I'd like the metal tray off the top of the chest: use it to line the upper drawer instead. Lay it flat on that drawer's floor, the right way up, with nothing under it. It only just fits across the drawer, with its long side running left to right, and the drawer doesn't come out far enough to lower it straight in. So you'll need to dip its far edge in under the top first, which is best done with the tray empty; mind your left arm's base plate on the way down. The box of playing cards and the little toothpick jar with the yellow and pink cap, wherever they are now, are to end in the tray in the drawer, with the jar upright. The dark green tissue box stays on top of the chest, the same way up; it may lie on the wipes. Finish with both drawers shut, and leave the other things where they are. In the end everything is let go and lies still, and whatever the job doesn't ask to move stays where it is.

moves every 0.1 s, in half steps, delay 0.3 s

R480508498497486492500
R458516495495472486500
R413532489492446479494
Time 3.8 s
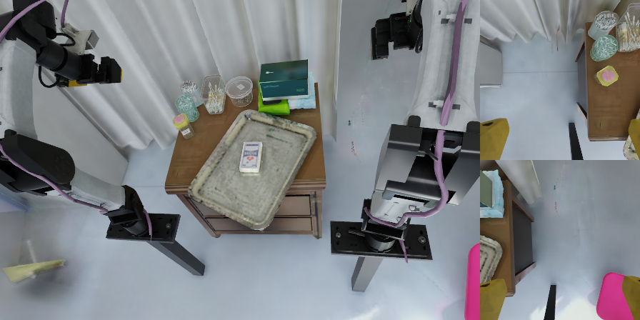C554 R561610376508587549599497488094 L385611399505588546599501487094

R382538481492430473494
R352546477492416471491
R340550478490408469494
R336558481490404469492
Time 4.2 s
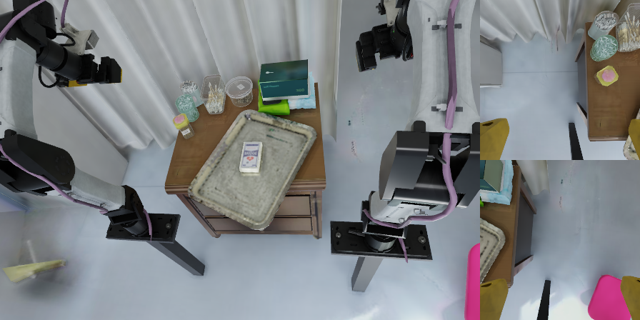C554 R555614376506589546600493501092 L385611399505588546599501487094

R336562481488402469495
R344566476487402467493
R349568469487400465495
R366568456489400463493
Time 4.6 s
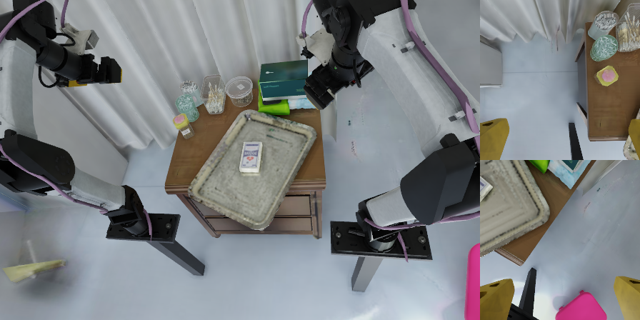C554 R522623370493592539579481559080 L385611399505588546599501487094

R379566445489400461495
R398564432491400459493
R410564423493398456500
R425558411495398458494
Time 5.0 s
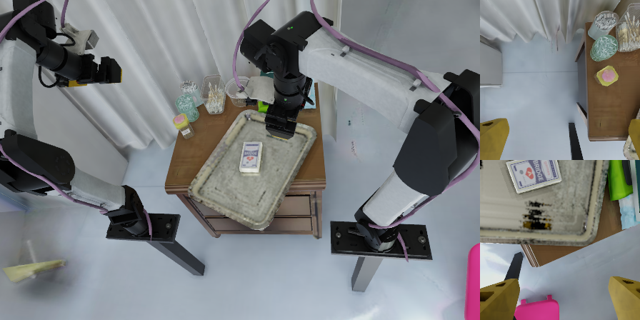C554 R496634364491596526532478592071 L385611399505588546599501487094

R436558405497398456500
R448558398496398454495
R454562395496398452500
R460564393496398450495 L521510492496490496500
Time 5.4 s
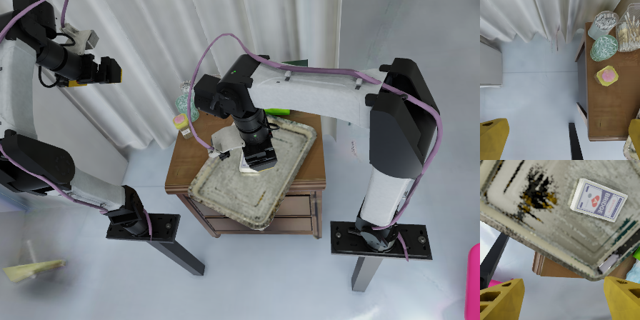C554 R479645350499598519475482595064 L385611399505588546599501487094

R460560395498396450500 L541522485492482495500
R456562401502400450494 L586538475483484491495
R451564408506402451500 L614544467483486491495
R456594423520412446494 L640552463481488489494
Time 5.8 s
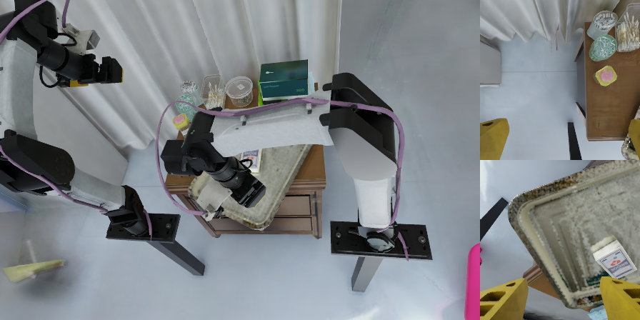C554 R468656332510598520426494567058 L387612399506589545599500488094

R461622437532420441500 L645560461481484489500
R475642466542440443500 L648568467481482491500
R483646489550458450500 L648578473481480493500
R489638517557468458500 L646592475482480497500
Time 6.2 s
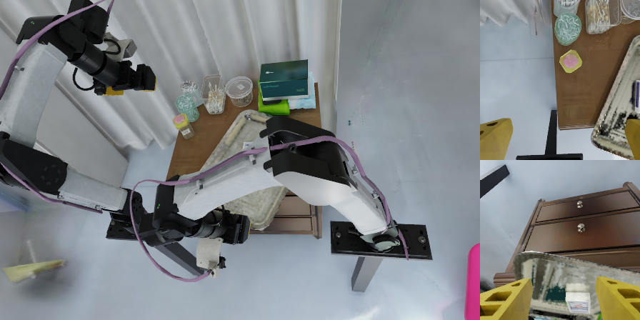C554 R458671315520593532404512524050 L409621393512593534599493484088

R487632533562472465500 L644596475482480501500
R490622559566472471495 L640602473484482505500
R496612579568470473495 L636606473487486509500
R504578600562470477500 L636608473489492509500
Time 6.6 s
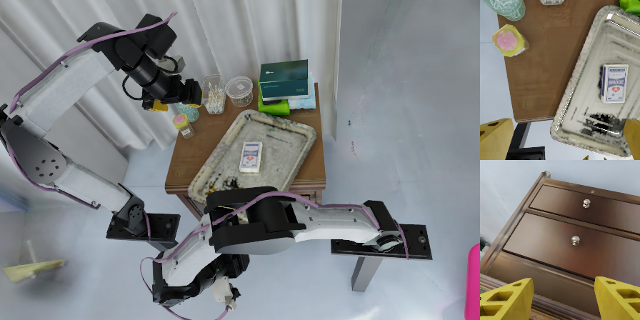C554 R454698310531576557406534506050 L435634385513597521598490484087

R502550610559470483500 L637606477493494509500
R507524616551474484500 L604600492498496504500
R509520618547478486500 L572598500502498500500
R521518595535486483500 L520578500500498504500
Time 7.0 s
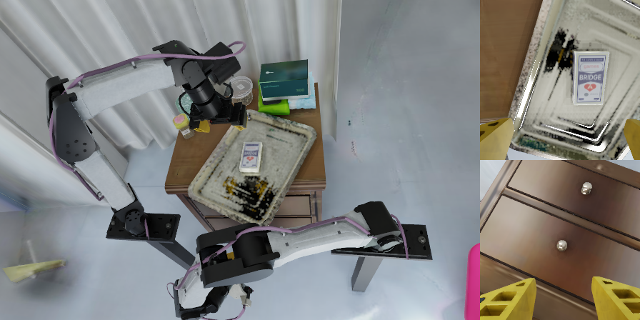C554 R453721319529553580409542505045 L459654378506599510599495485087

R531518568524490478500 L488568499499498510500
R527506538516492479500 L484544497497498510500
R520498521511494481500 L486524497499498508500
R517494511509494481500 L492512501500498506500
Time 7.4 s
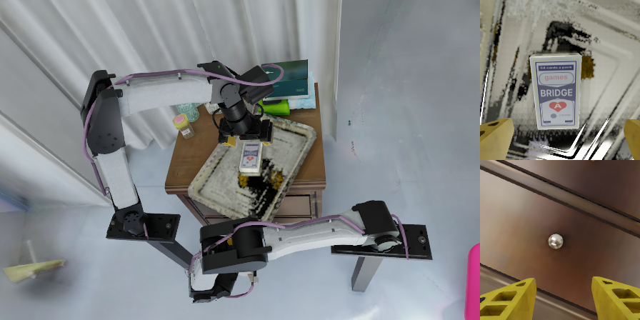C554 R454727335525537589410542507045 L470668376505600508599496483087

R517492509507494481500 L490510499500498506500
R519494509507496481500 L486510499499498508500
R519494509507496481500 L484510497499498508500
R521494506505496482500 L486510499499498508500
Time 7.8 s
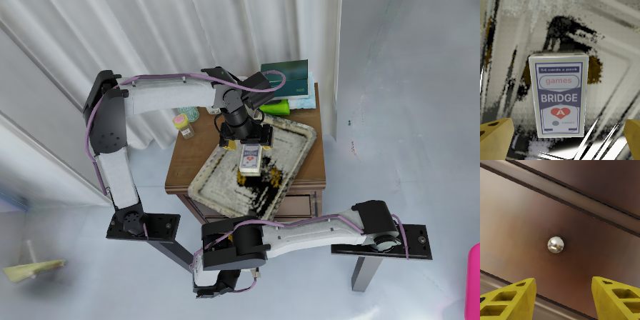C554 R454728338524535591410542508045 L470671376505600508599497484087

R516492505503498486500 L488508499499500508500
R510490503503500490500 L490506499500500506500
R506492502501500492500 L492502499
R504496502 L496498500
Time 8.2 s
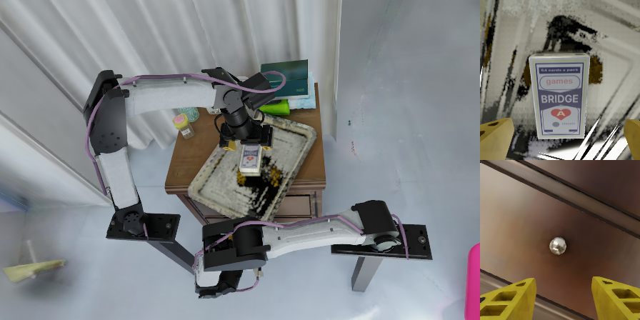C554 R456728338524532592411545507045 L469672376504600508599498484087

hold
L500496500
L502496500
L502496500
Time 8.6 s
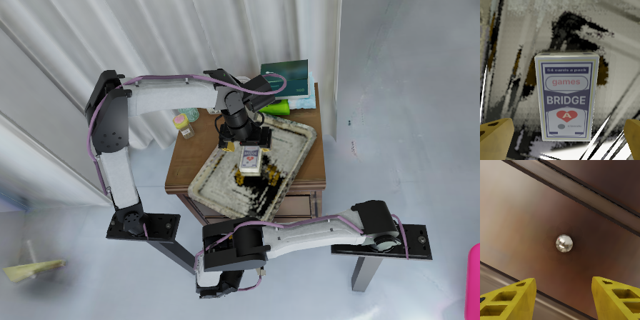C554 R457727339524530592413550507045 L468673375501600508599500484087

L502496500
L502496500
L502496500
L500496502
L500496502
L502496500
L502496500
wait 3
R495510516500498504500 L506510496502500496500
R493522535498494506500 L511526491504500494500
R496526552500494506500 L510542493504500494500
R499524560500494504500 L510548497504500494500
R490514557500494506500 L510544501502500494500
R488510555502492506500 L506546502502500498500
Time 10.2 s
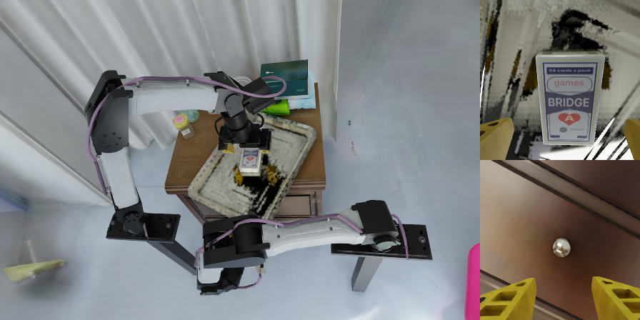C554 R458729342525530592413549507045 L467676375501600508599501485087

R492498547502494506495 L504536500
R491488541502498506495 L500530496498500502500
R482480525503498508500 L500524496
R471474512503496508500 L500522498
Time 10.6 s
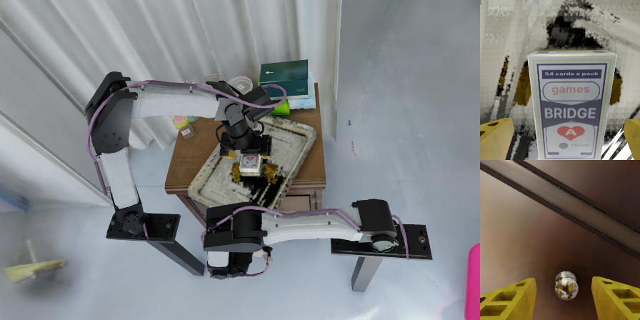C554 R463735351526530592415552507044 L467680374503600509599499484087

R468472504503494508500 L500522498
R470472502503494508500 L500522496
R472472502505494508500 L500522498
R472472502505496508500 L498520498
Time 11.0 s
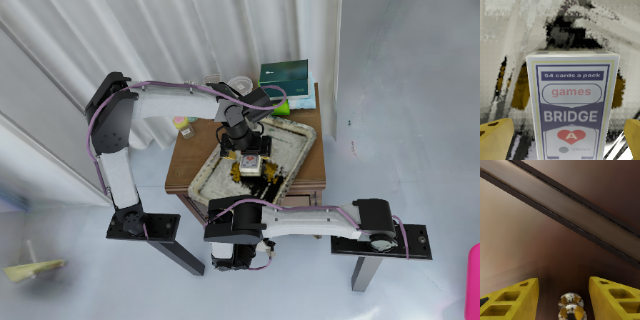C554 R465737355528531591415552508041 L467681374503600509599498484087

R476476500503496508500 L498514496
R484484499 L500506498
R494494498
hold
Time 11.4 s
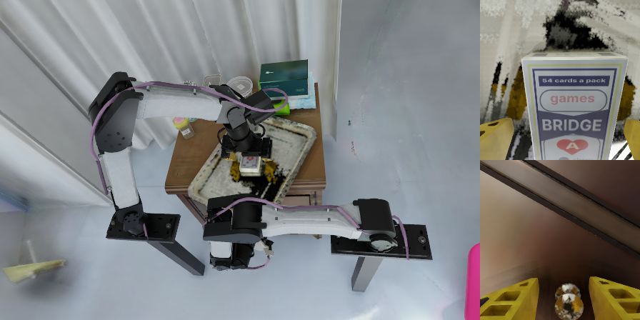C554 R463734355526531592414551508041 L467684374501600508599500484087

R506506500
R506504500
R506504500
R504504500
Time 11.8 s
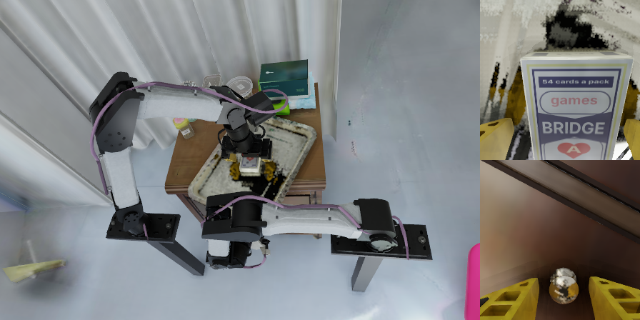C554 R461732356525531592413548507041 L467684374501600508599500484087

R502504500
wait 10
R502502500500500498469 L500498500500500500460
R502502500500500498469 L500498500500500500460
R504502500500500498484 L500498500500500500472
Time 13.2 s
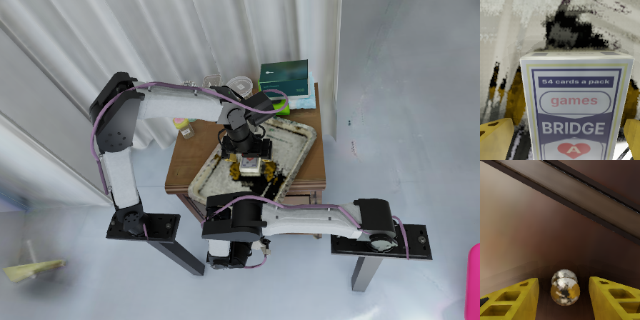C554 R461733356525531592413549507041 L467684374501600508599500484087

R504502500500500498489 L500498500500500500486
R504502500500500498488 L500498500500500500486
R504502500500500498488 L500498500500500500486
R514500473498506496490 L487472493496500506490
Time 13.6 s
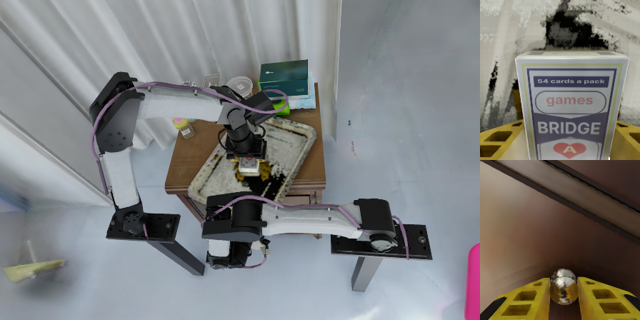C554 R461733356524531592413548507022 L467684374501600508599500484055

R522498448495510492490 L475446488495502510490
R524500418489516493490 L457416491495502508490
R526502396479520494490 L441396494
R525504378471524494490 L406380499
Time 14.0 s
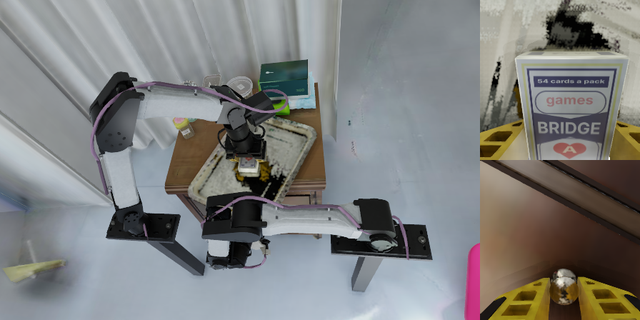C554 R461733355525530592413549508022 L466683374500600507599501484055

R524504368463530495490 L376376508
R521504362460532497490 L346392510
R521504360458534497490 L330414503498504502490
R519504358456536497490 L329440499496504502490
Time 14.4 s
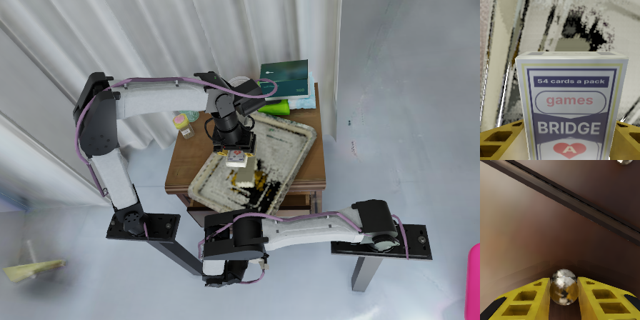C554 R460733342528534590413549508021 L459670373498600505599503484055

R519504356456538497490 L336454501498504502490
R519502352456538497490 L358470501498504500490
R517502352456538499490 L378480499500504500490
R515498356458536501490 L412490499500504498490
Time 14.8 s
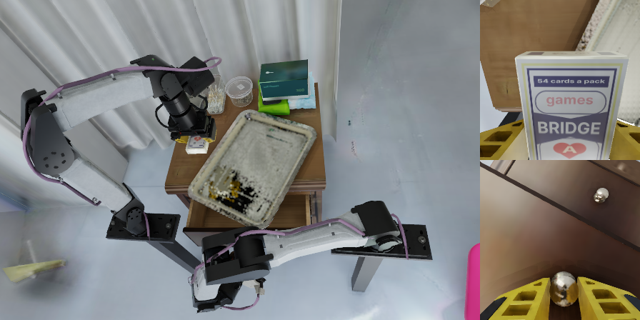C554 R458733325534547581414551506021 L433655376500600507599501490055

R513496361462536501490 L436494499502502498490
R513494377470530500490 L466496499504502498490
R512492391480526500490 L484498497504500498490
R503498408484520503490 L494500496
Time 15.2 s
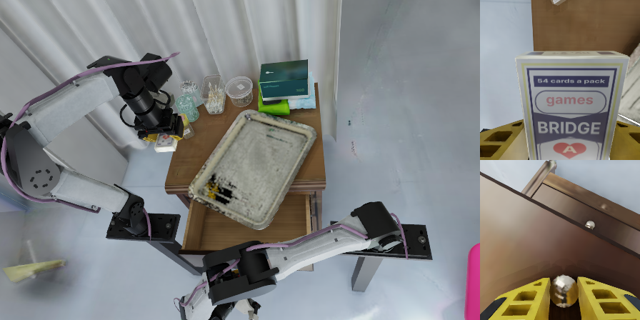C554 R457733309539558571414552505021 L416652378499600506600501494055

R496504416485516507490 L496500496
R497504438487516507490 L494500496
R499502456487514507490 L496500498
R501502466488514507490 L496498500
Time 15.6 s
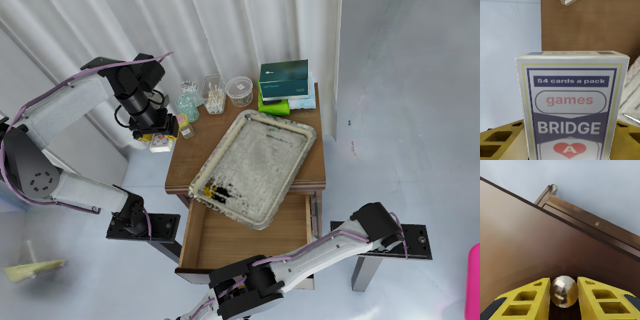C554 R456734295542563565415552505021 L412651378500600506600501495055

R500504468489514509490
R500504468489514509490
R500504468488514507490
R500504470488514507490
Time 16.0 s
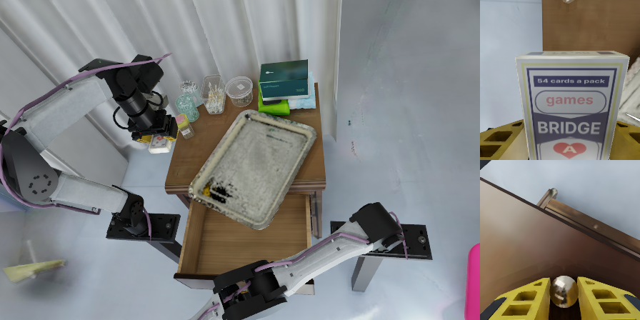C554 R456734292542564564415552504021 L411651377500600507600500495055

R500504470488514507490
R500504472490514507490
R500504476490512507490
R500504476490512507490
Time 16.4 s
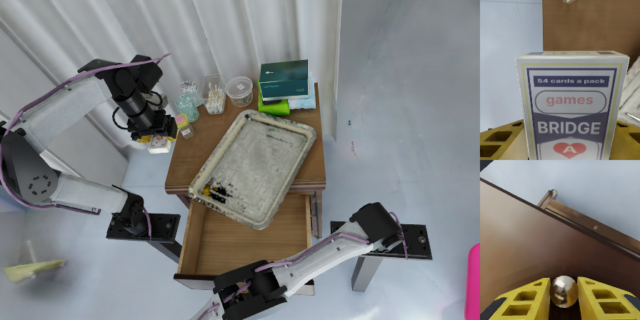C554 R455734292542564564415552505021 L411651377500600507600500495055

R500504476490512507524
R500504476490512507524
R499498484494506504517
R494484506
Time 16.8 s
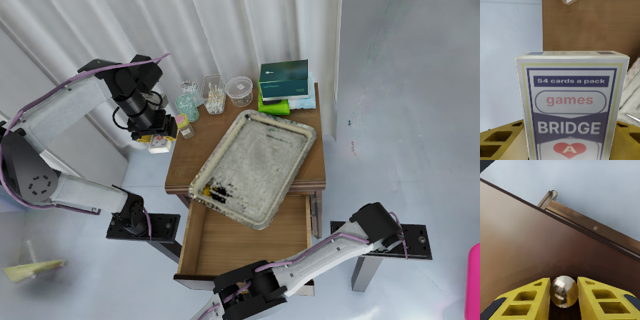C554 R456734291543565562414551506024 L411651377500600507600500495055

R492478521506490498500
R494480525508490495500
R493464515506492498500
R494450500502494498500
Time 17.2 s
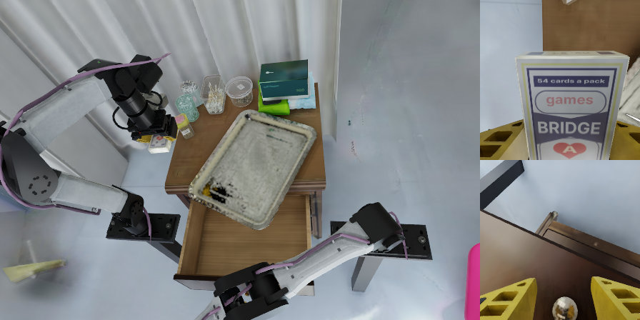C554 R456736285545571554413548510044 L411651377500600508600500495055

R493424488492500505500
R490406481481508514500
R495376490464520523500
R496362496450530534500
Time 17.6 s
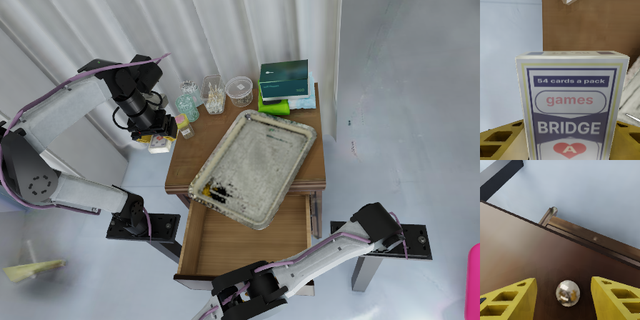C554 R456733286544571555412547509044 L411651377500600508600500495055

R501348514441538543500
R498342526440542549500
R513352543444536554496
R528362554450530558500
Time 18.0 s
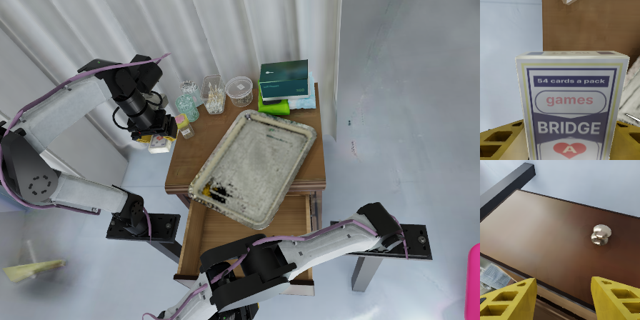C554 R459708286541582540409540512044 L411651377500600508600500495055

R558384574460522559500
R567394587469516563500
R572414599479510570500
R568426605488506575500
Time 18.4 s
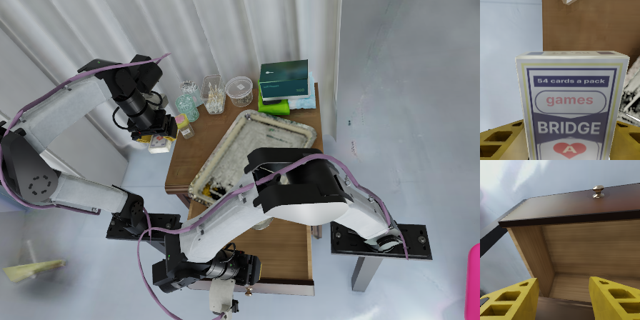C554 R466679296521597510405518525041 L411651377500600508600500495055

R560450622504502582500
R549468637517502585500
R539500641534498578500
R529518642548492571500
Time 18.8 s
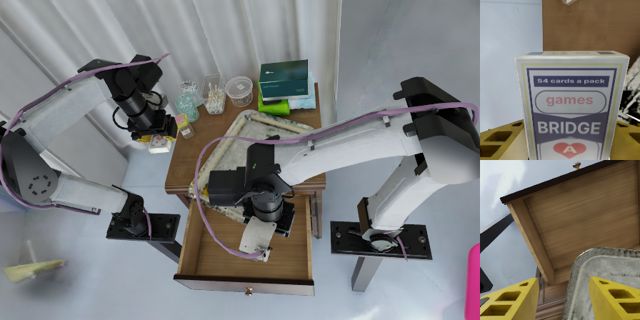C554 R484662315485599501408486538041 L411651377500600508600500495055

R516526625552488556500
R509524614552486546500
R502518584539490533500
R507518560524498522500
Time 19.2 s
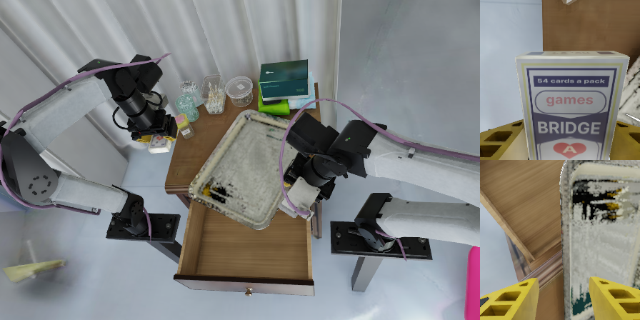C554 R499665337453586519426450546041 L411651377500600508600500495055

R495502539515498517500
R488494527511494511500
R481488519511492509500
R485490517509494507500
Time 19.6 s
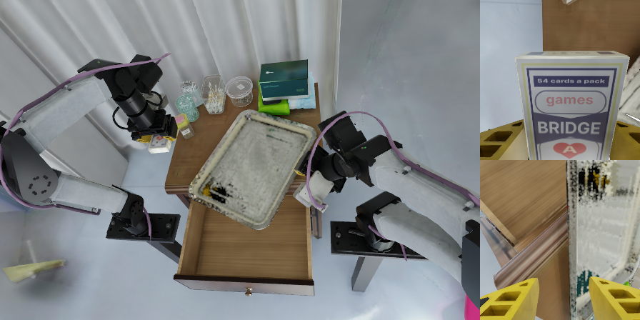C554 R505672348445578531434437542041 L411651377500600508600500495055

R487490515507496508500
R487492515507498508500
R489494513506498506500
R493496511504500504500
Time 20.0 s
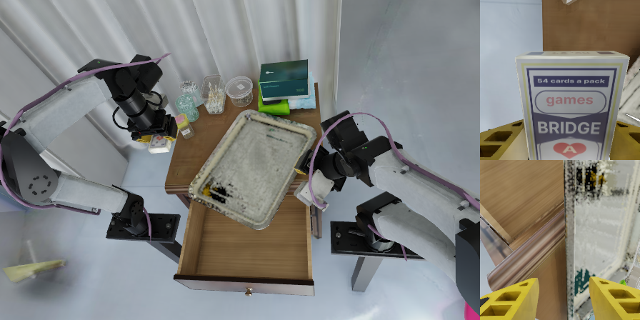C554 R504672349443576532435435539041 L411651377500600508600500495055

R496498506
hold
hold
hold
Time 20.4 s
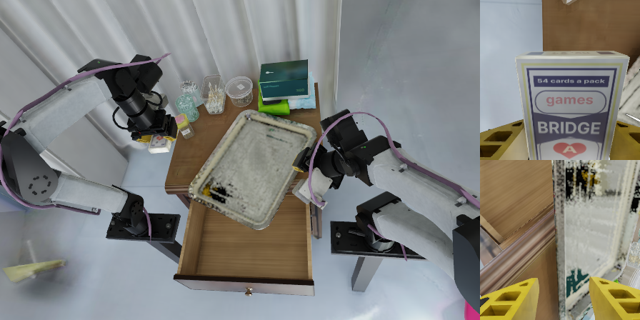C554 R503671351441574533436432537041 L411651377500600508600500495055

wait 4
R475510520500496506500
R451518542503494514500
R439532547503494514500
R433532545509496513500
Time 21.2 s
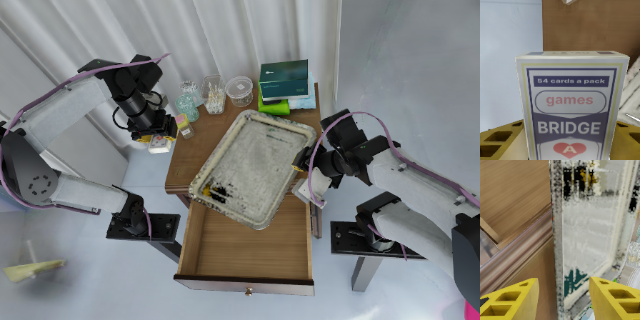C554 R503671351441573533437432536041 L411651377500600507600500495055

R444528528509496509500
R457530515504496504500
R500500500500500500500
R500500500
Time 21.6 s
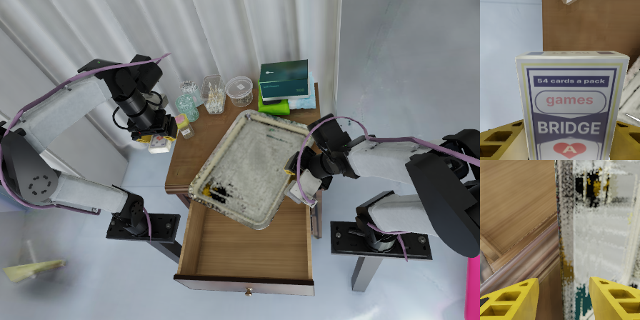C554 R496681354438574526436434539040 L411651377500600507600500495055

R513504489496502496500
R507508491496500496500
R506506494
R506504496
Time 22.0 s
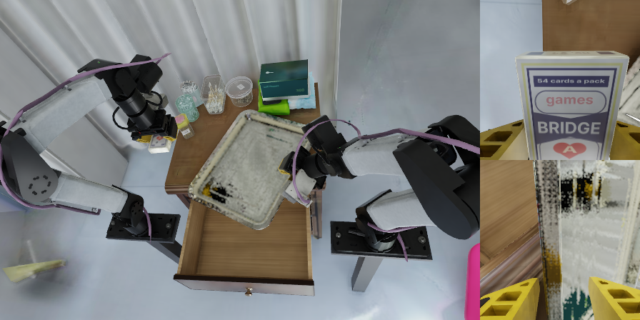C554 R494681355436573526437432537040 L411651377500600507600500495055

R506504496
R506504496
R506504496
R500506498498500494480
R494508502500500494480
R489504509502500496489
R483500515
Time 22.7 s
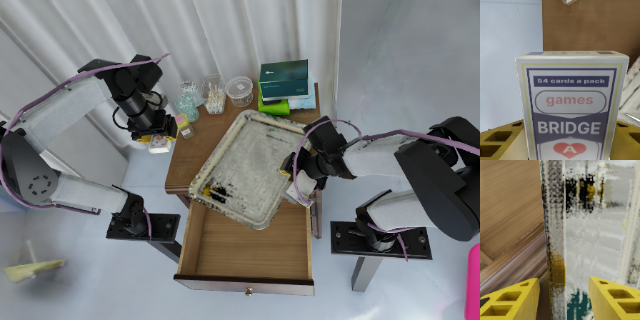C554 R494681354437573525437432538035 L411651377500600507600500495055

R479498518
R479498516
R485498513
R491498511
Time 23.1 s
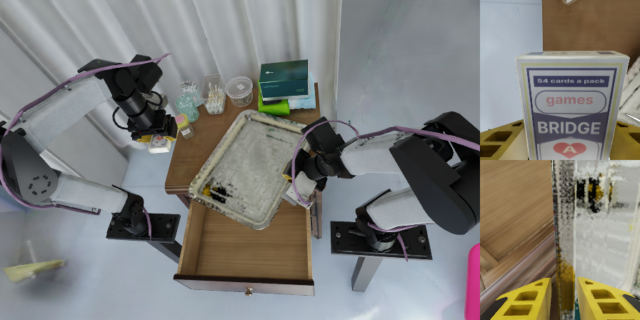C554 R494683354438575524435434538020 L411651377500600507600500495055

R493498511
R495498508
R495498508
R495498508
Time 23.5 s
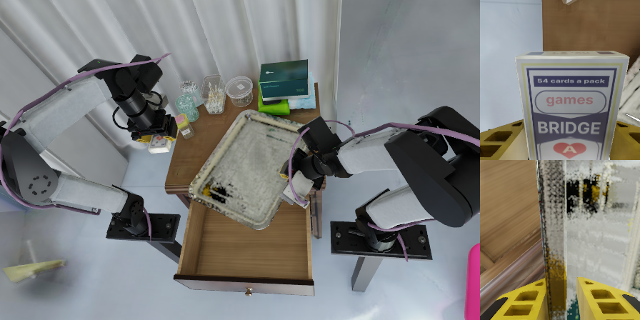C554 R492683355438575524435434538020 L411651377500600507600500495055

R496498506
R496498506
R498498504
hold
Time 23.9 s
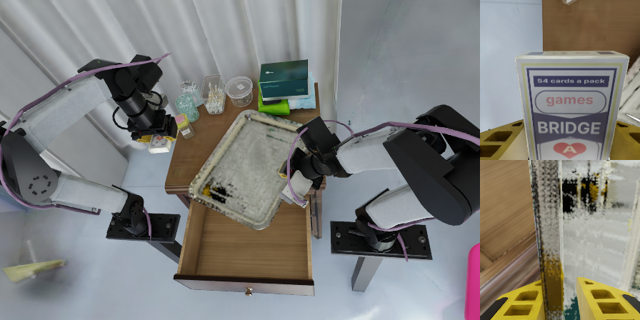C554 R492683355438575525435434538020 L411651377500600507600500495055

hold
hold
R500498502502500500480
R500498502502500500480
R496494502502500502492
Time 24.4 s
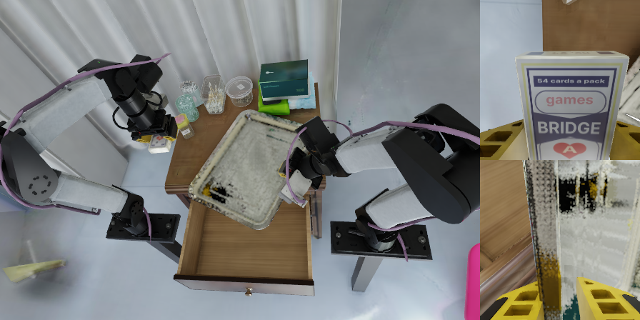C554 R491683356439575525435434538020 L411651377500600507600500495055

R496494502502500502492
R496494502502500502492
R507484485496506498492
R518474471490514495492
R523460460492524495491
R521454460496532496491
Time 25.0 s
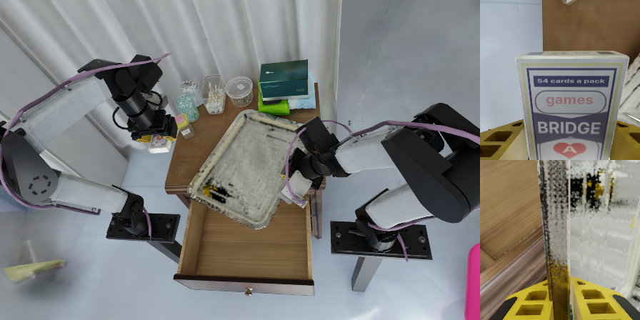C554 R492683355440576525434435539009 L411651377500600507600500495055

R508452451502542500491
R500452444508548501492
R486450445515552509492
R483448455517562515492
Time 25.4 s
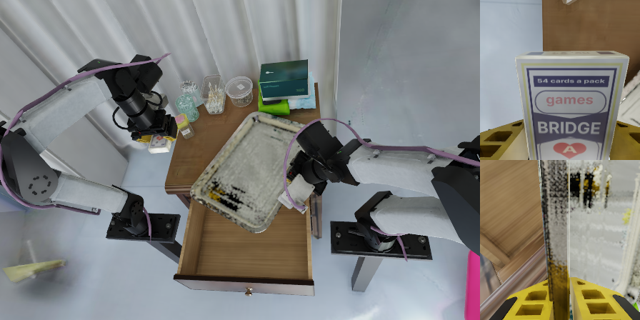C554 R495678348446579529435439546009 L411651377500600507600500495055

R473448464519570519492
R460438471524576524492
R447442464522578526492
R440448454520576531492
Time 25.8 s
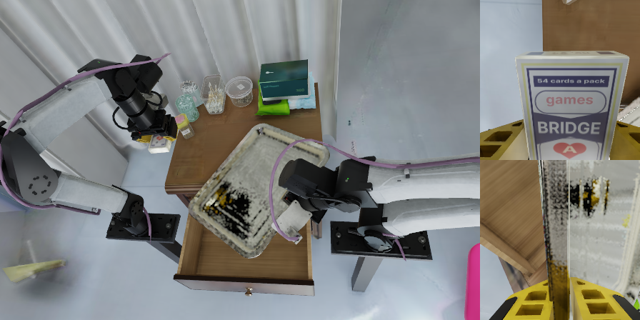C554 R493676331453581535436442550009 L411651377500600507600500495055

R440456444516576531492
R439460437512572531492
R443462436514572529492
R451468440516568523492
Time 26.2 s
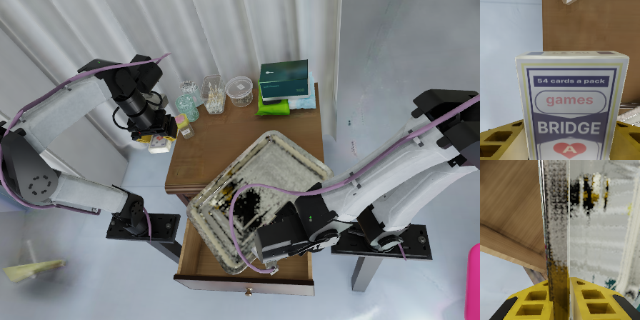C554 R486675317468581549446442561009 L411651377500600507600500495055

R464472447519564517492
R476478454519560511492
R489484463516554505492
R496488468516550501492
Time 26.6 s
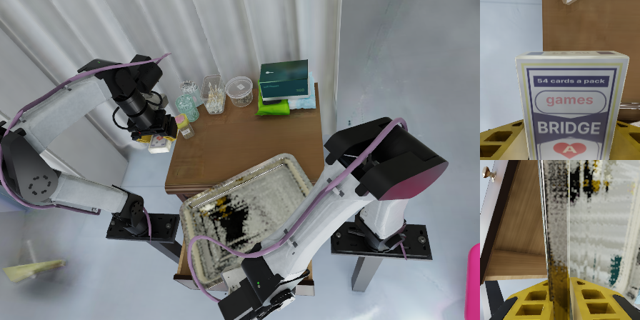C554 R474675299478581555471441576009 L411651377500600507600500495055

R492500473512540499492
R486510471508534497492
R481536483502522496492
R476556496498512496492
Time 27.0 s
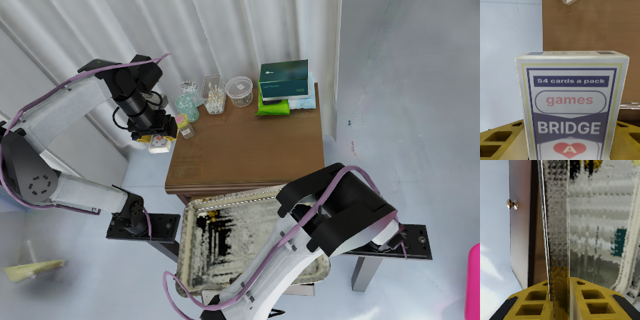C554 R467677286489582556497443582009 L411651377500600507600500495055

R482570521500502494492
R483576535498496494492
R476564558501494492492
R473554568505492488492
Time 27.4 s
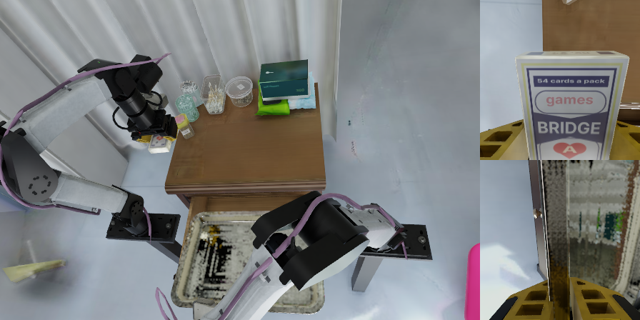C554 R461686277493586550508450586009 L411651377500600507600500495055

R471530566511494487492
R473510560513496489492
R486494547515494489492
R495486537515494493492
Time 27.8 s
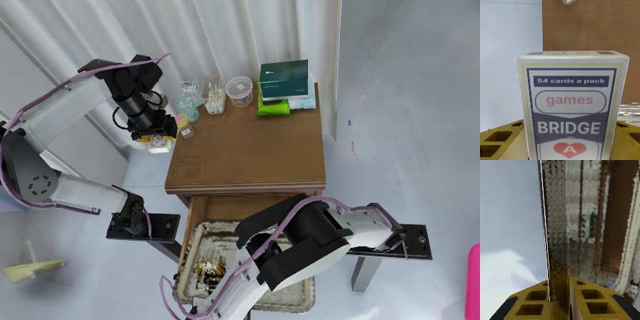C554 R457696280494590544510457590009 L411651377500600507600500495055

R502486530515492493492
R508488529515494491492
R508486531515494491492
R510486531517494491492
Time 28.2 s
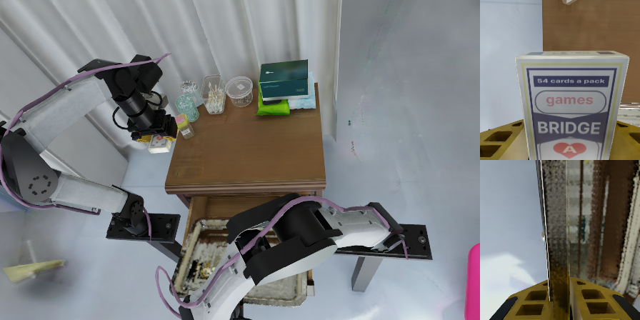C554 R453699284495590543510458590009 L411651377500600507600500495055

R510488531515496493492
R508488529515496493492
R506490526514498495492
R503494518510498497492
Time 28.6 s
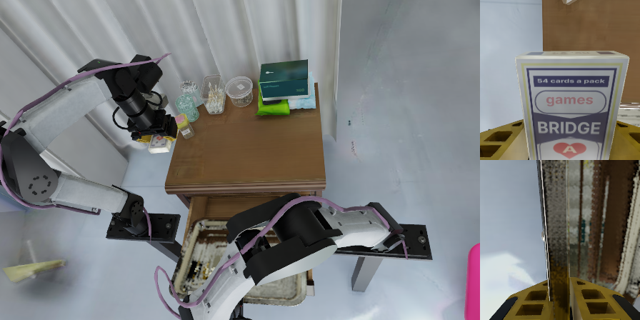C554 R453699284496590543508457590009 L411651377500600507600500495055

R501496508
hold
hold
hold
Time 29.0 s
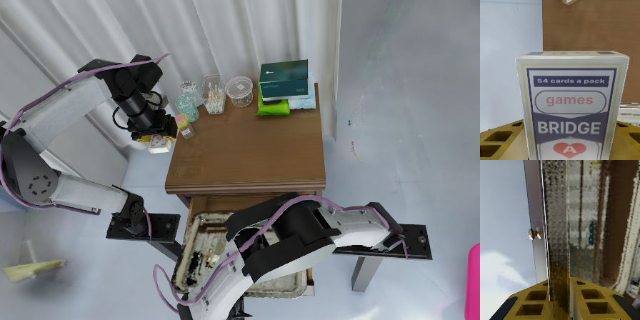C554 R453697288498588548505452588009 L411651377500600507600500495055

hold
R494508494486500503492
R485512491474498504492
R485514493466498505492
R491510491460498505492
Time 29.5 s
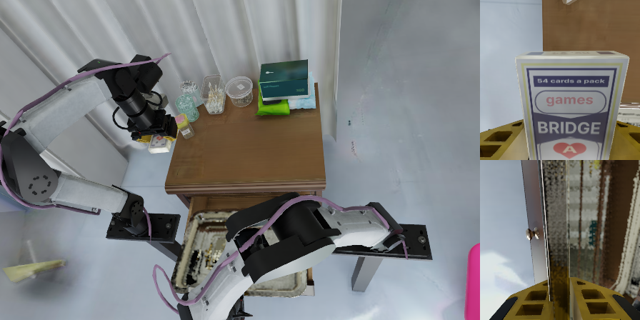C554 R453697288498587549505451587009 L411651377500600507600500495055

R493500485458498507492
R488490479457496511492
R478484480455496515492
R477486486455494515492
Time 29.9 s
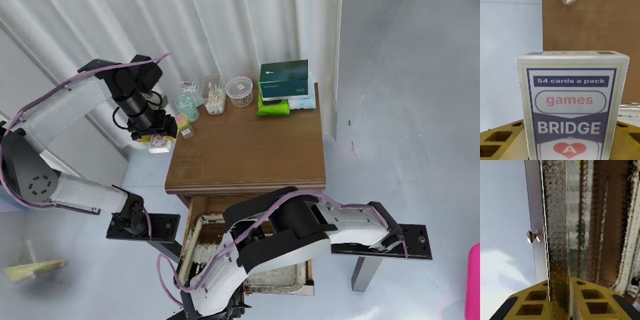C554 R454701291500591542504458591009 L411651377500600507600500495055

R479492510457494515492
R482494529459492515492
R485496545459492515492
R484494549459492515492
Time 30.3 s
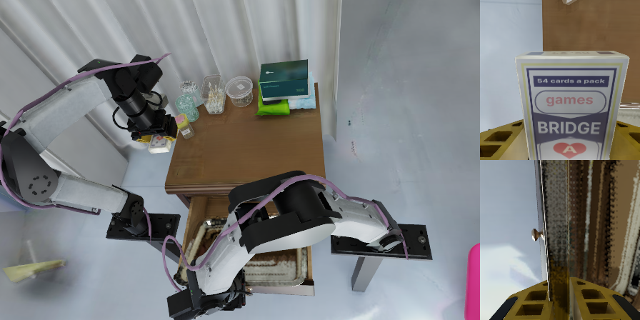C554 R454702294499596529504471596009 L411651377500600507600500495055

R486494549459492515492
R487494545459492515492
R490492547461494515492
R492490551463496515492
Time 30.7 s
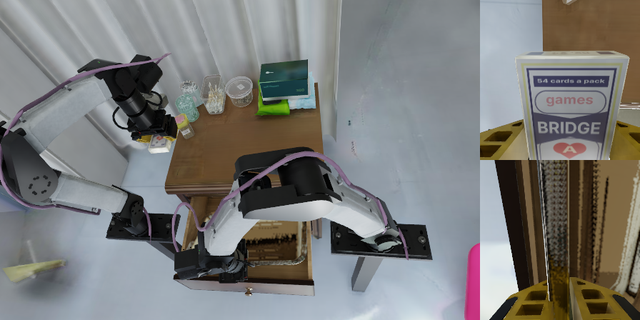C554 R455704307499598517504483598009 L411651377500600507600500495055

R492492549471498514492
R493494545477500514492
R494496533481502512492
R496500524483504511492
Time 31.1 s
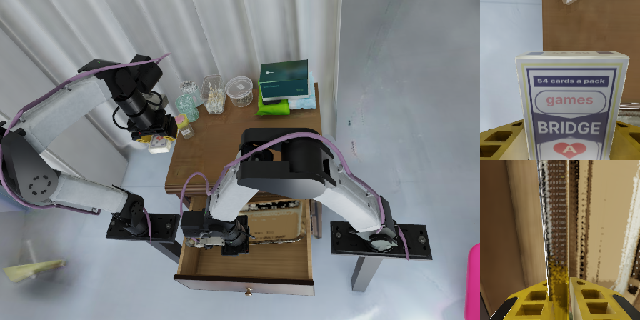C554 R456706320499600506505494600009 L411651377500600507600500495055

R495500508485504509492
R494500500489502509492
R496500494490502507492
R495500492490500507492
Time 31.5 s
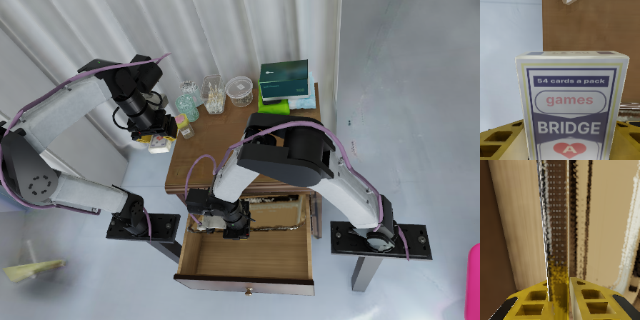C554 R457706328496600502507498600009 L411651377500600507600500495055

R495500492490500507492
R495500492490500507492
R495500492492500507492
R495500490492500507492
R495500488492500505492
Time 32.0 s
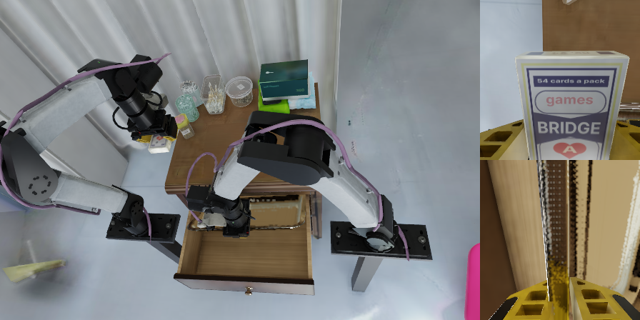C554 R457706329496600501507499600009 L411651377500600507600500495055

R495498488494500504492
R495498490494500502492
R495498490
R495496490
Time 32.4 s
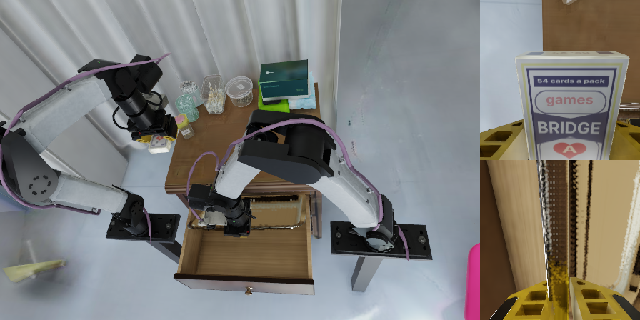C554 R457706329495600500508500600009 L411651377500600507600500495055

R495496490
R495498490
R495498490
R495498490
R495498490
R495498490
R495498492
R498498494
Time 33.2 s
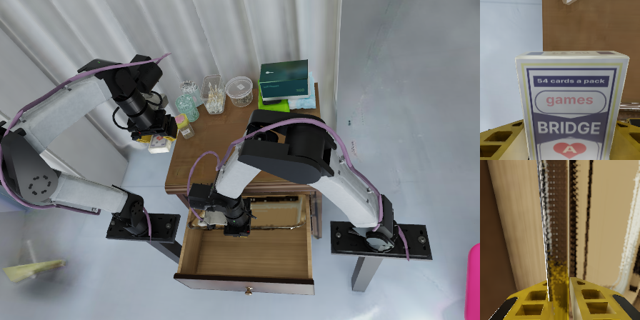C554 R457706329494600500508500600009 L411651377500600507600500495055

R498498496
hold
hold
hold
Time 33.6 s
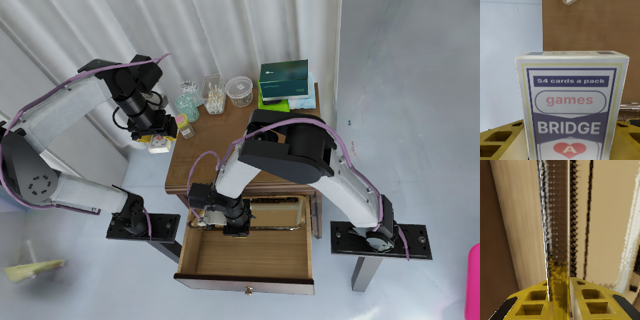C554 R456706329494600499509502600009 L411651377500600507600500495055

hold
R502500504
R493516485496500504508
R485530467489502509500
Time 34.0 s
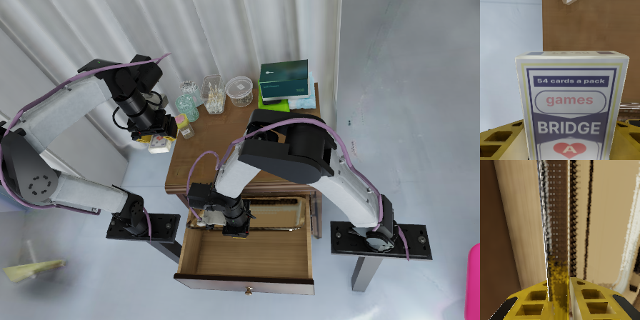C554 R456706328493600497509503600009 L411651377500600507600500495055

R482546451485502509500
R485564441483502507500
R487576439484502505500
R488578443486504505508
R486580451490504507500
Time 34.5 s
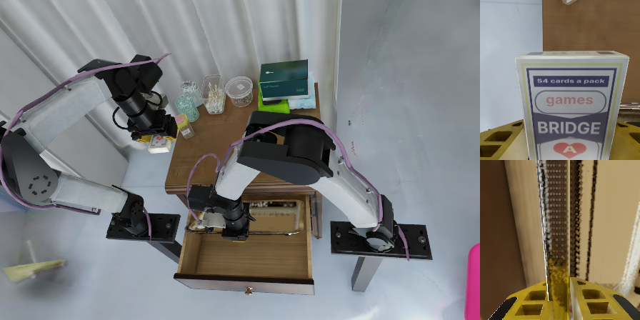C554 R455707325492599492509508599010 L411651377500600507600500495055

R487582459493504509500
R491588467492504507508
R494596470490504507500
R496600478492504507508
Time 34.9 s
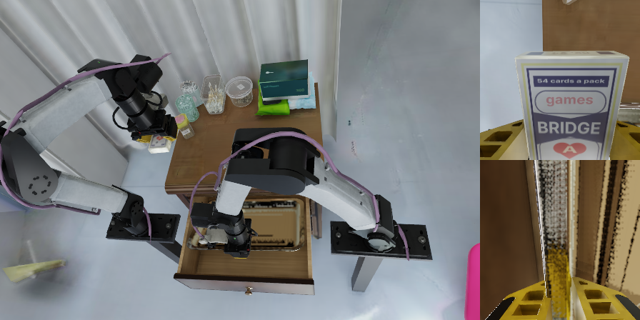C554 R454717316492599485507515599013 L411651377500600507600500495055

R499598482492504505508
R501592488492506505508
R503590484488506505500
R508584475484506503508
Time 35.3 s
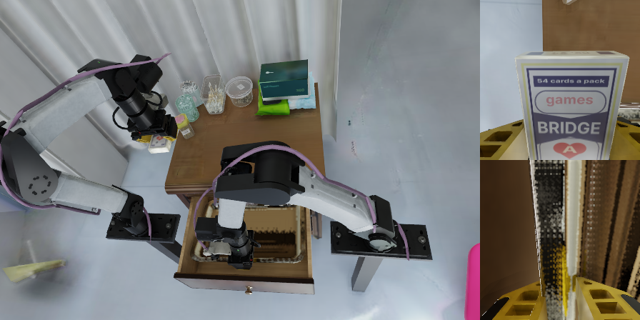C554 R454727312493599485506515599019 L411651377500600507600500495055

R512582467478508504500
R513570461476506504500
R509548465478506504508
R508528469480506504500
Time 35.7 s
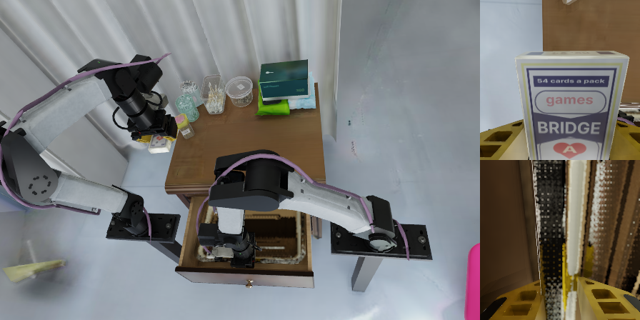C554 R454736314494599491505509599022 L411651377500600507600500495055

R508524471480508502500
R508524469480506502508
R510524469480506502500
R508518473484506501500
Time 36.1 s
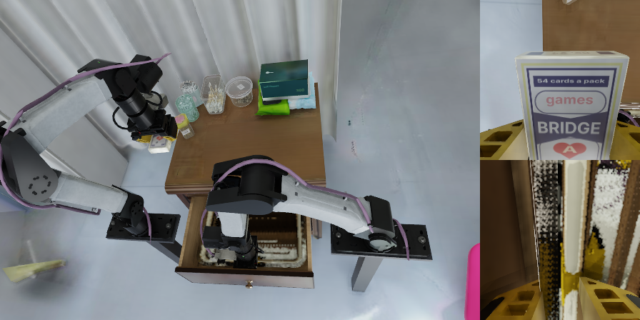C554 R455740314493599490505511599024 L411651377500600507600500495055

R506510479488506499500
R507504485492504499508
R509502487492504499500
R509502491
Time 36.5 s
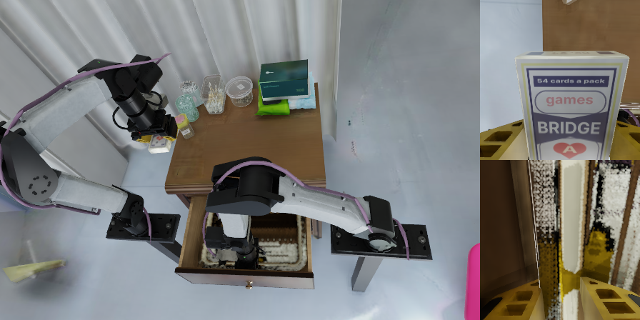C554 R455743312492598485506516599026 L411651377500600507600500495055

R508500497
R508500501
R508500501
R508500503
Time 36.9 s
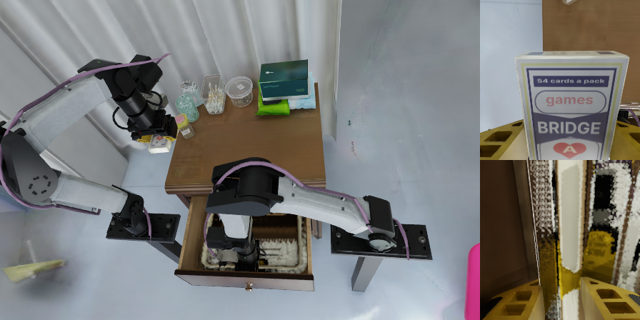C554 R454743310490598480508521598027 L411651377500600507600500495055

R508500503
R508500503
R508500503
R506500504
R506500504
R506500504
R506500504
R506500504
R506500504
R506500504
R504500504
hold
R498500504
R498500504
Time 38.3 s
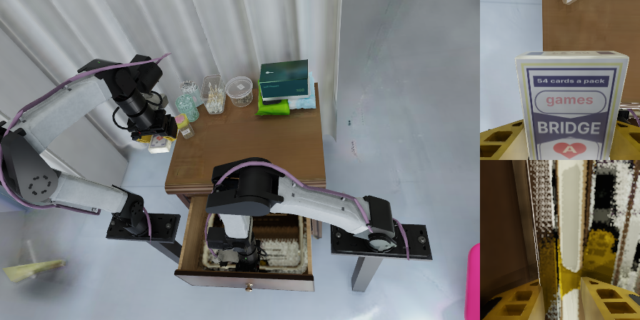C554 R455743310491598480508521597027 L411651377500600507600500495055

R502502496500500500514
R505504490496500500510
R503504490496498500505
R498504496500494504500
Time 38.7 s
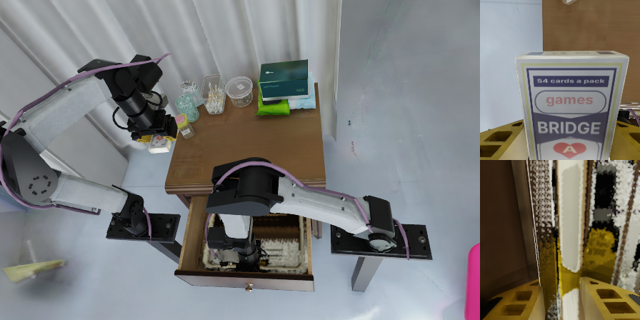C554 R456743310492598480509521597029 L411651377500600507600500495055

R498480502502492502500
R500456506504492500500
R503428510504492500500 L521504480502508498490
R483402515504492506500 L539510463502516498490
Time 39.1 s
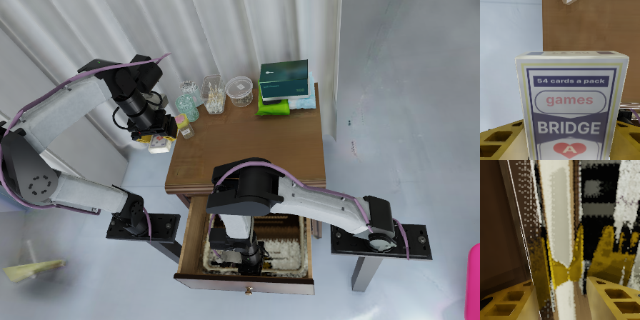C554 R459743308495597477513524596036 L411651377500600507600500495055

R466380523509494511500 L575520426502536498490
R462372531515498511500 L599524404504548496490
R462356527535500511494 L615530385504558496490
R464344523555500510494 L621532378504562494490
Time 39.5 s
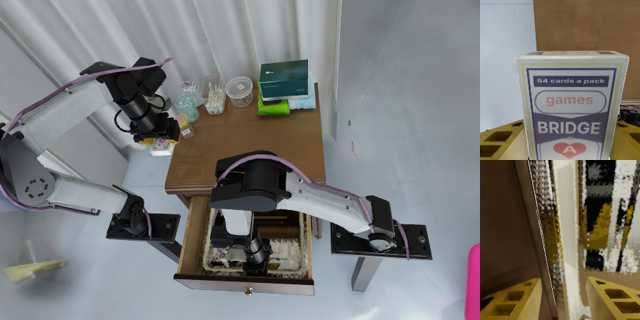C554 R466734307505597475515524596036 L415652373501600508599500488055

R456352499581494514485 L627534376504566494490
R445364484602490518487 L629538376504568496490
R434390479616488521484 L637542375504576494490
R426404482622490525490 L647538374505582488490
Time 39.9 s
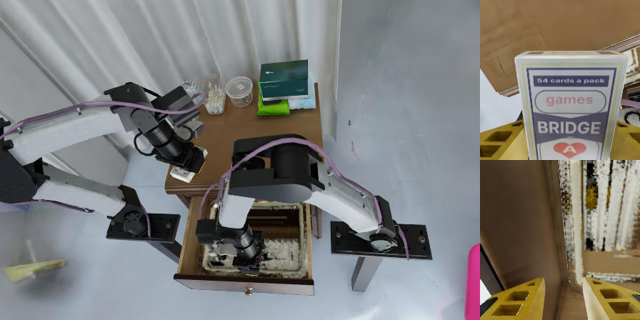C554 R464715307505598482516517597031 L431656355505600507589498454055

R435452495614498521493 L644554397505588482490
R452502504605502514500 L632576416503592482490
R473556512589508503500 L595620463505592486490
R479582512574508500500 L568648497505592486490
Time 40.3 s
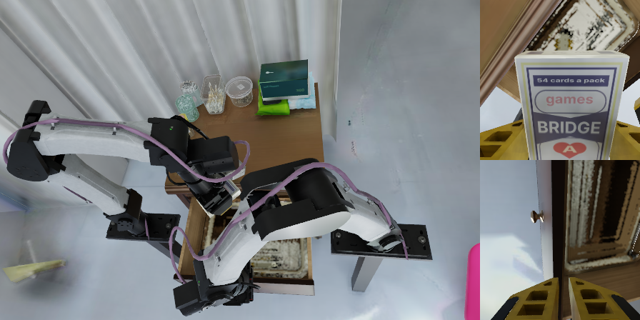C554 R459698292501595532504468595007 L452665330507600503556499417055

R472584506558506502500 L543670517505582486490
R468580498546502504500 L536678527503572488490
R461558495533496508500 L542678521501550484490
R458542497525492510500 L547678512500534480490
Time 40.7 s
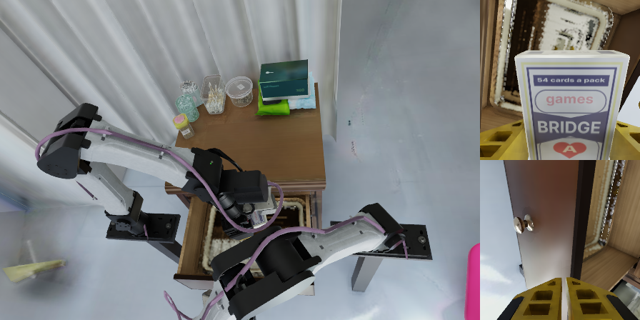C554 R460711289511574566502433575003 L463684325509600501516499401055

R456516501515488511500 L544670503498518478490
R452504504509486513500 L542662497498508478490
R456494505507484513500 L530634496497504484490
R454494506507484513500 L520612496497502490490
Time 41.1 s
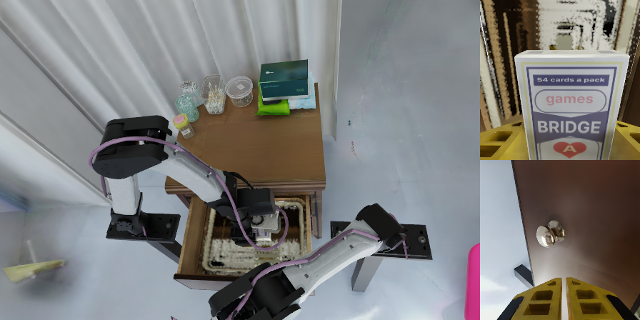C554 R460724286517564575503424565003 L462715329506600500493501400055

R454494506507484513500 L518578497498502494490
R454494506507484513500 L510558497498502498490
R454494506505484514500 L502536496
R454494504505484514500 L496522496
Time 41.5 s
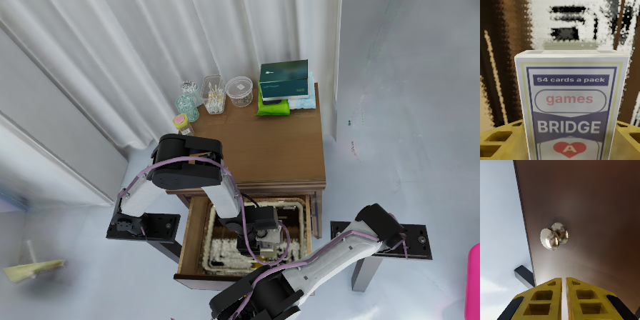C554 R460725286517563575503423564003 L461737329507600500492501400055

R460496503505486512500 L496514496
R464498503505488510500 L496512496
R476500506505492508500 L494512496
R488502507502494504500 L494512496
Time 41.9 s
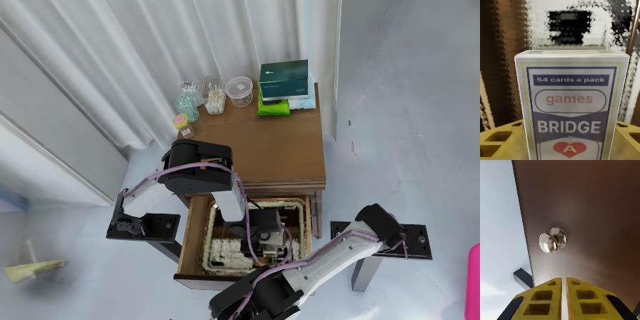C554 R458724286514563576503423563003 L463742329507600500492501400055

R498504506 L494510496
R504504506 L496506498
R506502504
R506500502
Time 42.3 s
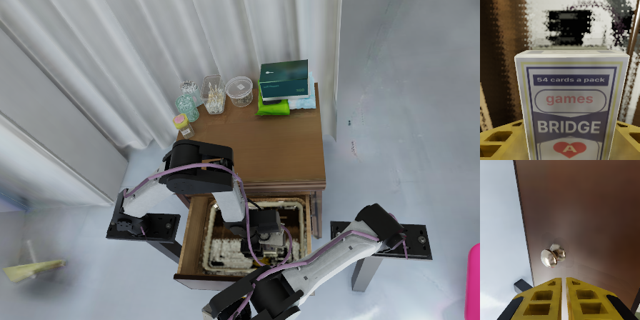C554 R454724286507563578504422563003 L462743329507600500491500400055

hold
hold
hold
hold
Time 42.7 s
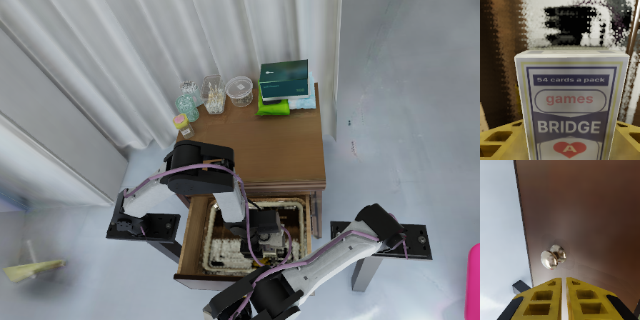C554 R454724287507562578503422562003 L462743329507600499491500400055

hold
L500500500500500500521
L498500498500500500521
L500500498500500500515
hold
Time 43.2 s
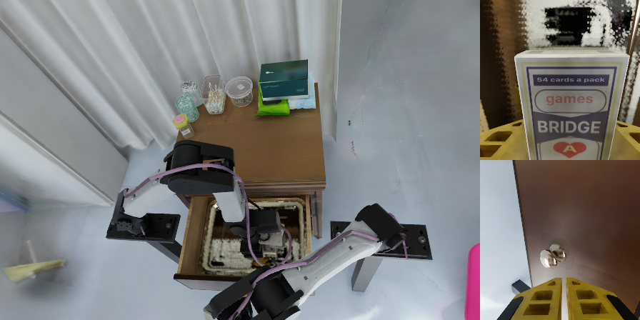C554 R455725287507562578502422562003 L462743329507600499491500400057

L490476499500500504500
L480454500501500510500
L476426500501498512500
L480402500501498510500
L484384499503488508500
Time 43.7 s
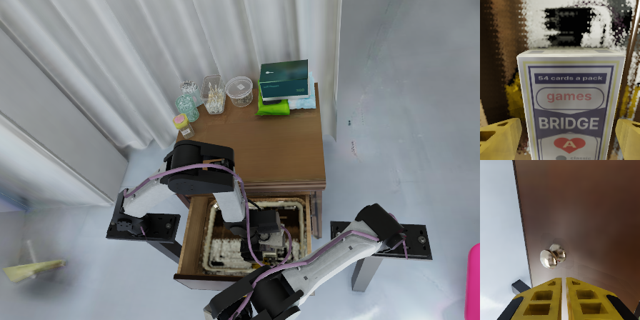C554 R455725287508562578502422562003 L462743329506600499491500400074

L476376500505478510500
L471362486511460507500
L470352474514448505500
L467338466518438503500
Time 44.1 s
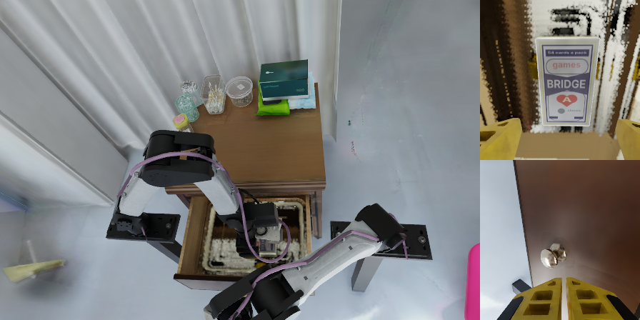C554 R455725287508562578502422562003 L461729329504600499493499400074

L467330468520428500500
L469322486522420500500
L474318500524416500500
L460326529526414500500
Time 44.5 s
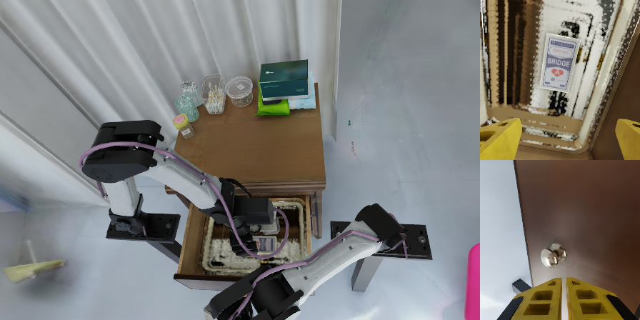C554 R455725287508562578502422562003 L461705323507600504514503401074

L444338554526414500500
L425374594526418498500
L419402621524424494500
L413430649523428492500
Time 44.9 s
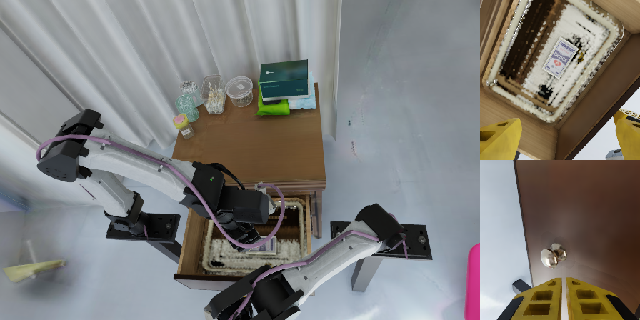C554 R455725287508562578503422562003 L462678321510599513549506413074

L410448659523434492500
L404460660524436494500
L408462658524438496500
L410462655524440494500
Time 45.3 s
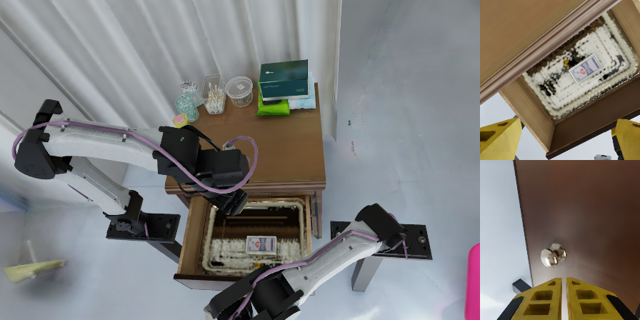C554 R455725287508562578503422562003 L454663339508597523579508440074

L410462653524442494500
L409462651524442494500
L413460651524442494500
L420454655525440492500
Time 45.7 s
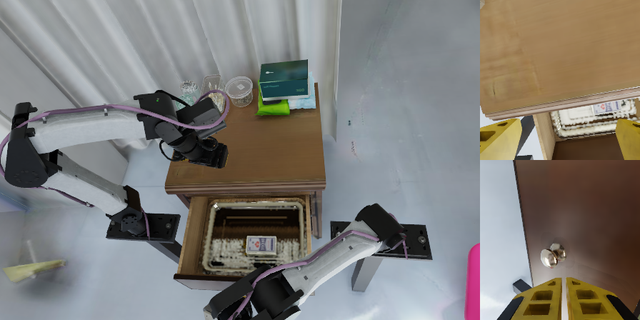C554 R455724287508562578503422562003 L440658365501595532597507475074

L428450658527440492500
L439460649527446492500
L446468637525452492500
L465502597522468494500
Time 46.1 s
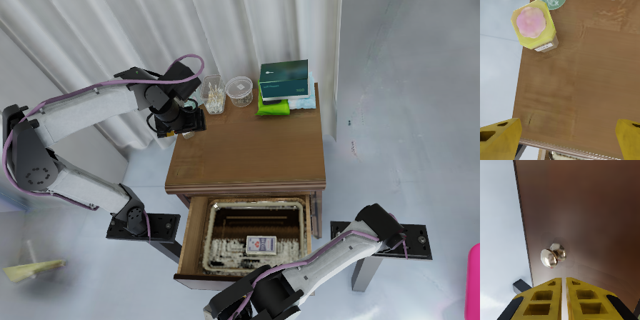C554 R455724287508562578503422562003 L425654389491592537599505513074

L477530568520478496500
L484546527510488501500
L482552503502492506500
L486530501502494506500
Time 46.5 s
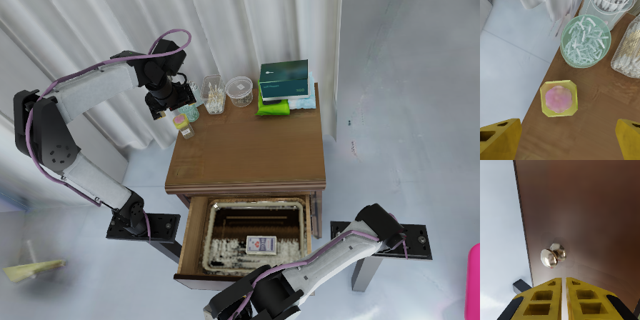C554 R455724287508562578503422562003 L417654408485590541593499536074

L490508505506494504500
L492496507508494503500
L490494505508494503500
L490494503506494504500
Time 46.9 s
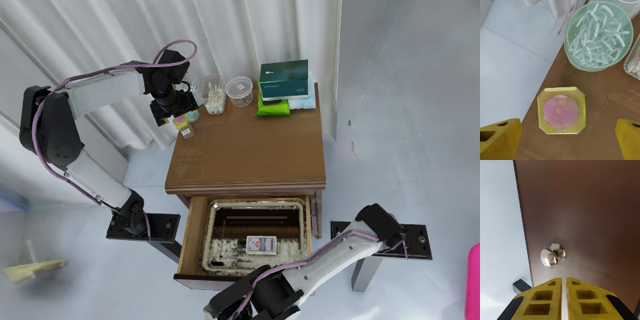C554 R455724287508562578503422562003 L416662409484591539593500538074

L488496503506496504500
L490494503504496504500
L492494501
L496492502
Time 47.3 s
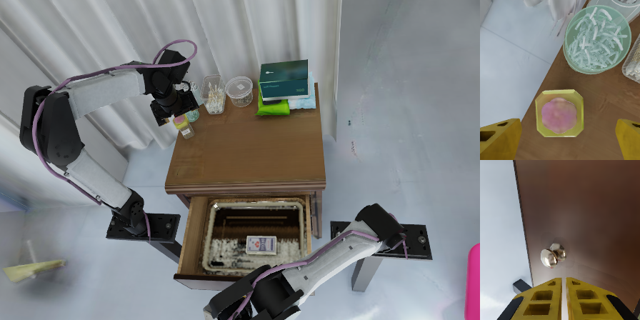C554 R455724287508562578503422562003 L416662409483590540592500538074

L498494500
L500494500
L500494500
L500494500
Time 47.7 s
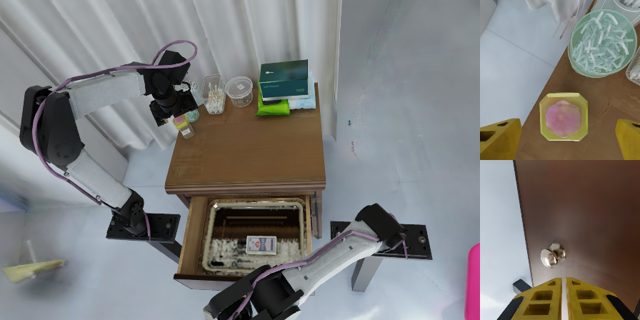C554 R455724287508562578503422562003 L415662410481589541592501540074

L500496500
hold
hold
hold
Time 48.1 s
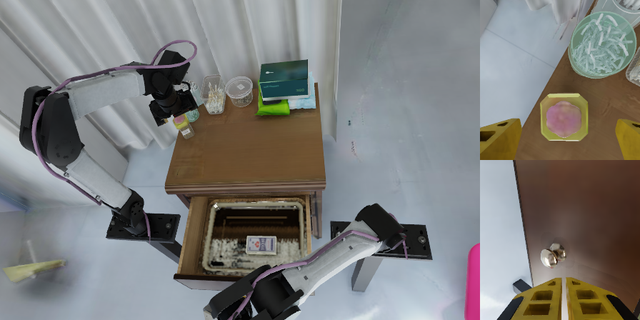C554 R455724287508562578503422562003 L415661410481589542592501540074

hold
L501512510504500498500
L502526520508498495500
L502542520508498495500
L503554516
L507560512
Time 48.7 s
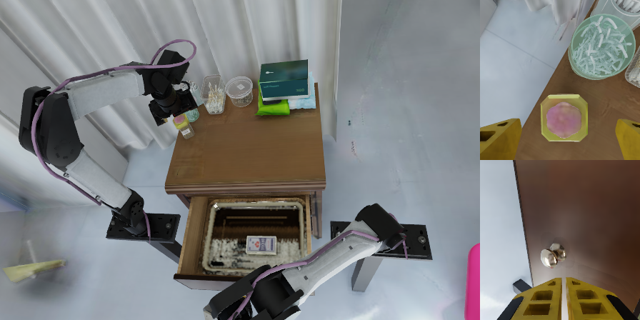C554 R455724287508562578503422562003 L414662410482589542591500541074

L507568510
L502568502496502502500
L498564494492502505500
L500546496494502502500
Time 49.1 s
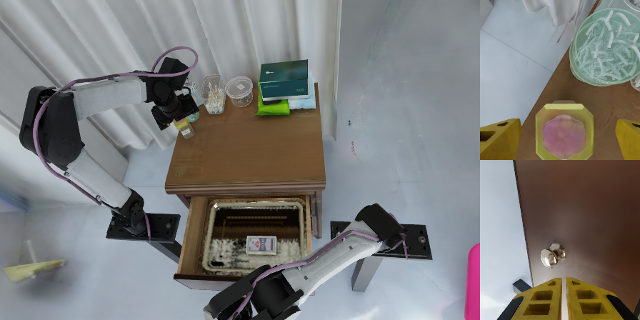C554 R455724287508562578503422562003 L414668411482588545591497542074

L500532498
L502522500
L502520500
L502520498
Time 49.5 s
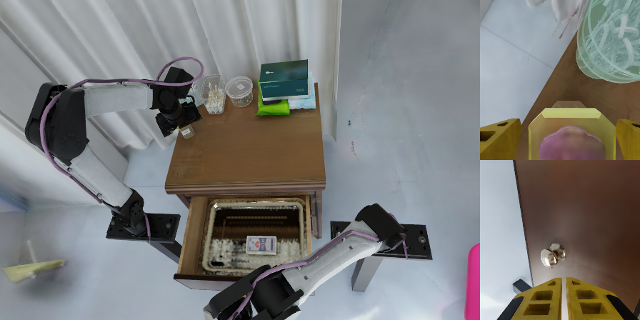C554 R455724287508562578503422562003 L413674410481588543591499542074

L500520498
L500518496
L500512498
L502506498
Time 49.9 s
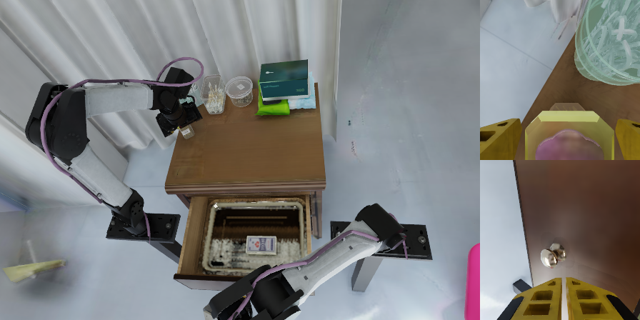C554 R455724287508562578503422562003 L414675411482588543591499542074

hold
hold
hold
L502500498498500500495
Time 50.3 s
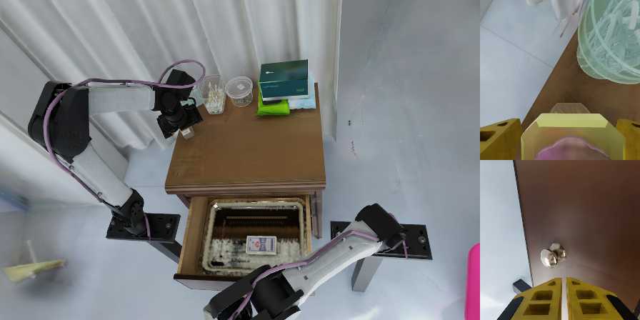C554 R455724287508562578503422562003 L413677410481589542591500541074

L502500498498500500495
L500500500500500500490
L500498500500500500490
L500498500500500500490
L500498500500500500490
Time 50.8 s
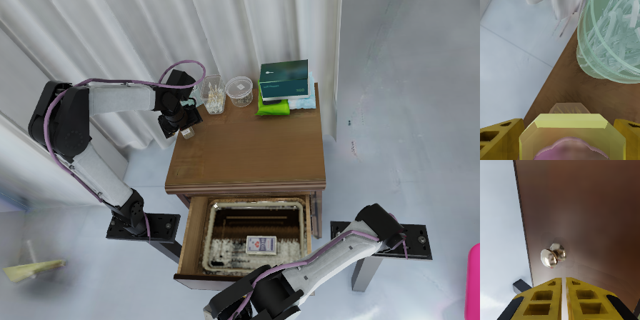C554 R455724287508562578503422562003 L413677410481589542591500541068

L500498500500500500490
L500498500500500500490
L500498500500500500490
L500498500500500500490
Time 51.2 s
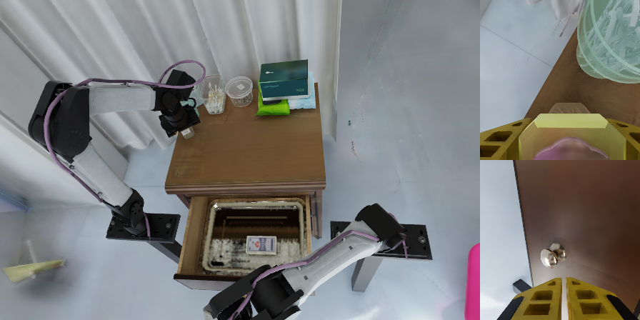C554 R455724287508562578503422562003 L414677410481589542591500541053

L500498500500500500495
L500498500500500500495
L495474488494498502495
L490448477490496505505
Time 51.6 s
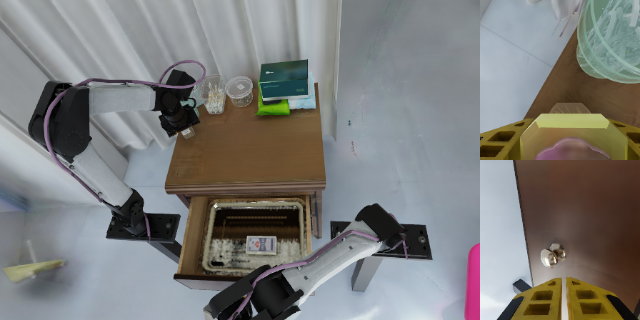C554 R455724287508562578503422562003 L414677410481589542591500541051

L499432456494496502500
L511422439
L526442398504500498500
L536464367504502500500
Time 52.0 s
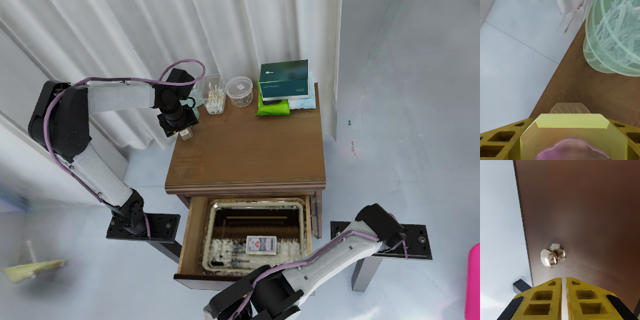C554 R455724287508562578503422562003 L412675408479590538591504541051

L532488339502506504500
L523496330500506506500
L523496332502506506500
L526492340504504504500
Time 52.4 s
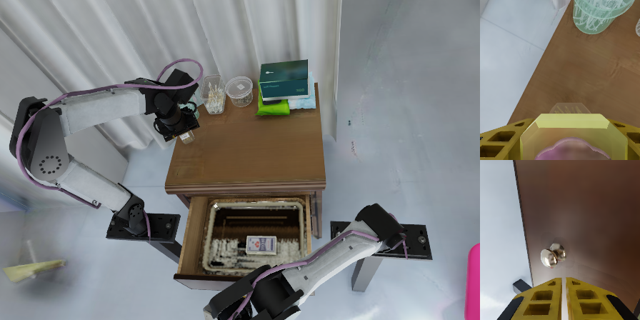C554 R455724287508562578503422562003 L420666392484590540594501535051

L528494341504502502500
L528496343506498502500
L538496347506496496500
L555496349505496490500
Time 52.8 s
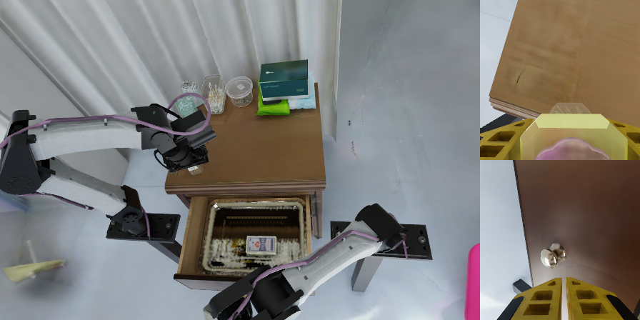C554 R455724287508562578503422562003 L429666363490591540598502520051

L562516367501502482500
L563538381498512480500
L537580433501516486500
L522608474503520488500
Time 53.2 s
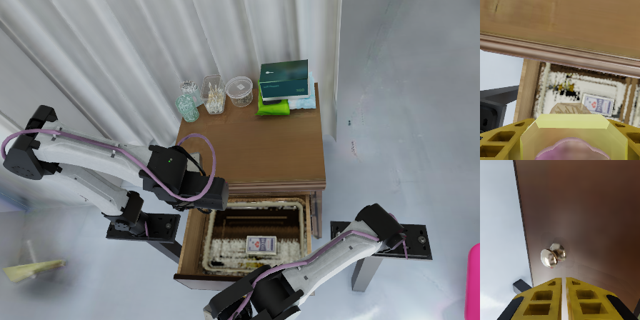C554 R455724287508562578503422562003 L439667336496591542600501507051

L501644508505518492500
L498662520507518491500
L513672515505514488500
L529674506501508482500
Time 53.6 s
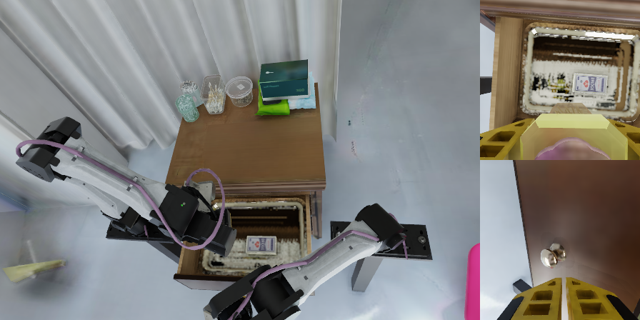C554 R455724287508562578503422562003 L442680325503591542600497498051

L540668499498504476500
L544658495496502474500
L538628495498502478500
L532602500501502482500
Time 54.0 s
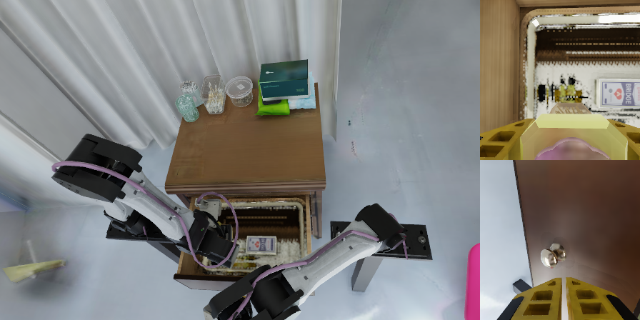C554 R455724287508562578503422562003 L437709328501590545600503492051

L522570502503500490500
L505550510506500498500
L495524512508500501500
L491508515508500501500
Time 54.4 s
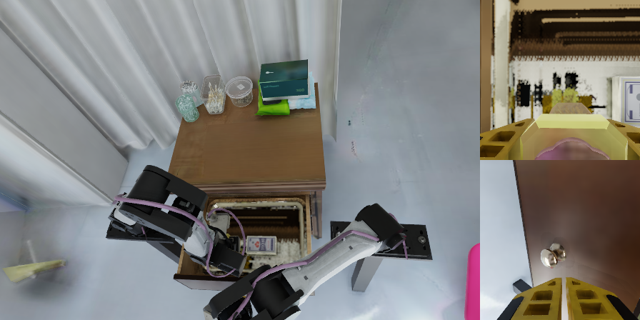C554 R455724287508562578503422562003 L438731328504590543600500491051

L493500515508500501500
L493498515508500501500
L491498515508500501500
L489498515508500501500
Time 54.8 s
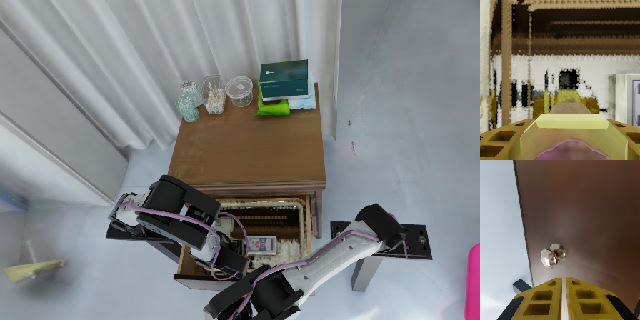C554 R455724287508562578503422562003 L439736328504590543600499491051

L489498515506500502500
L493500511
L496500506
L494500504
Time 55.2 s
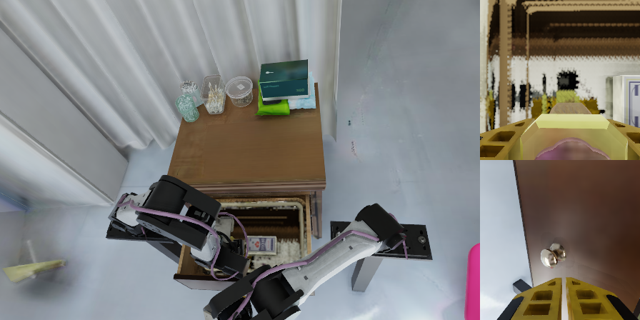C554 R455724287508562578503422562003 L439736328505590544600499491051

L494500502
L496500500
hold
hold
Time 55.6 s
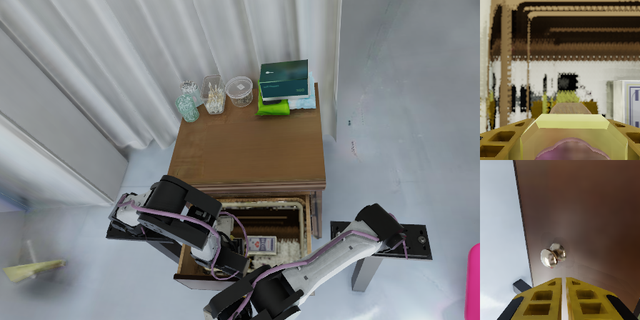C554 R455724287508562578503422562003 L439736329505589546600499491051

hold
L500500500500500500527
L500500500500500500527
L500500500500500500516
hold
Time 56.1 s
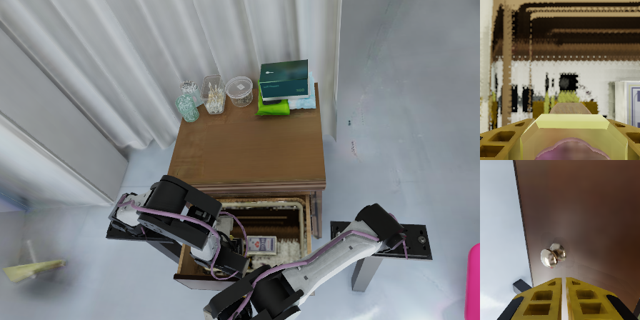C554 R455724287508562578503422562003 L439736329505589546600499491056

L488472505502500506500
L477444508505500512500
L475414510505500514500
L482396505503500512500
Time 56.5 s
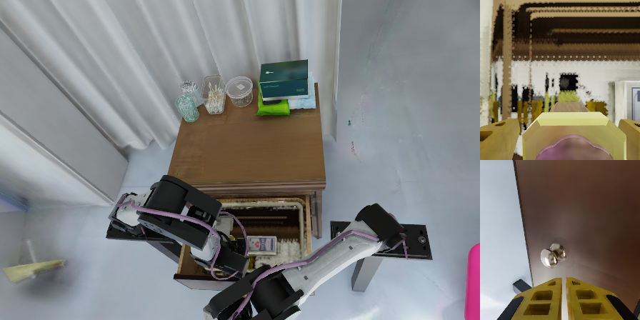C554 R455724287508562578503422562003 L439736329505589546600499491077

L488382497499502512500
L481374493495504516500
L479354486484504527500
L480340473475506534500
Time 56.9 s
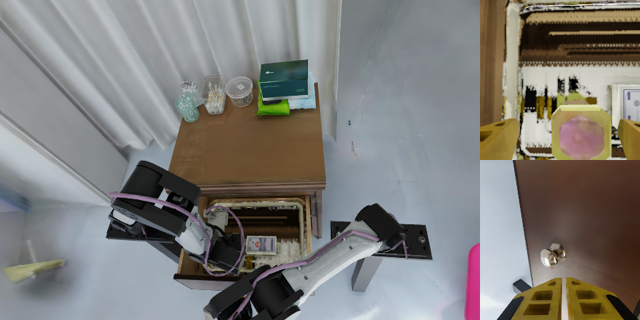C554 R455724287508562578503422562003 L437724330502588547600502491077

L480322471469510542500
L474312470467514547500
L450314498465516547500
L428318524463518545500
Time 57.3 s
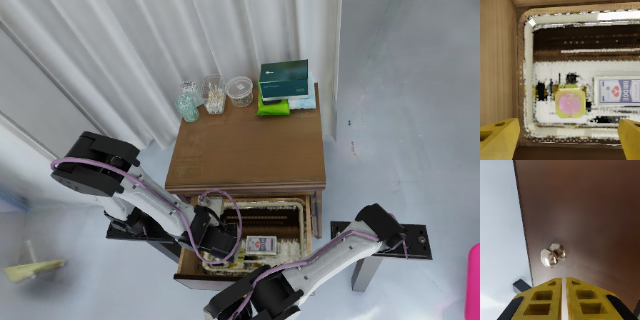C554 R455724287508562578503422562003 L439701328500592540599505489077

L411350565462520531506
L408376587461524515506
L408414607464526501507
L417434615465532491500
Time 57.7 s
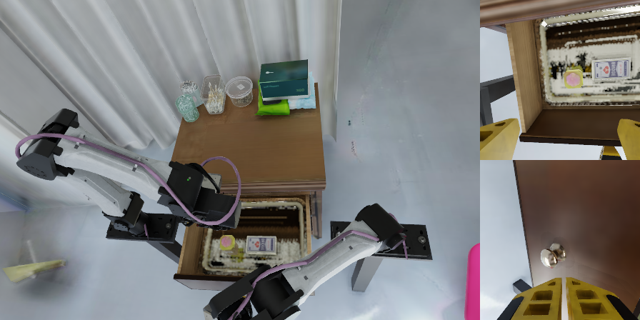C554 R455724287508562578503422562003 L440673330490596526597514483079

L423448620469536486506
L429454622473542482500
L448454610478546480505
L464456601484548479500
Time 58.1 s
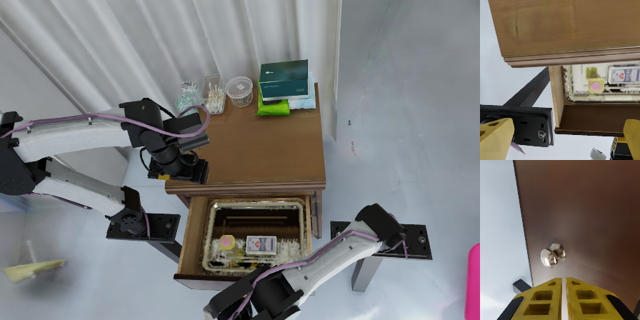C554 R455724287508562578503422562003 L425660352490599511598512483087

L482466576491534483500
L490470559497518484500
L502476532501510486500
L511478515503508488500
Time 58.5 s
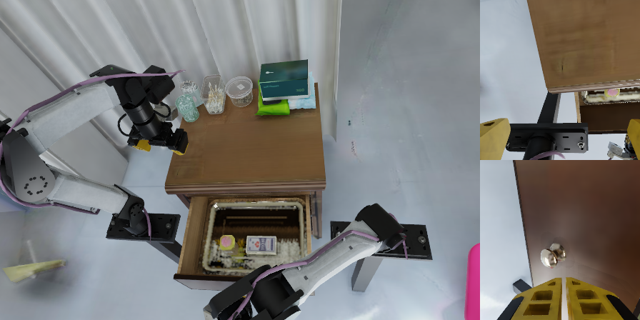C554 R455724287508562578503422562003 L412655372494600500597506475093

L518482505503506488500
L518482505503504488500
L519484507505502488500
L519482507505500488500
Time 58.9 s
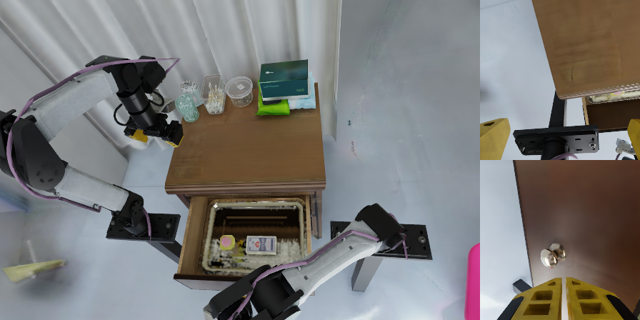C554 R455724287508562578503422562003 L409654377495600497595504470093

L517486507505500490500
L510488505504500494500
L506494504
L502496502
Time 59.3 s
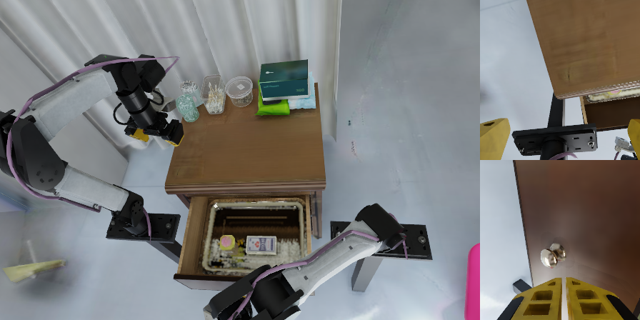C554 R455724287508562578503422562003 L410653377498600498595501469093

hold
hold
hold
hold
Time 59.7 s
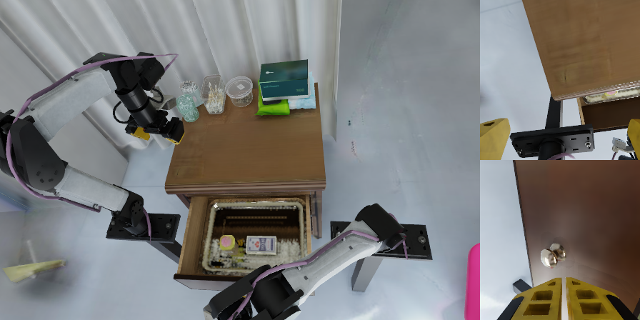C554 R455724287508562578503422562003 L411652377500600498595500469093

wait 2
R490502521500498504500
R479504542501496508500
R473504560499494510500
R459500569497494514500
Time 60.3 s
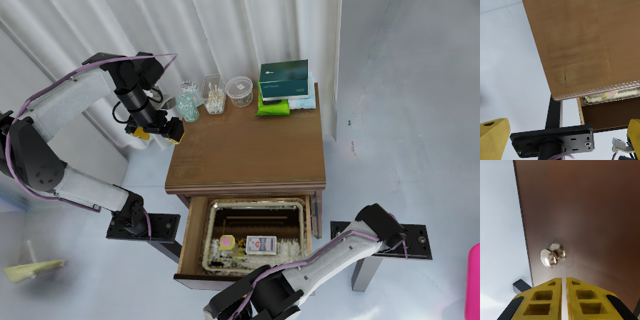C554 R455724287508562578503422562003 L411651377500600499595500469093

R459494587495492514500
R464494609499490512500
R472492637505490510500
R474492654509490507500
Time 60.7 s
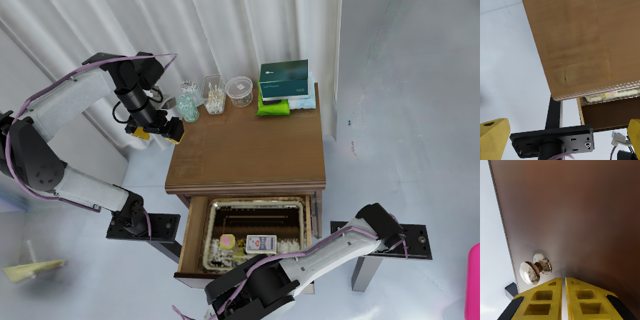C554 R456725296508563578502422563002 L411651377500600499595500469093

R474490658513488507500
R474488654513488509500
R473488650511488509500
R475486646511490509500
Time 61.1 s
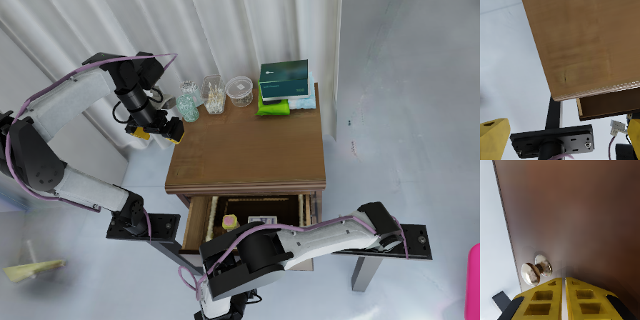C554 R457725314509565575502424565002 L411651377500600499595500469093

R476486634511492509500
R479486622511494509500
R481486594511494509500
R482486574511494509500
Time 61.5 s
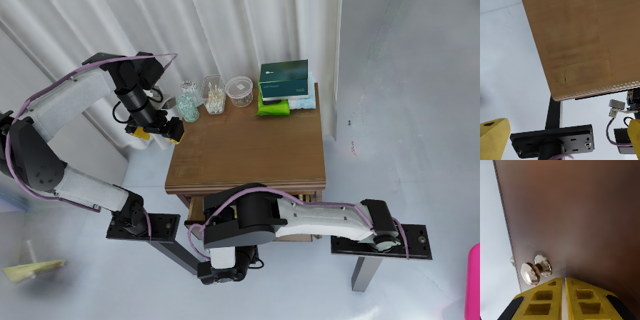C554 R459725337509565575502424565002 L411651377500600499595500469093

R483486560509494507500
R482486558509496507500
R488486557509500507500
R494486559509504509500
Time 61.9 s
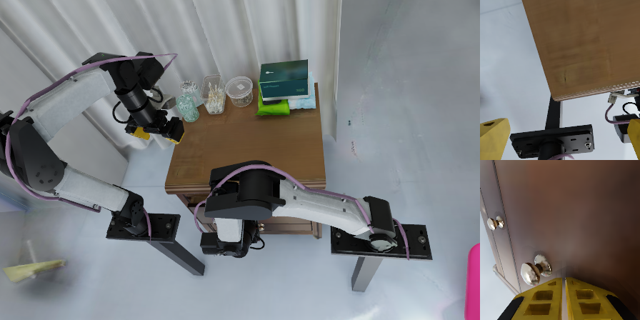C554 R460725350509565576501424565002 L411651377500600499595500469093

R493486545509504509500
R492486533509504507500
R490486523509502507500
R487486517507502508500
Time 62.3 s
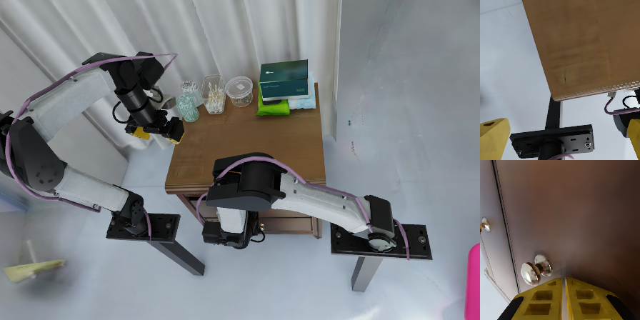C554 R461725356509564576501424565002 L411651377500600499595500469093

R487486517507502508500
R487486519507502508500
R487486517507502508500
R489488517507502508500
R503480488506508506505
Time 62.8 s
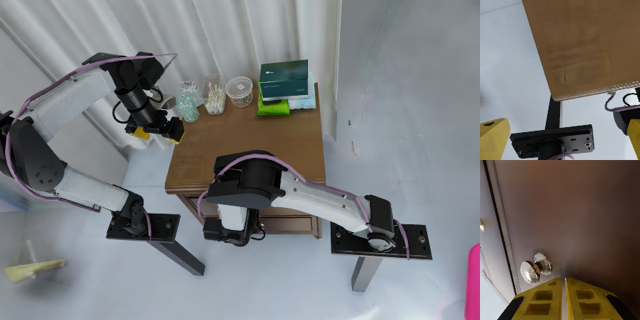C554 R461725357509564576501424565002 L411651377500600499595500469093

R515472461506514504505
R518444424508512503524
R516424394506508502523
R511416385502502502535
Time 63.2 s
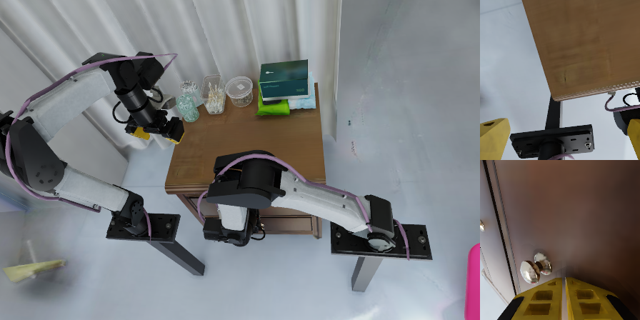C554 R462725357510564576502423564003 L411651377500600499595500469093

R518416398500502500524
R517440429498502500523
R510462445496500500511
R509486463496500498506
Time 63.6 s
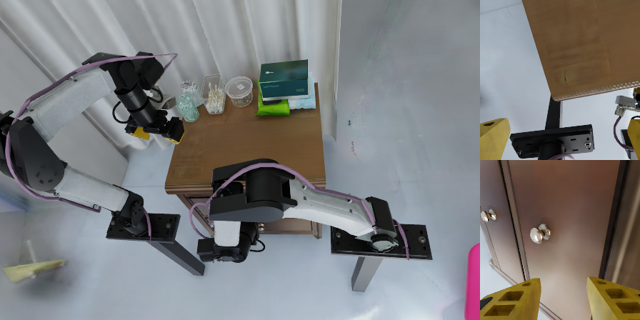C554 R462713343509561579504421561043 L411651377500600499595500469093

R508500475
R504504478
R502506480
R502506480
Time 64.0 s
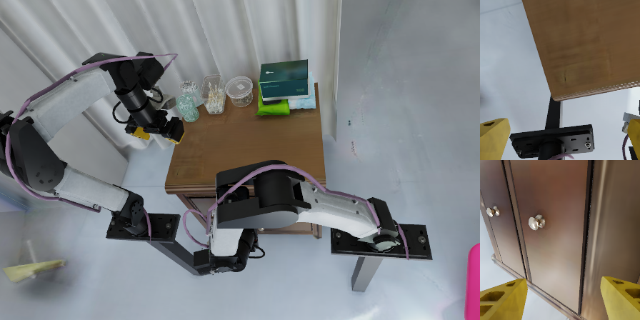C554 R462705337508560580505420560060 L411651377500600499595500469093

R500506480
R501506482
R499506488
R500504494
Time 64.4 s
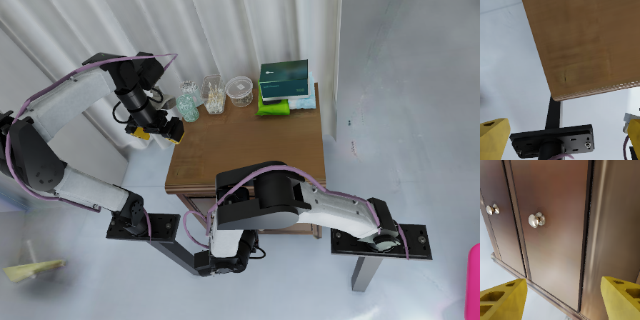C554 R463705337508560580504420560060 L411652377500600499595500469093

R500504498
hold
hold
hold
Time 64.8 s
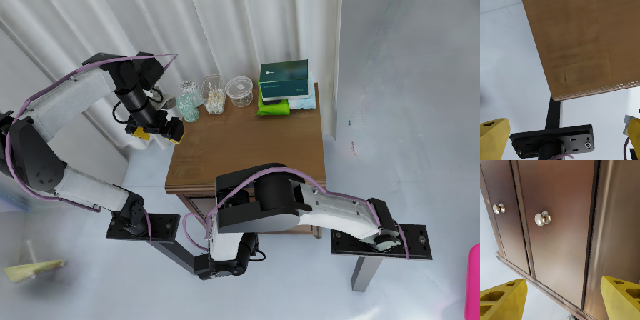C554 R462706335508562578505421561060 L411652377500600499595500469093

hold
hold
hold
hold
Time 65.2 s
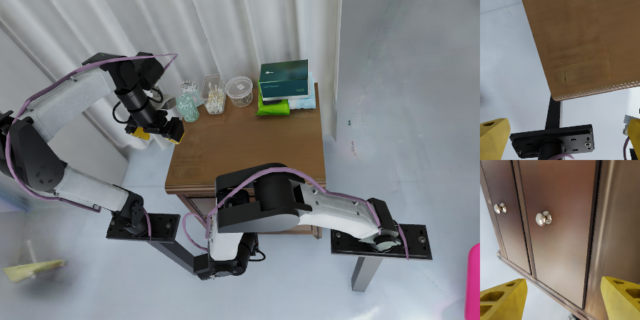C554 R462706335508562578505422562060 L411652377500600499595500469093

hold
hold
hold
hold
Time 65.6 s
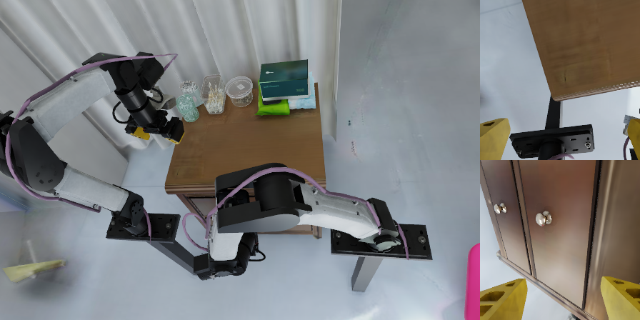C554 R462706335508562578505422562060 L411652377500600499595500469093

hold
hold
hold
hold
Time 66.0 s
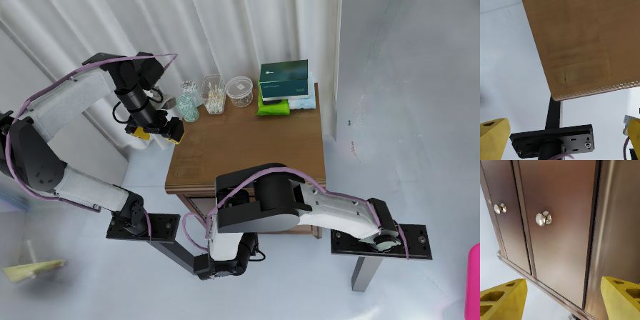C554 R462706335508562578505422562060 L411652377500600499595500469093

done
